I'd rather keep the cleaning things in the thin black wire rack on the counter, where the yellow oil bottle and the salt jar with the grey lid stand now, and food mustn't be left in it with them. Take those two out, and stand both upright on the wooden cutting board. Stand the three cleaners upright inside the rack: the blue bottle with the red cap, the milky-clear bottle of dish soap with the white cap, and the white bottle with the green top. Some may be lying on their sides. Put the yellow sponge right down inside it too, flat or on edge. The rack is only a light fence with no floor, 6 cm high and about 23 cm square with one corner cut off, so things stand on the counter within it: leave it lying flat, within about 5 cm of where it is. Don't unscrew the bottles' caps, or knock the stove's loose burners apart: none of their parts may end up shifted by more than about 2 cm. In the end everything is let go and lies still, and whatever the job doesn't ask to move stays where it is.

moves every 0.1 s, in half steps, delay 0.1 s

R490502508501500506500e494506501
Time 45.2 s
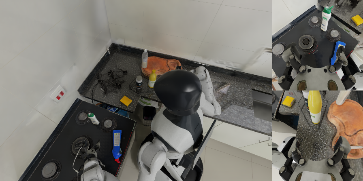C558 R583750440422558526530497595121e656754361 L419742294463555575590502544120e501752220

R462510520503498517500e478524507
R427520533504494529500e458544515
R396524531505490539500e444554522
R380520520505486539500e437554522
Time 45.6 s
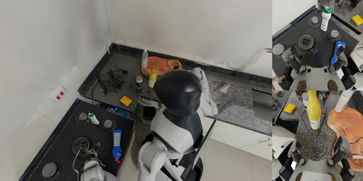C558 R573753445414545525527498596121e651759363 L419742294463555575590502544120e501752220

R387514505504484534500e441544523
R422506497503488521500e460528516
R466504496499496509500e483512508
R491500499
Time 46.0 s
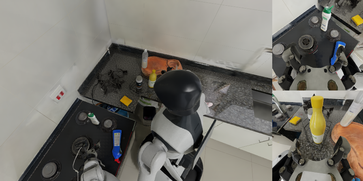C558 R554755446405527519519500598121e641767367 L419742294463555575590502544120e501752220

hold
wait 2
R491506503500500500495
R479512505500500500495
R475514505
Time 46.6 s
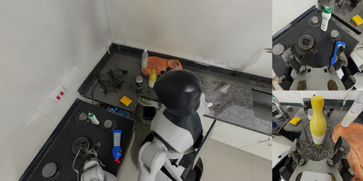C558 R553756447405526519519500598118e640767367 L419742294463555575590502544120e501752220

R473514504e500498510
R475512505e508494510
R474514502
R473512504
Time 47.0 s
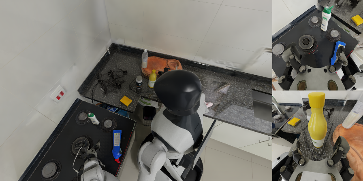C558 R548759448405526519520501598116e639768369 L419742294463555575590502544120e501752220

R472508505
R472508505e503494517
R475506505e510490517
R476510500501498498482
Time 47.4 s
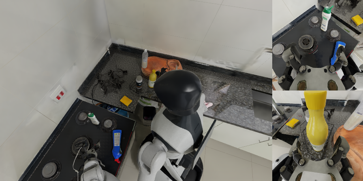C558 R542760449405525519520501598116e638768371 L419742294463555575590502544120e501752220

R473510504501498498482
R472506505500500500489
R481504504e506492516
R490500500500500500460e512490511
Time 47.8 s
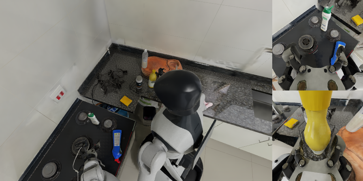C558 R537762450405526519520500598099e637768374 L419742294463555575590502544120e501752220

R498504499499498497460
R500504500500498500460
R501502498500500500460
R500502500501500498460
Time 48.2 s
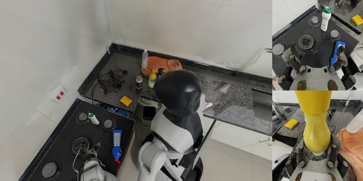C558 R536762450405525518519500598074e638767375 L419742294463555575590502544120e501752220

R500502500501500498460
R500490500
R502478501
R502468501
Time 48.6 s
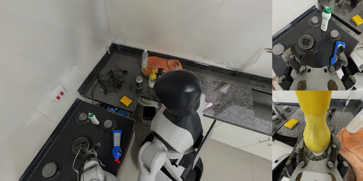C558 R536762450405527518519500598074e638767375 L419742294463555575590502544120e501752220

R500470500
R498470499
R498466499e515484517
R499460502e515484520
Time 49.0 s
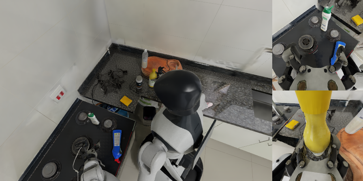C558 R536757450406527518519501598074e639766378 L419742294463555575590502544120e501752220

R500462500
R500462500
R498462499
R500464500
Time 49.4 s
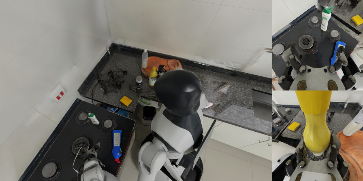C558 R536751450406527518519501598074e641763381 L419742294463555575590502544120e501752220

R500462500
R499460502
R497460501
R498462499
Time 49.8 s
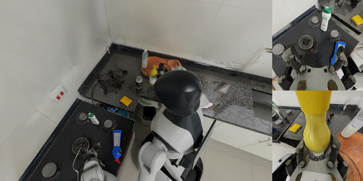C558 R536746450406527518519501598074e642762384 L419742294463555575590502544120e501752220

R498474499
R500486500
R500490500
R500490500
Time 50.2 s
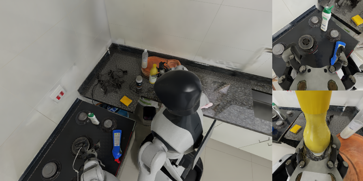C558 R536743450405527518519500598074e642761385 L419742294463555575590502544120e501752220

R500492500
R500492500
R498492499
R498494499
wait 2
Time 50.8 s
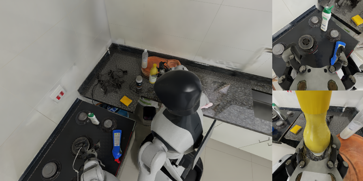C558 R536742450405526518519500598074e642761385 L419742294463555575590502544120e501752220

hold
R501500516500504500490e495502504
R506498555502512501490e483506515
R516500608503524502490e466510528
R526498651502536504490e450514538
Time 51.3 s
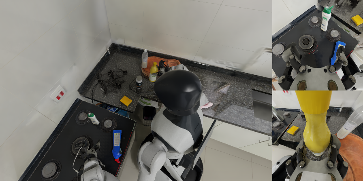C558 R537741458407526525525499597074e639761388 L419742294463555575590502544120e501752220

R533496675502542504490e437512549
R536494685501544506490e427506557
R539496684499544504490e421498562
R540498672498542503490e419488561
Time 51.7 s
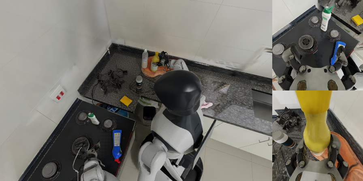C558 R545742494418524552553498585074e627763398 L419742294463555575590502544120e501752220

R534498652496538502490e423480559
R527500627494532501490e431474555
R519498600494524501490e442472545
R512498571497518501490e457476534
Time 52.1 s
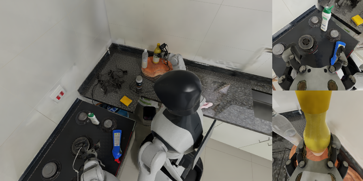C558 R553742523435525571574499568074e614759409 L419742294463555575590502544120e501752220

R503498541497510501490e474484521
R497502515e487492508
R496502502
R497504498
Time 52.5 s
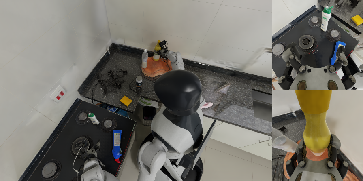C558 R555741531439526575578501563074e608756413 L419742294463555575590502544120e501752220

R497504498
R498504499
R498504499
R498502499
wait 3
R498512499
R499524497
R501534498
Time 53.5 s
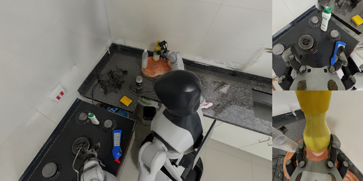C558 R554743531439526575578501563074e608756413 L419742294463555575590502544120e501752220

R503534499
R503528499
R503516499500500500534
R504506501500500500534
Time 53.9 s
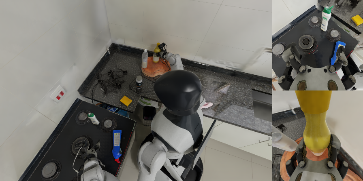C558 R554748530439526575578500563076e609758411 L419742294463555575590502544120e501752220

R504502501500500500529
R503504502500500500510
R503506502
R504506501
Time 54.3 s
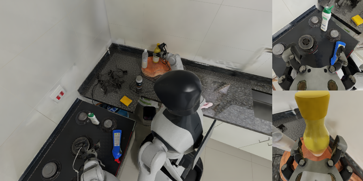C558 R554748530439525575577500563107e609758411 L419742294463555575590502544120e501752220

R503504499
hold
R506492495
R511484488
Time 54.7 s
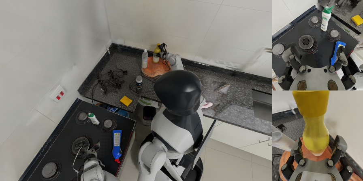C558 R554748530439526575577500563107e609758411 L419742294463555575590502544120e501752220

R513476485
R513478485
R513478485
R513478485
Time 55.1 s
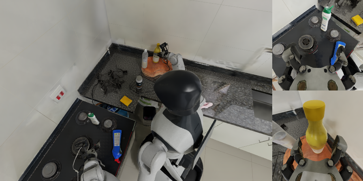C558 R557744527439526575577500563107e611759410 L419742294463555575590502544120e501752220

R513478485
R515478486
R513478485
R513478485
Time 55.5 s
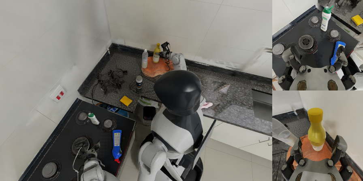C558 R559740524439526575577500563107e612760409 L419742294463555575590502544120e501752220

R511482488
R511480488
R512480486
R513476485
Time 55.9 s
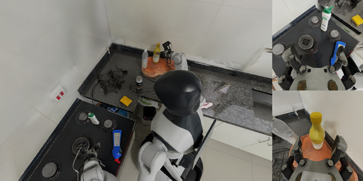C558 R562736521439526575577500563107e613760408 L419742294463555575590502544120e501752220

R513478485
R513476485
R512480486
R507488493
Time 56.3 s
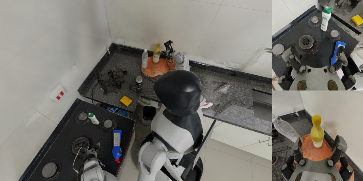C558 R564732518439526575577500563107e614760408 L419742294463555575590502544120e501752220

R502496497
hold
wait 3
R486500488501496498500e507500497
R447500454504486491500e527500492
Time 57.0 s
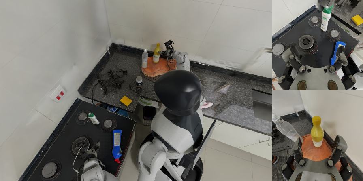C558 R564730517439526575577500564107e616760407 L419742294463555575590502544120e501752220

R392510402507470483500e552496484
R349538346503454478500e571492478
R331582293495442475500e580484475
R346616254486438474500e580478475
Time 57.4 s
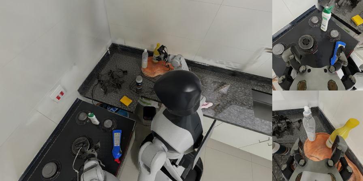C558 R541734494425531558559492580107e626758404 L419742294463555575590502544120e501752220

R383630246478440475500e571474478
R426614275476452479500e553474486
R465576353483470486500e533482491
R488530436493486495500e513492495
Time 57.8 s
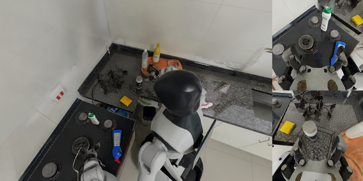C558 R520756448416549523525499597107e638754401 L419742294463555575590502544120e501752220

R499506487
hold
hold
hold
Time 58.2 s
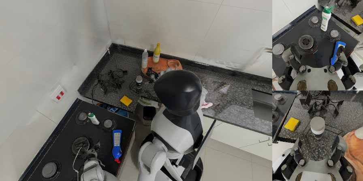C558 R519758443416550519522500598107e639753400 L419742294463555575590502544120e501752220

R490508500
R481516504
R477520506
R477518506
R478518504
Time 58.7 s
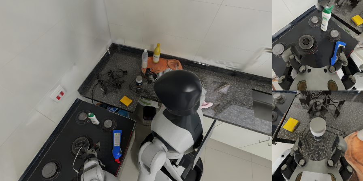C558 R516761444415550519521500598107e637754401 L419742294463555575590502544120e501752220

R477516506
R474516506
R474514506
R475514505
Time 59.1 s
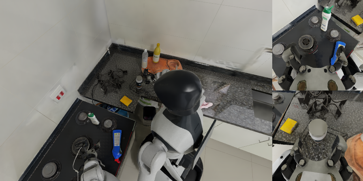C558 R511765445415550519521500598107e634755403 L419742294463555575590502544120e501752220

R475512505
R475514505500502500484
R474514506500502500484
R472514505499500502489
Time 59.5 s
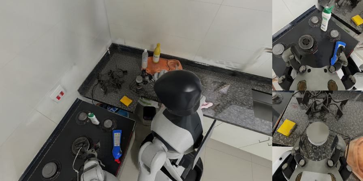C558 R507768446416550519522500598097e630757404 L419742294463555575590502544120e501752220

R481508504
R492504502500500500460
R497500501500500500460
R497500501500500500460
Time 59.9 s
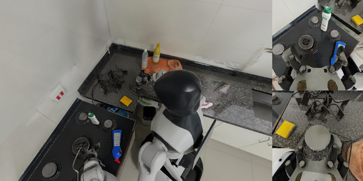C558 R504769447415550519522500598072e627758405 L419742294463555575590502544120e501752220

R497502501500500500460
R498502499500500500460
R498502499500500500460
R498488499
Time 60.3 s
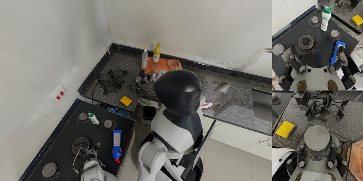C558 R503769447415550519522500598067e626758405 L419742294463555575590502544120e501752220

R500478500
R500466500
R498468503
R498466503
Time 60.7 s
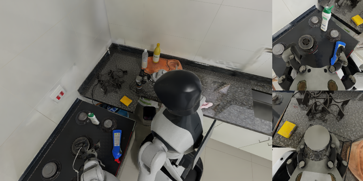C558 R504767446416551518522501598067e626758405 L419742294463555575590502544120e501752220

R501464503
R499456504
R498456506
R498458503
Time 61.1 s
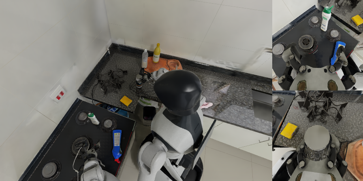C558 R504762446416551518522501598067e625756407 L419742294463555575590502544120e501752220

R498460503
R499460504
R499458504
R499458504
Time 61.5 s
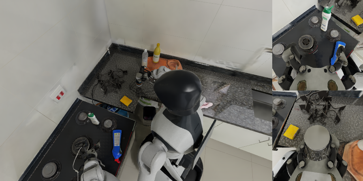C558 R503756446416551518522501598067e623755409 L419742294463555575590502544120e501752220

R499458502
R501460503
R501470503
R499482504
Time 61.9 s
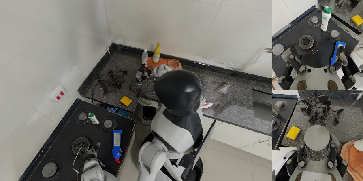C558 R503750446416551518522501598067e622754411 L419742294463555575590502544120e501752220

R499490502
R499492502
R499492502
R499492502
R499494502
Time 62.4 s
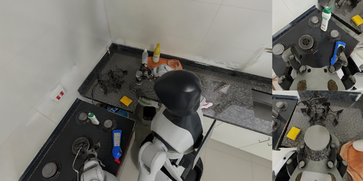C558 R503749446416551519522500598067e622754411 L419742294463555575590502544120e501752220

R500494500
R502496501
hold
hold
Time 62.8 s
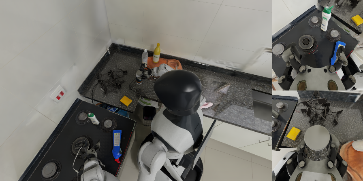C558 R503749446416550519522500598067e622754411 L419742294463555575590502544120e501752220

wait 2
R508498520500504500490e500500500
R531490575502520501490e499504497
R568484641504538501490e501510491
R611484685503554502490e502514487
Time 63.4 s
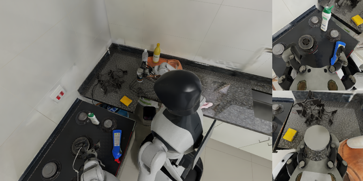C558 R508747457418549528531499595067e622754411 L419742294463555575590502544120e501752220

R651490697501562503490e505518482
R679504685497562501490e506518480
R683518654494558501490e505516482
R657526610493546500490e504514483
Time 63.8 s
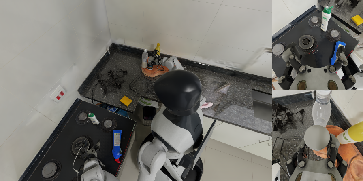C558 R539745495436548560567498574067e623757408 L419742294463555575590502544120e501752220

R604524561493530500490e502508489
R541512521497512501490e501504496
R508506503
hold
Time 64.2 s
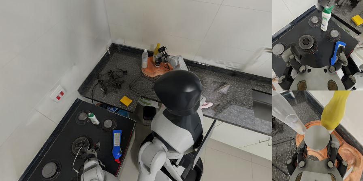C558 R557748506447550569580500561067e624758406 L419742294463555575590502544120e501752220

hold
hold
R500514500
R500524500
R501532498
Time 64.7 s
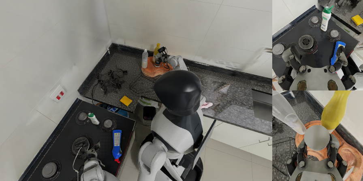C558 R557750506447550569580500561067e624759405 L419742294463555575590502544120e501752220

R500532500
R500528500
R501518498498500499534
R501508498498500499534
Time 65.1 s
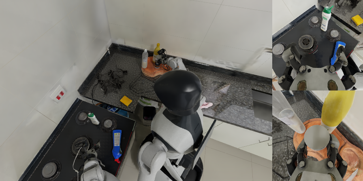C558 R557755506447550569580500561068e624761403 L419742294463555575590502544120e501752220

R500502500500500500529
R498504499498500499510
R499506497
R499506497
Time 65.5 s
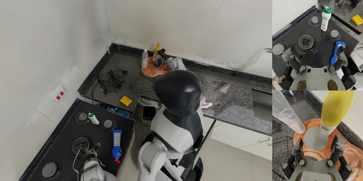C558 R557755507447550569580500561099e624761403 L419742294463555575590502544120e501752220

R500504500
hold
R505494493
R510484485
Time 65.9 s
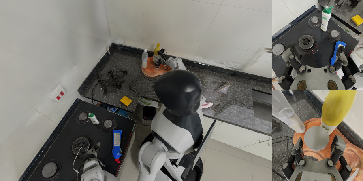C558 R557755506448550569580500561099e624761403 L419742294463555575590502544120e501752220

R513476485
R508484491
R510486490
R512482486
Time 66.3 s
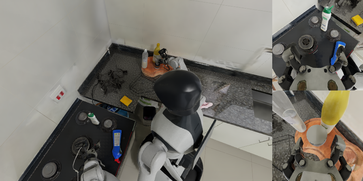C558 R559752504448550569580500561099e625761402 L419742294463555575590502544120e501752220

R513478485
R513476485
R511478483
R510484490e523490499
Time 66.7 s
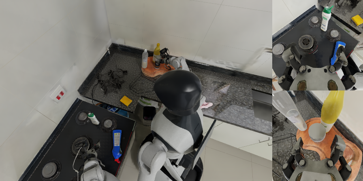C558 R561748501448551569580500561099e627760402 L419742294463555575590502544120e501752220

R510484490502500501519e527488499
R513482485501500498519
R511478483500500500512
R513476485
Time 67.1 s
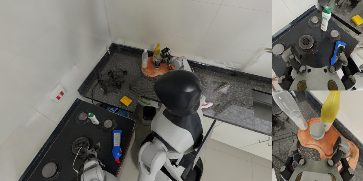C558 R563744498448550569580500560116e630759401 L419742294463555575590502544120e501752220

R512478486e526486498
R507488493e523486499
R504498498
hold
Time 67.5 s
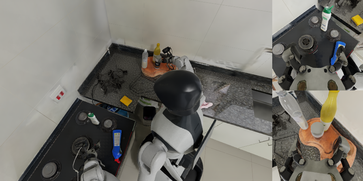C558 R565741496448550569580500560118e633757401 L419742294463555575590502544120e501752220

hold
hold
Re503498499
R502498501498498499500e509490504
R505498503498498496500e516480508
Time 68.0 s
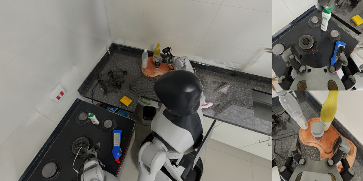C558 R565741496447550568579501561118e634756401 L419742294463555575590502544120e501752220

R510500507497498493500e524470511
R510500507494498491500e533460515
R512498508492498490500e537448520
R510496507492496490500e539438521
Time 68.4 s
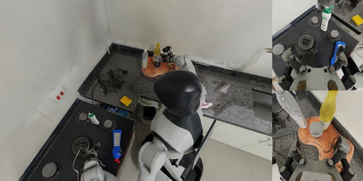C558 R566740497449555566579499562118e639750404 L419742294463555575590502544120e501752220

R508494506492496487500e537426523
R505490506490498486500e531414529
R500486507489498485500e525404531
R492484504488498482500e516396533
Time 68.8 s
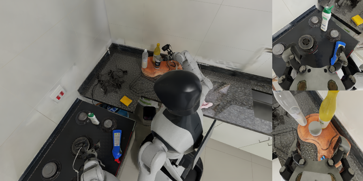C558 R567739497452563561577497564118e645734409 L419742294463555575590502544120e501752220

R483480503488498482500e504388534
R472482498486496481500e492384533
R461482493486498481500e476382532
R447482488486498481500e460382531
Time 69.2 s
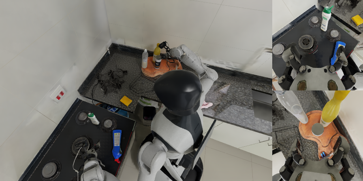C558 R563734497458574553575495566118e645712416 L419742294463555575590502544120e501752220

R430488482486496481500e441384530
R420492475486498481500e424390526
R407500463486498481500e408400522
R395508452486496481500e394410517
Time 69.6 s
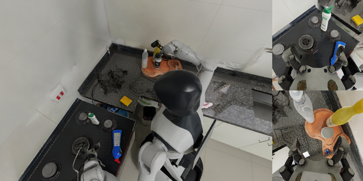C558 R548731492467583544573494568118e633690421 L419742294463555575590502544120e501752220

R384516443486494481500e381422511
R378528431485494483500e372436503
R375540417485494483500e367452496
R377550404485494483500e365466488
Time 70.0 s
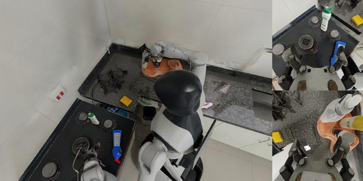C558 R524735479475591533570493571118e609675423 L419742294463555575590502544120e501752220

R379560391487494484500e365480481
R383566381486494485500e368492473
R392572371484492484500e373504466
R404574367486492485500e381514462
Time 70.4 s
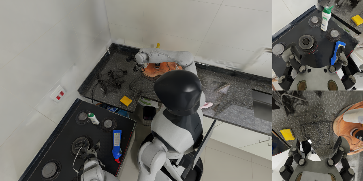C558 R500747456484596522567494574118e583671418 L419742294463555575590502544120e501752220

R415576362485494487500e391520457
R428574364485494487500e402526455
R440570367486492488500e412528455
R453564374485494490500e427528455
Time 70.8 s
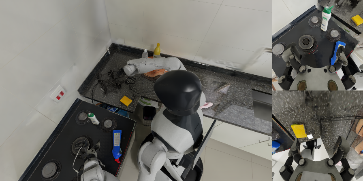C558 R483761428493599511563497577118e562674410 L419742294463555575590502544120e501752220

R464556386487494491500e439528458
R473546404491496492500e450526463
R480538419493496493500e461522469
R486528439493496495500e473516476
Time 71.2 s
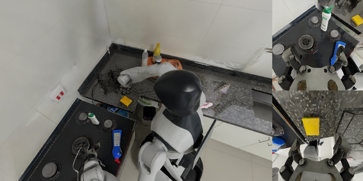C558 R477771407499600502561499580118e551679403 L419742294463555575590502544120e501752220

R492516466e483510486
R496506485e493504493
R499502494
hold
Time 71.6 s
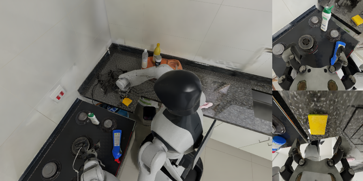C558 R475774400500600500560500580118e547681400 L419742294463555575590502544120e501752220

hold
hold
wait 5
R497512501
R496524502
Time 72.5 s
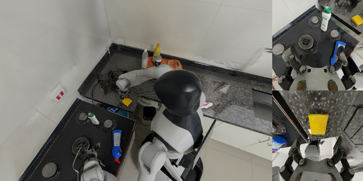C558 R475774400500600500560500580118e547681400 L419742294463555575590502544120e501752220

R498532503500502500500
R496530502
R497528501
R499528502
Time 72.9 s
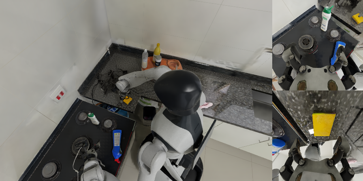C558 R474780400500600500560500580118e546685400 L419742294463555575590502544120e501752220

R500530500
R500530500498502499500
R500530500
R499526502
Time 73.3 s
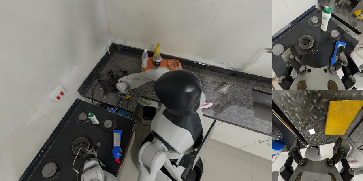C558 R474786401500600500561500579118e545688400 L419742294463555575590502544120e501752220

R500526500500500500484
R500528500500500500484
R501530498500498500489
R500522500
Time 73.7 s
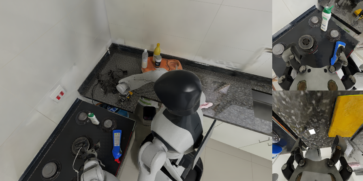C558 R474791401500600500561500579103e544691400 L419742294463555575590502544120e501752220

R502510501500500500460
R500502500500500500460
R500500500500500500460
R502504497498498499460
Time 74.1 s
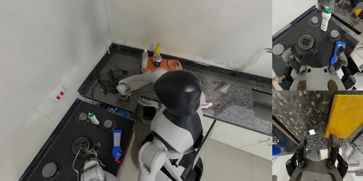C558 R474792401500600501562500579067e543693400 L419742294463555575590502544120e501752220

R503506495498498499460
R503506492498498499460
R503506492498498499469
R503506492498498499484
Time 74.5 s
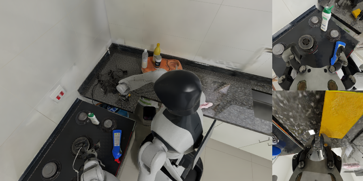C558 R474792401500600500561500579009e543693400 L419742294463555575590502544120e501752220

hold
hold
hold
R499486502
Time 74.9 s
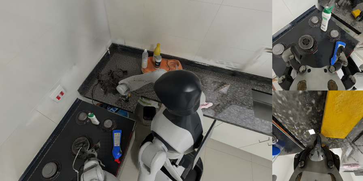C558 R474793401500600500561500579000e543693400 L419742294463555575590502544120e501752220

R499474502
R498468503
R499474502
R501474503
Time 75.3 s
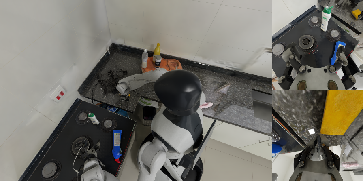C558 R474789400500600500560500580000e544690400 L419742294463555575590502544120e501752220

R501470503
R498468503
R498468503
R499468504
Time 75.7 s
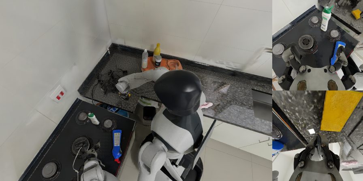C558 R474784400501600500560500580000e544687400 L419742294463555575590502544120e501752220

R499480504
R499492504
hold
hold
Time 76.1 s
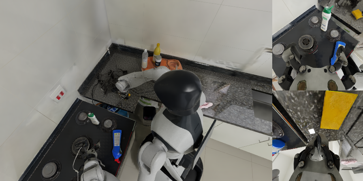C558 R474781401500600500560500580000e546685400 L419742294463555575590502544120e501752220

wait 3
R500494510507504507540
R501490523513506516540
R504488527515504520540
R505488525515504517540
R504488522513504516540
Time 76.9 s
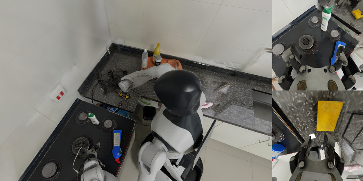C558 R474779406489599510564499577048e551681404 L419742294463555575590502544120e501752220

R503488524515504517540
R505490525516504518540e526472508
R504490522513504516533e521472502
R504496527513504513519
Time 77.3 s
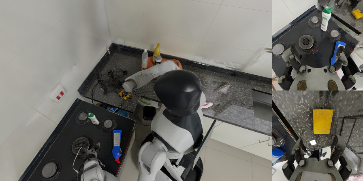C558 R474777410477595520567500575105e556678408 L419742294463555575590502544120e501752220

R501504527513504513507
R499518516507502507500
R495526507e486502488
R492530509e479502481
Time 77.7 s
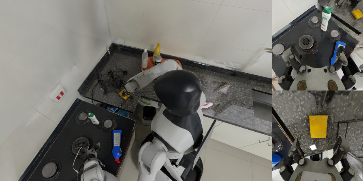C558 R474778415471592527568500573118e558677409 L419742294463555575590502544120e501752220

R491526513
R494518508
R494522505
R490526508
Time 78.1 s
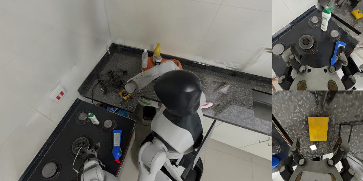C558 R473783416471592527568500573118e555679407 L419742294463555575590502544120e501752220

R492530509
R492530509e483512489
R493522507e485506487
R493522507502498501483
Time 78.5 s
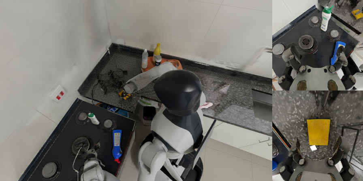C558 R471788418471592527568500573118e552682406 L419742294463555575590502544120e501752220

R490526508502500501483
R493530507501500498489
R495520504
R498510503500498500460
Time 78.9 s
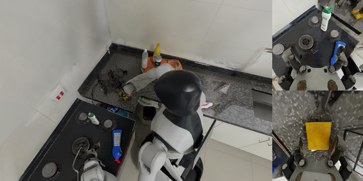C558 R470792419471592527568500573102e550685406 L419742294463555575590502544120e501752220

R499504502502498501460
R500502500502500501460
R500502500500500500460
R500502500500500500460
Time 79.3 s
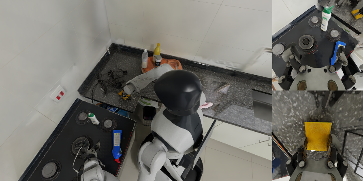C558 R469793419470591528568500573069e550685406 L419742294463555575590502544120e501752220

R500502500500500500460
R500500500500500500460
R500488500
R500476500
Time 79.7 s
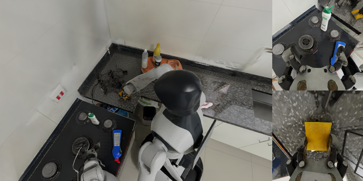C558 R469793419470591527568500573069e550685406 L419742294463555575590502544120e501752220

R499468502
R499476502
R499476502
R500472500
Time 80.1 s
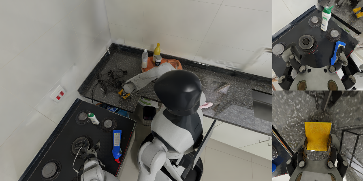C558 R470788419470591527568500573069e551682405 L419742294463555575590502544120e501752220

R497466501
R498466499
R500468500
R500470500
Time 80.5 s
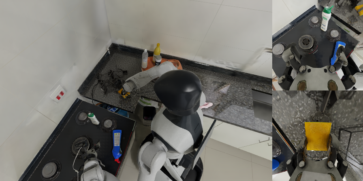C558 R469782419470591527568500573069e552679405 L419742294463555575590502544120e501752220

R499470502
R500468500e505476486
R499466502e505474486
R499468502
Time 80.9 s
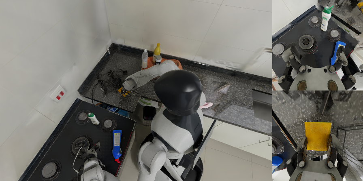C558 R470776419470592527568501573069e554675403 L419742294463555575590502544120e501752220

R498468499
R498468499
R498478499
R498478499
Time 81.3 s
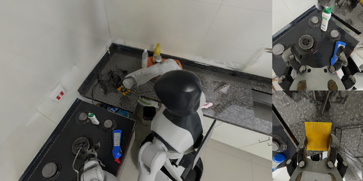C558 R470771419470591527568500573069e555671402 L419742294463555575590502544120e501752220

R501474498
R498468499
R497468501
R499468502
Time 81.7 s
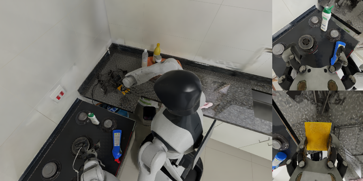C558 R470766419470592527568500573069e556669401 L419742294463555575590502544120e501752220

R499478502
R497490501
hold
hold
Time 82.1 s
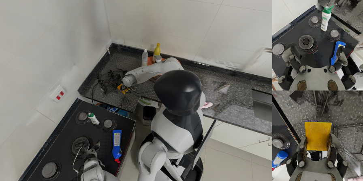C558 R469763419470591527568500573069e558667401 L419742294463555575590502544120e501752220

R510500510500504500490e506496502
R542506534502514501490e523484506
R586512566502528501490e544470513
R630516586502542501490e562462516
R661520590502552501490e575458515
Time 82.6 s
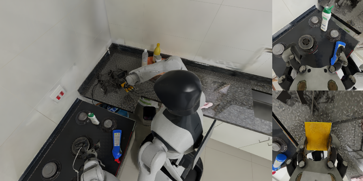C558 R481765428473591531578501563069e563663402 L419742294463555575590502544120e501752220

R679522578498554499490e579460512
R675522559498552496490e575468510
R648518535499544497490e562476506
R596512515499528497490e539486503
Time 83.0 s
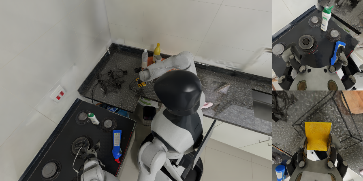C558 R515770442487591539595501530069e577657405 L419742294463555575590502544120e501752220

R540504505499510497490e517494500
R508498503
hold
hold
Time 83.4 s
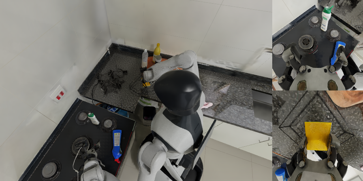C558 R523771443491592539598500522069e581655405 L419742294463555575590502544120e501752220

hold
R503510502
R503524502
R506532502
R507528500
R504528501
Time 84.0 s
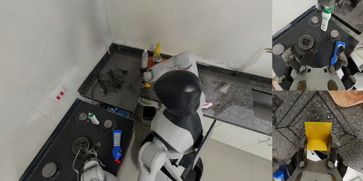C558 R524775443491591540598500522069e580657406 L419742294463555575590502544120e501752220

R501530498
R501534498
R503532499
R503532499
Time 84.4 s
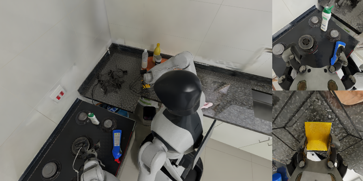C558 R524780443491591540598500522069e577660408 L419742294463555575590502544120e501752220

R501528498
R501530498
R500530500
R501532498
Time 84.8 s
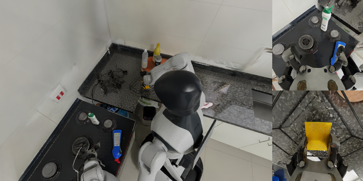C558 R524786443491591539598500522069e575664410 L419742294463555575590502544120e501752220

R501532498
R501530498
R502518501500500500520
R502506501500500500520
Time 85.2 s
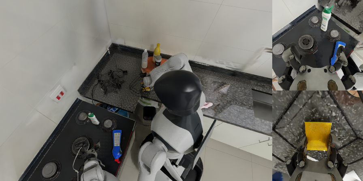C558 R524792443491592539598500522070e572667412 L419742294463555575590502544120e501752220

R500500500500500500517
hold
hold
hold
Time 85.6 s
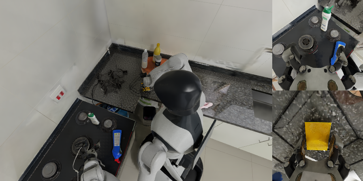C558 R524792443491592539598500522088e572667412 L419742294463555575590502544120e501752220

hold
R501490496
R501478491
R501472488
R501472488
R501472491
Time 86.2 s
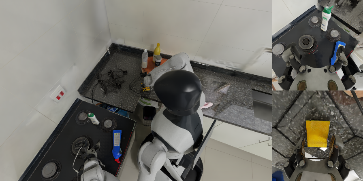C558 R525788442491591539598500522088e574664411 L419742294463555575590502544120e501752220

R500470493
R500470493
R500470493
R499470494500502500518
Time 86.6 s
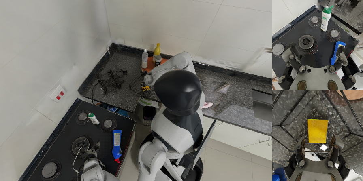C558 R525782441491591540598500522088e577660408 L419742294463555575590502544120e501752220

R499470497499502502518
R499470497499500502511
R500470500
R500474500
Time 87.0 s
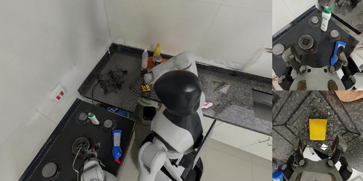C558 R525776440491592539598500521105e579657407 L419742294463555575590502544120e501752220

R498486499
R499496497
hold
hold
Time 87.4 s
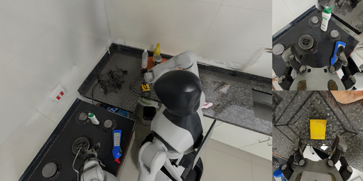C558 R525774441491591539598500521105e581656405 L419742294463555575590502544120e501752220

R499500509504500501500e498500499
R498496538515500503500e492502497
R499492572527502506500e482502495
R502482603539502507500e474504492
R507468621548502508500e468506490
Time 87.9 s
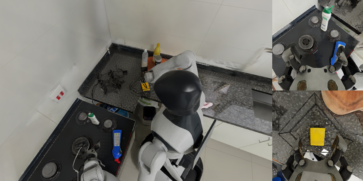C558 R524772451488584552598501521105e578656405 L419742294463555575590502544120e501752220

R509450629555502511500e466508489
R511434626558500511500e465508488
R511422612556498509500e465510488
R511416594553498507500e467510487
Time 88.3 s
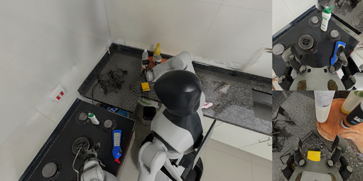C558 R525760477481556581598502521105e572657403 L419742294463555575590502544120e501752220

R511422573546498507500e471510490
R507436551534498506500e478508493
R505462528522500503500e486506495
R500484510509500501500e494504498
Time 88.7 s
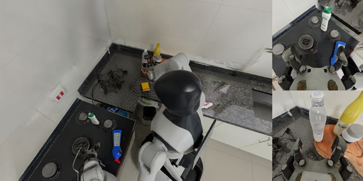C558 R526745491478528593597501523105e567659401 L419742294463555575590502544120e501752220

hold
hold
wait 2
R498506511
R495512521
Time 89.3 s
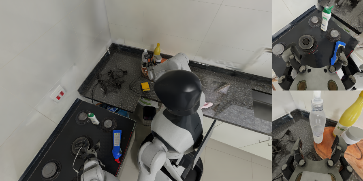C558 R526744492478526594597500523105e567659401 L419742294463555575590502544120e501752220

R498516525
R498518525
R496518527
R499512516
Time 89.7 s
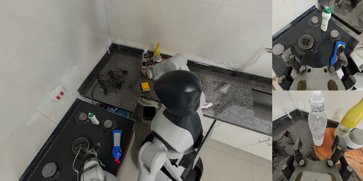C558 R525746497478526594597501523105e565662403 L419742294463555575590502544120e501752220

R499510516
R496510524
R495512528
R497512529
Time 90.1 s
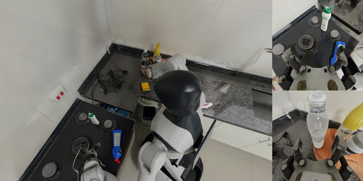C558 R524748501478526594597501523105e565665405 L419742294463555575590502544120e501752220

R498512525
R498512525500500500483
R496512527500500500483
R498510525500500500489
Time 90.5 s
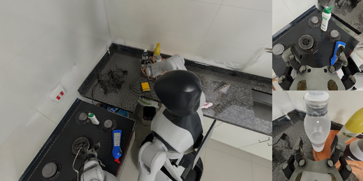C558 R523749506478526594597501523095e564669408 L419742294463555575590502544120e501752220

R497510522
R499508512498500499460
R502504504498500499460
R502502501500500500460
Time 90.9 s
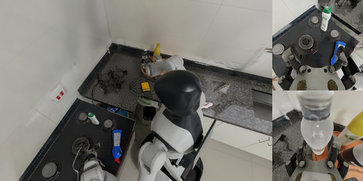C558 R522751509478526594597501523070e563671409 L419742294463555575590502544120e501752220

R502500501500500500460
R502500501500500500460
R502502501500500500460
R502488501
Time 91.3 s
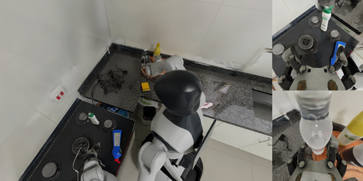C558 R522751509478526594597501523063e563671409 L419742294463555575590502544120e501752220

R502476501
R502466501
R499462502
R497462501
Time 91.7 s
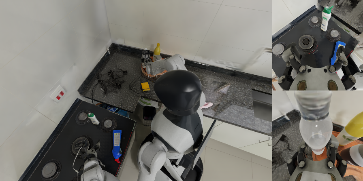C558 R523748509478527594597501523063e565668408 L419742294463555575590502544120e501752220

R496460502
R496464502
R497476501
R497488501
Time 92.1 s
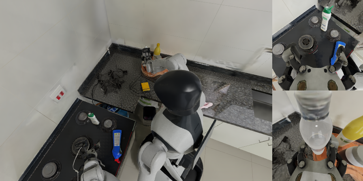C558 R523742509478527594597501523063e566665406 L419742294463555575590502544120e501752220

R497494501
R497494501
R497494501
R497494501
R497494501
R497494501
R499496502
hold
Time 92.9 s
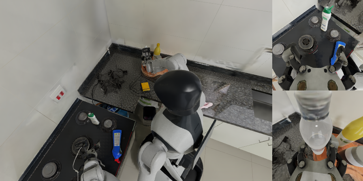C558 R522741509478527594597501523063e566665406 L419742294463555575590502544120e501752220

hold
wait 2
R491500482e496496492
R472500438499500504490e489482473
R455504382497500508490e481468450
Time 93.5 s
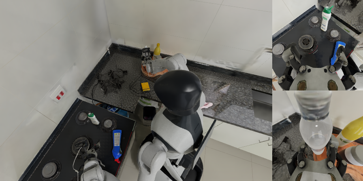C558 R521741507478526594597501522063e565664404 L419742294463555575590502544120e501752220

R456506344e477460434
R473508337498498496490e481460429
R494506360500498493490e486468435
R503504410500498493490e492480456
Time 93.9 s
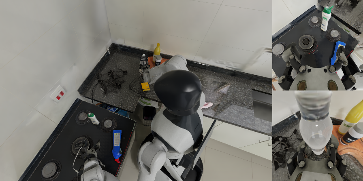C558 R515741478478526594598503522063e562657393 L419742294463555575590502544120e501752220

R504504462e498492482
R501502491
hold
hold
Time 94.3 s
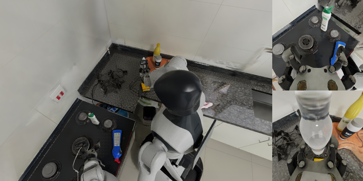C558 R516741470478526594597500523063e561655389 L419742294463555575590502544120e501752220

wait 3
R501514498
R501526498
R501532498
R500528500
R500528500
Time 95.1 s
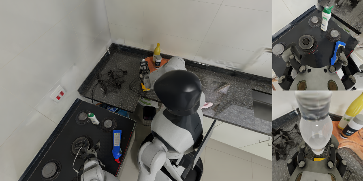C558 R516746470478527594597500523063e559658390 L419742294463555575590502544120e501752220

R502530501
R502532501
R502532501
R500530500
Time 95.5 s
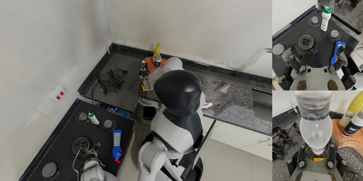C558 R516752470478527594597500523063e556662392 L419742294463555575590502544120e501752220

R500528500
R501528503
R501530503
R502530501
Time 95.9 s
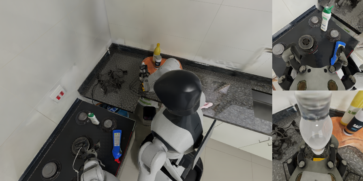C558 R516757470478527594597500523063e553666394 L419742294463555575590502544120e501752220

R502532501
R502530501
R502516501500500500534
R500506500500500500534
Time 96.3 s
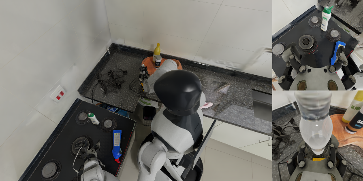C558 R516763470478527594597500523065e551670396 L419742294463555575590502544120e501752220

R500500500502500501528
R501504498500500500510e504502508
R504506498e504502508
R504508498
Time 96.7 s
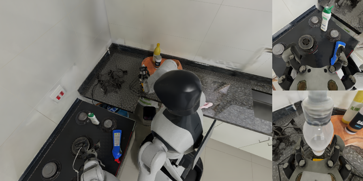C558 R515762470478525594597500522095e551671397 L419742294463555575590502544120e501752220

R501506498
hold
R501492491
R504482483
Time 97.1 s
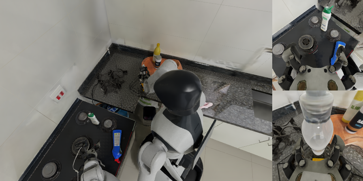C558 R516763470478526594597500523095e552670397 L419742294463555575590502544120e501752220

R505476482
R504476481
R501484488
R501482488
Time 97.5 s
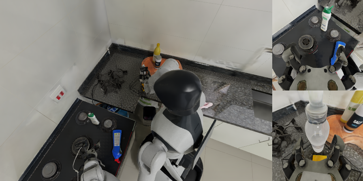C558 R517759467478526594597500523095e553667395 L419742294463555575590502544120e501752220

R504478483
R504474481
R504476481
R502476479
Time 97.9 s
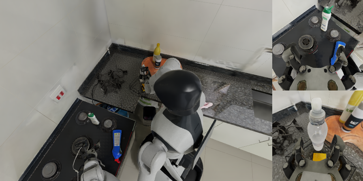C558 R518755463478526594597500522095e555663393 L419742294463555575590502544120e501752220

R502474479
R502476482
R503476485e518480495
R503474485e521480495
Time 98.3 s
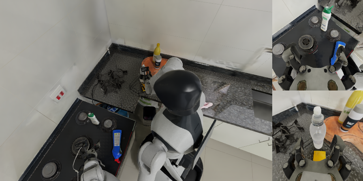C558 R518751460478526594597500523095e557659390 L419742294463555575590502544120e501752220

R503472488
R503470488
R503470488
R502472487
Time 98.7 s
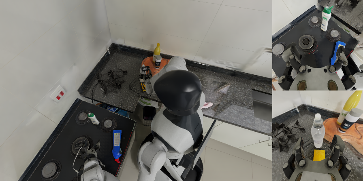C558 R519746457478526594597500523095e560655388 L419742294463555575590502544120e501752220

R503474488
R503472492
R501470496
R499468497
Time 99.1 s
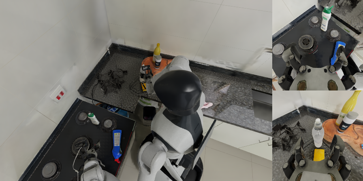C558 R519741455478526594597500523095e564651385 L419742294463555575590502544120e501752220

R502468497
R502468497
R499468497
R499470497
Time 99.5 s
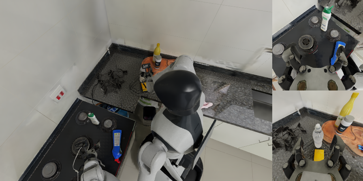C558 R519735454478526594597500523095e568648382 L419742294463555575590502544120e501752220

R501470498
R500468500
R500466500
R498466499
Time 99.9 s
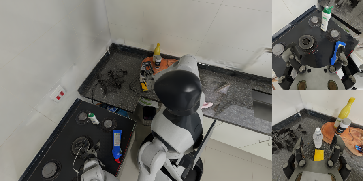C558 R520729454478526594597500522095e573645380 L419742294463555575590502544120e501752220

R498468499
R498468499
R499468502
R499468502
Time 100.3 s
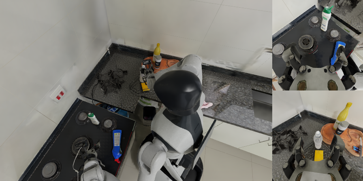C558 R520723454478526594597500522095e577642378 L419742294463555575590502544120e501752220

R498466499
R498466499
R497466501
R499466502
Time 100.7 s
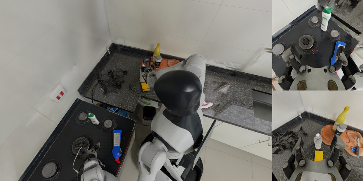C558 R520717454478526594597500522095e582640375 L419742294463555575590502544120e501752220

R497466501
R498478499
R498490499
hold
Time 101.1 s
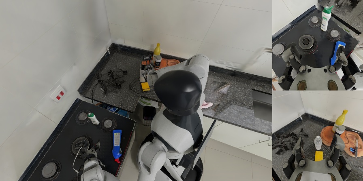C558 R519712454478526594597500522095e585639374 L419742294463555575590502544120e501752220

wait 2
R509494508502502501500e506500502
R535482534504510501500e512498503
R574464565509522501500e522496503
R613448589512532503500e533496505
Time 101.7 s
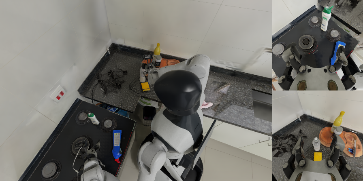C558 R524710458483524595598500518095e587639374 L419742294463555575590502544120e501752220

R650436603515540503500e543494505
R684434603513546502500e547496505
R711436595513550502500e553496504
R732446578512554501500e556498507
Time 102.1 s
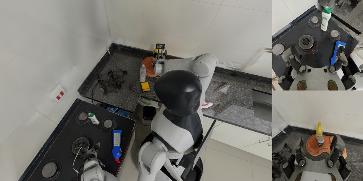C558 R556698478510515598599500489095e595638375 L419742294463555575590502544120e501752220

R742458556508556498500e556500507
R738470534506552499500e554502506
R724480512504548498500e551504503
R702492495501544498500e547506503
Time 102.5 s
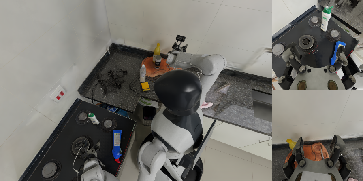C558 R604690489546509588589500454095e606638376 L419742294463555575590502544120e501752220

R667500486499536497500e538506502
R625502484499528497500e528504502
R574502487500516500500e516504501
R529500496500506500500e507502500
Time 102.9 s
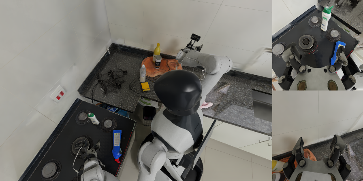C558 R634690486565509576576499435095e613639377 L419742294463555575590502544120e501752220

R507500500
hold
hold
hold
L484506520502492504461
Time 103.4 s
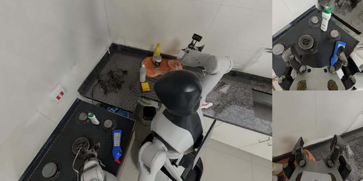C558 R636690486566509575575499434095e614639377 L419742294463555575590502544120e501752220

L469512542505484506461
L470516562508482506473e498510511
L468516565509480508493e497510512
L476520556505482506500
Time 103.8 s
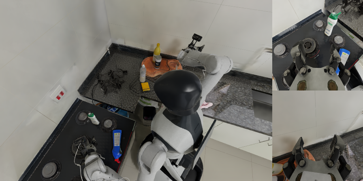C558 R636690486566509575575499434095e614639377 L411744301450550571583504555082e500755223

L480518561508480506500
L478518567509478508500
L494512552505488506500
L503508538505492503500
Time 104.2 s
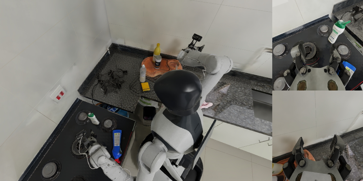C558 R636690486566509575575499434095e614639377 L406749312437544564573506568082e500759229

L498508535505488506500
L504516551507482507500
L509518562509476508500
L518518566512480508500
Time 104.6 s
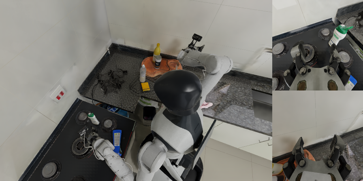C558 R636690486566509575575499434095e614639377 L405751319426538556563507578082e501762234

L523518562510482507500
L526518551508482506500
L528514548508486506500
L537518549507482507500
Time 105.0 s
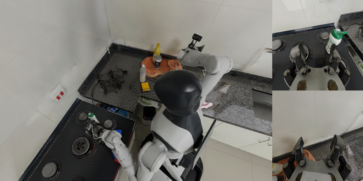C558 R636690486566509575575499434095e614639377 L408754330416530546549505587082e504768242

L545522555507478507500
L539520549508486503500
L537514538505490503500
L537512530504486505500
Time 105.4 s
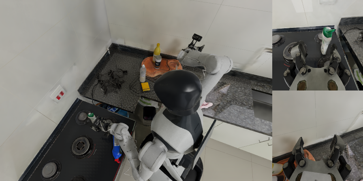C558 R636690486566509575575499434095e614639377 L415757338409524535537504593082e509772252

L542520538507486505500
L534522535505488503500e554514556
L527522528503490502500e558510554
L518518517503494499500
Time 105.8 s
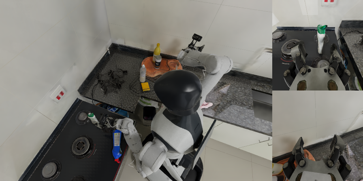C558 R636690486566509575575499434095e614639377 L422760343405518526527502596082e516774260

L504518512
L494516508502498501500e525502527
L493514507e530500530
L493518503499496497500
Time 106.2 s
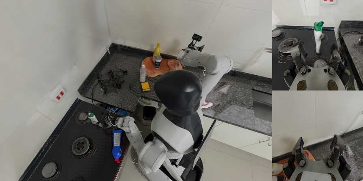C558 R636690486566509575575499434095e614639377 L422762346405517524525501597082e522775265

L493514503
L494510505
L492508504502498501500e518498520
L492508504e522498525
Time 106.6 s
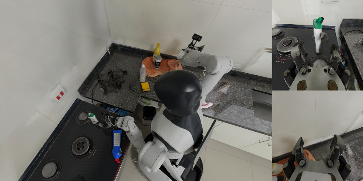C558 R636690486566509575575499434095e614639377 L421765347404518523523501597082e524775268

L497510501
L498506499
hold
hold
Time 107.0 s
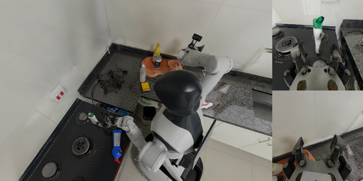C558 R636690486566509575575499434095e614639377 L420766347404517522523500597082e526775271

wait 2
L475514505500502500500
L449528511500506500500
L434524511
L433516513
L442508514499500502483
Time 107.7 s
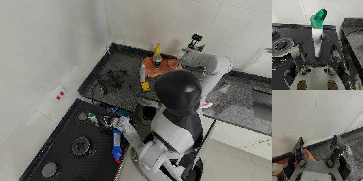C558 R636690486566509575575499434095e614639377 L411771350405518525525500597082e520775273

L449506511499500502483
L469502506500500500460
L489498502500500500460
L498498499500500500460
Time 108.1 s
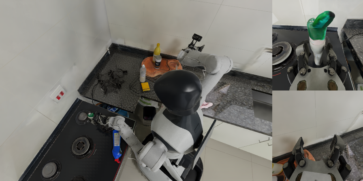C558 R636690486566509575575499434095e614639377 L403772352405517525526500597045e514774276

L500500500500500500465
L500500500500500500467
L500500500500500500467
L500500500500500500467
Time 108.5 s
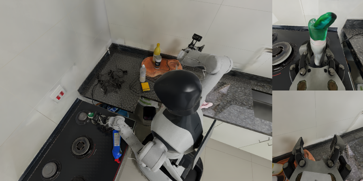C558 R636690486566509575575499434095e614639377 L403772352405517525526500597034e514774276

L498482499
L500462500
L500430500
L499404504
L498394503
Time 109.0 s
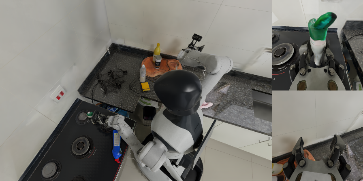C558 R636690486566509575575499434095e614639377 L403765351405520525525501597034e512774277

L499394504
L499402502
L501408503
L499442502
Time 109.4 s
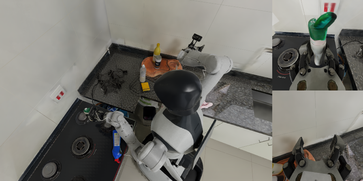C558 R636690486566509575575499434095e614639377 L403747351405520525525501597034e507773281

L501470503
L500492500
L500492500
L500492500
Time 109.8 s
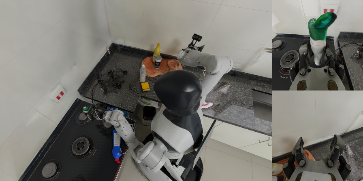C558 R636690486566509574575499434095e614639377 L403743352405518525526500597034e505772282

L500492500
L500492500
L500494500
hold
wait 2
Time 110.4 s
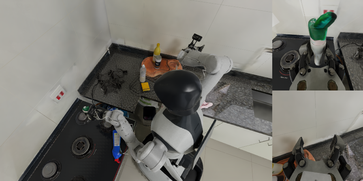C558 R636690486566509574575499434095e614639377 L403742352405518525526500597034e505772283

hold
L506500519500506500490e498500503
L526500571501520498490e495496514
L560500640505538496490e490490529
L602496698506554495490e485486543
L648486737505568496490e482480555
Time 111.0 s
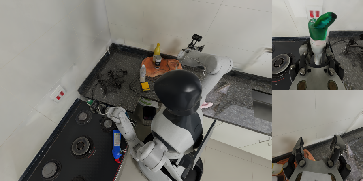C558 R636690486566509574575499434095e614639377 L412741371412518544544497590034e503771286

L698478753507580497490e480472564
L745474744506588499490e479468566
L654486636502552501490e487478540
L672490617501550503490e488476543
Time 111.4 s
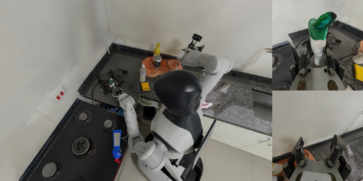C558 R636690486566509574575499434095e614639377 L451737418448517584584493554034e499765298

L745496638499572502490e484464555
L689496595498554503490e492474543
L671504566498546503490e492472540
L724524566494560501490e489462548
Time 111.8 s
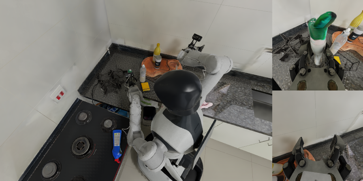C558 R636690486566509574575499434095e614639377 L490736439484516597598494517034e497760306

L760532552491568506490e492454555
L709538524491556506490e493458546
L655542507489544505490e495464535
L607538500492530504490e498472528
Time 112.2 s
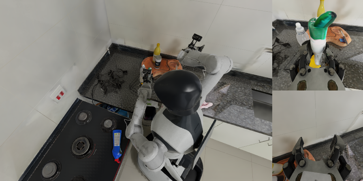C558 R636690486566509574575499434095e614639377 L535742447526521594597495474034e495752315

L559524499495516504490e499484516
L522512500496506502490e502492508
L506502502
hold
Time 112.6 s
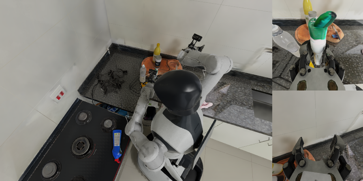C558 R636690486566509574575499434095e614639377 L546746447535525590593497464034e495749318

hold
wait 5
L498516506507500500490
L498530513516500501490
L500560510511500502490
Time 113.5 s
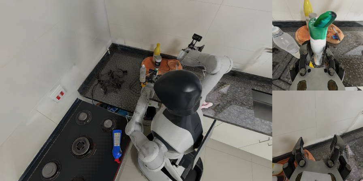C558 R636690486566509574575499434095e614639377 L546747448536520591593498464034e495750318

L499576504503500502490
L499572502
L501562498e498504496
L503544499e496498499
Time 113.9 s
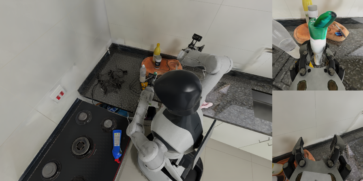C558 R636690486566509574575499434095e614639377 L546759449535518592593500464034e497752316

L500534500
L497516501502500501534
L501506498500500500534
L502502497500500500529
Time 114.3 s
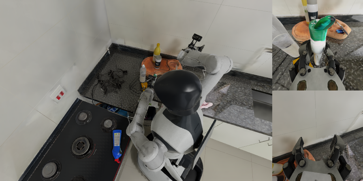C558 R636690486566509574575499434095e614639377 L546764449535517592593500464047e497752316

L501504498500500500510
L499506497
L499506497
L498506499
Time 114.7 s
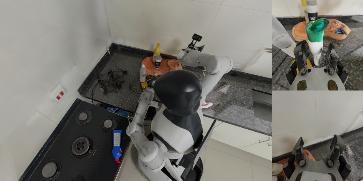C558 R636690486566509574575499434095e614639377 L546764449535517592593500464067e497752316

hold
L494486484
L487466469
L484440453
L479426442
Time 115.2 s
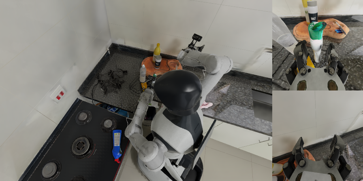C558 R636690486566509574575499434095e614639377 L545761445535518592593501464067e493753313

L481414446501500498540
L483406454503500499540
L490394472504502501529e467474502
L495392487503500499510
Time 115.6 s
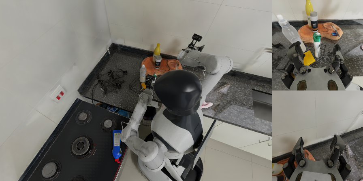C558 R636690486566509574575499434095e614639377 L541745435535518592593500464103e486753308

L498388496
L501388498
L502394501
L502400501
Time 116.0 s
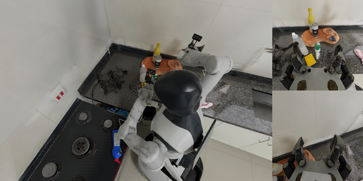C558 R636690486566509574575499434095e614639377 L540724434535518592594500465109e482746312

L503440499
L503474499
hold
hold
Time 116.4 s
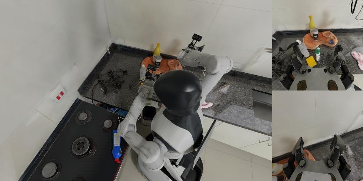C558 R636690486566509574575499434095e614639377 L540714434535517592594500465109e482742316

L503498499501502503500e499496502
L506496499503502509500e493492503
L511496498509502518500e486484503
L515496496515502527500e480476501
L522496493520504535500e474468502
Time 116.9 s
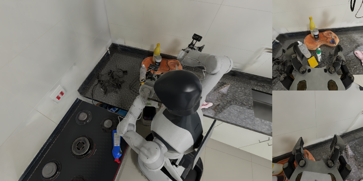C558 R636690486566509574575499434095e614639377 L542714433534516593593510464109e480739316

L527498489523506545500e470460501
L530502484526508551500e466452501
L535508478529512556500e462444498
L536518472532514563500e462436496
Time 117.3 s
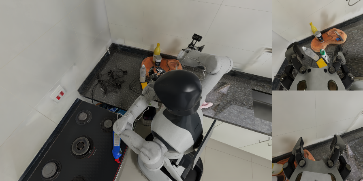C558 R636690486566509574575499434095e614639377 L547713431533510594582545466109e474731317

L535530466531518567500e461428493
L531544458529522571500e462422488
L521560451529526575500e462416484
L509578444526530576500e466410479
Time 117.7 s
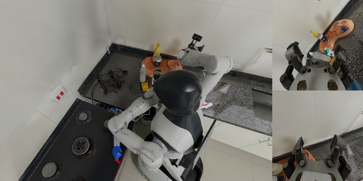C558 R636690486566509574575499434095e614639377 L553720424542506590545585473109e467717315

L491594436522530578500e470406473
L470608426516532579500e474404468
L447616418510534577500e479402459
L418622410503532577500e484400453
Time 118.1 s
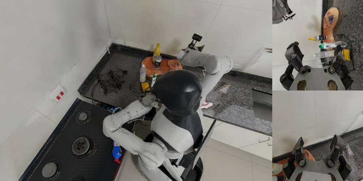C558 R636690486566509574575499434095e614639377 L551739410556520580488598485109e461698309

L392622402497530575500e490402447
L372614393492530572500e497406440
L354602384485526568500e502410433
L343588376482522562500e507414430
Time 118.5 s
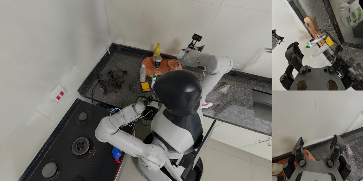C558 R636690486566509574575499434095e614639377 L530763389555551566437577493109e459679298

L337572367479518559500e514422427
L338556361476514554500e517428425
L348540357475512548500e521436423
L358526357473508542500e522446421
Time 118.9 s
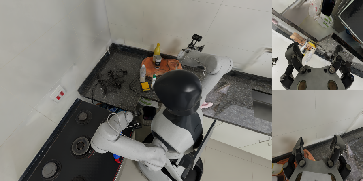C558 R636690486566509574575499434095e614639377 L498777361537580548410544495109e462664283

L372516357474506538500e524454422
L391508362476504532500e526462426
L409502368478500526500e527468429
L426498377478500521500e526476433
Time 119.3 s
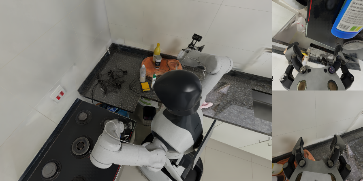C558 R636690486566509574575499434095e614639377 L473781332516594530402519495109e466655269

L440498389480500518500e525482439
L454498404484500516500e523488445
L467498417487500513500e518492452
L477498431489498509500e515496460
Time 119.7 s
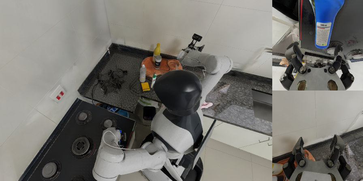C558 R636690486566509574575499434095e614639377 L462781310504598517400505495109e471652257

L483498447491498506500e511498469
L489498463492500504500e507500478
L495500479e505500486
L500500493e502500494
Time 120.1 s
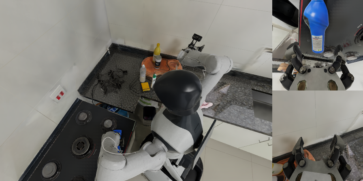C558 R636690486566509574575499434095e614639377 L458780300500599511400501495109e473651251

hold
hold
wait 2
L502528501
L502558504
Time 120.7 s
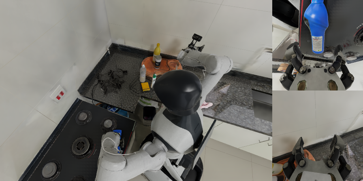C558 R636690486566509574575499434095e614639377 L458781299500599511400500495109e472652252

L503570507e453532562
L501570506e458530576
L500562500497500501483
L502554501498498499483
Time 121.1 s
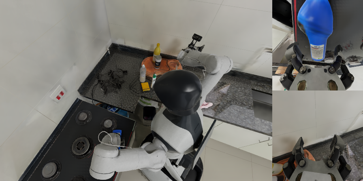C558 R636690486566509574575499434095e614639377 L459794301500599511400500494106e465658261

L501530503500500500460e487514540
L499510502500500500460e500498532
L497500498497502501460
L498500499500500500460
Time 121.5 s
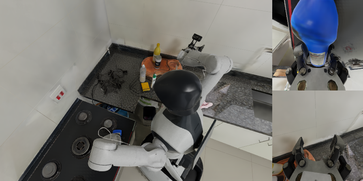C558 R636690486566509574575499434095e614639377 L459799301500599511400500494065e462661267

L498502499500500500460
L498502499500500500460
L500480500
L501460503
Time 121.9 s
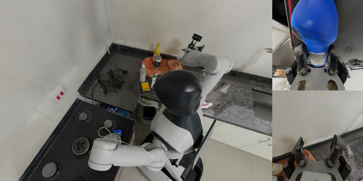C558 R636690486566509574575499434095e614639377 L459799301500599510400501494065e463660268

L505438525e547444513
L511428541e554440520
L514424553
L520426560
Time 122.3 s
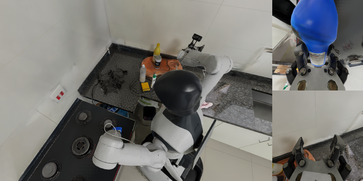C558 R636690486566509574575499434095e614639377 L461787305501600510400501493064e470651269

L519426564
L520426562
L517432557
L513436555
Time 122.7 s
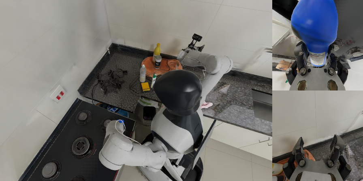C558 R636690486566509574575499434095e614639377 L466773316501600510400502493064e479644268

L505462535
L499484516
L498496503
L498498503
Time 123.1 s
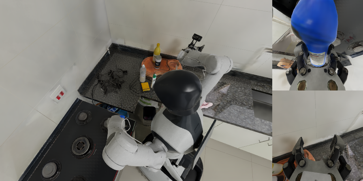C558 R636690486566509574575499434095e614639377 L467767322500599510400501494064e483642268

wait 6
L500498507e499500502
L503500524504498498490e495504511
L509504547508494496490e487508523
L515506573512492493490e479516534
L524508599516490491490e472522544
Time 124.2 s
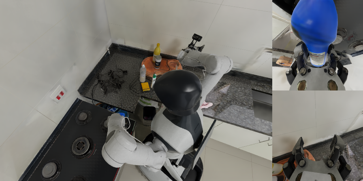C558 R636690486566509574575499434095e614639377 L468767329502599515400503491064e481643272

L537508620519488486490e466530554
L553508638522486479490e463538562
L568504653525482474490e459548567
L585498662526478469490e458558568
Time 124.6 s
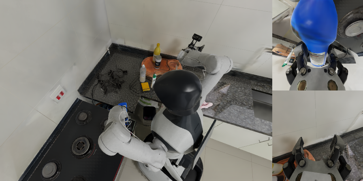C558 R636690486566509574575499434095e614639377 L476768355511595530403517482064e475649282

L601490668524474461490e459570571
L614478670523470453490e462580571
L618466668520466446490e465590568
L618452660518462438490e470598565
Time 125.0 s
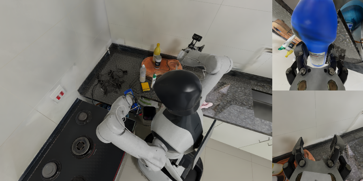C558 R636690486566509574575499434095e614639377 L497764389528582550418548467064e467663296

L608442646511458430490e475606558
L591436632503454425490e482612551
L572432622498454418490e490616544
L549432606493454415490e497618537
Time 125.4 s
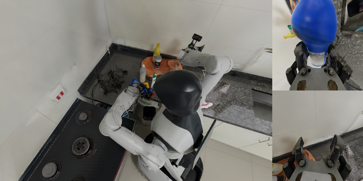C558 R636690486566509574575499434095e614639377 L517752419545560566466580450064e463684308

L522440592487456413490e502616528
L500450578480460412490e510614521
L480466564478464412490e517610514
L465478551477468414490e520602506
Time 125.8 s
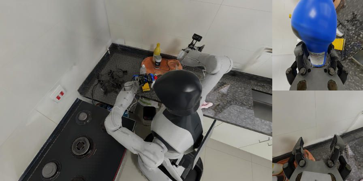C558 R636690486566509574575499434095e614639377 L521741437553538576533573440064e464707313

L457494538476472418490e523594501
L452504528479476425490e526584498
L453512519483480433490e525572495
L457516514485482441490e523560494
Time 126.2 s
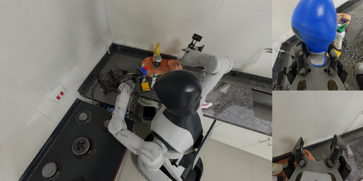C558 R636690486566509574575499434095e614639377 L512740444554521581575531442064e468725314

L464516507488488450490e521548495
L474512502493492464490e516534494
L486506500497494479490e509520497
L500498500501498491490e504508498
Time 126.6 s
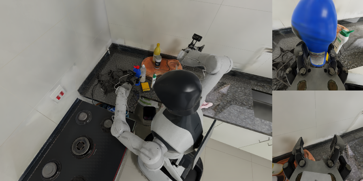C558 R636690486566509574575499434095e614639377 L504744446551512585585502448064e472733313

L504492501
L504490501
L504492501
L504492501
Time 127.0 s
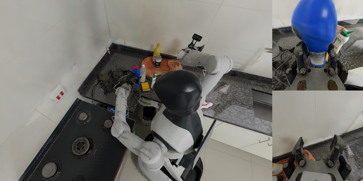C558 R636690486566509574575499434095e614639377 L504744446551512585586501449064e472734313

L503494499
L503496499
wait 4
L500522500
L500544500
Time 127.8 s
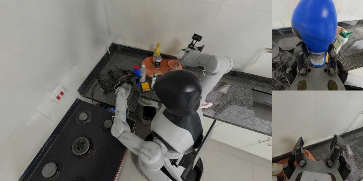C558 R636690486566509574575499434095e614639377 L504744446551510585586501448064e473735313

L498570499
L498578499
L500560500
L501550498
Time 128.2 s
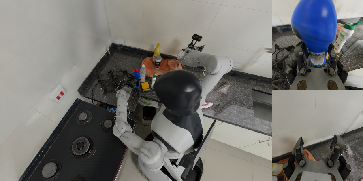C558 R636690486566509574575499434095e614639377 L504755446551510585586501448064e475737314

L501546498
L501544498
L500536500
L500518500497502501534
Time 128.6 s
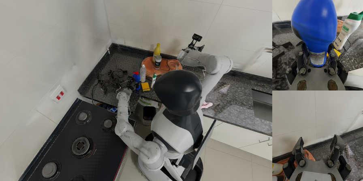C558 R636690486566509574575499434095e614639377 L504763446551510585586501449064e478739315

L501510498497502501534
L500504500499500502529
L498510499499500502509
L499510497
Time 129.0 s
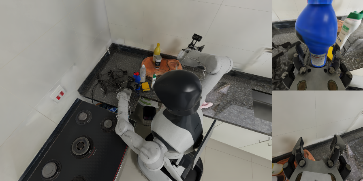C558 R636690486566509574575499434095e614639377 L504763446552509585585500448097e479739316

L499512497
L498510499
L498508499
L491488484
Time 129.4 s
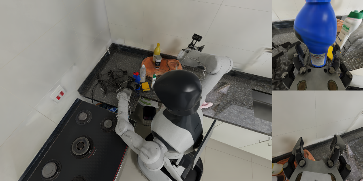C558 R636690486566509574575499434095e614639377 L504764446552510585585501448097e478739315

L485468473
L470442458
L467430449
L467426449
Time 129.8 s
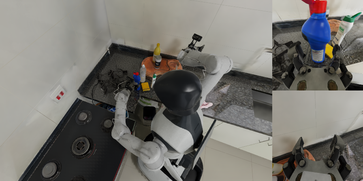C558 R636690486566509574575499434095e614639377 L500757439552511585585500448097e472739308

L471430451
L483456472
L494482491
hold
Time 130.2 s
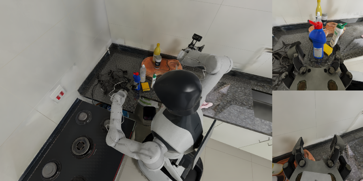C558 R636690486566509574575499434095e614639377 L496746432552510585585500448097e464737299

hold
hold
hold
hold
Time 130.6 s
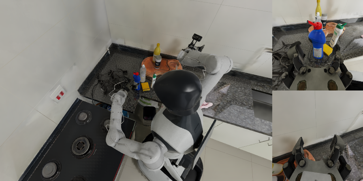C558 R636690486566509574575499434095e614639377 L496746432552510585585501448097e464737299

hold
hold
hold
hold
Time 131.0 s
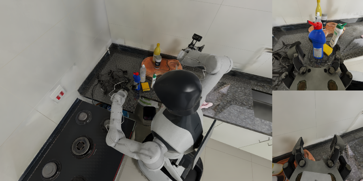C558 R636690486566509574575499434095e614639377 L496746432552510585585501448097e464737299

hold
hold
hold
hold
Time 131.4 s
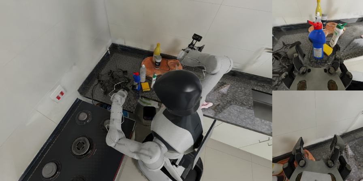C558 R636690486566509574575499434095e614639377 L496746432552510585585501448097e464737299

done
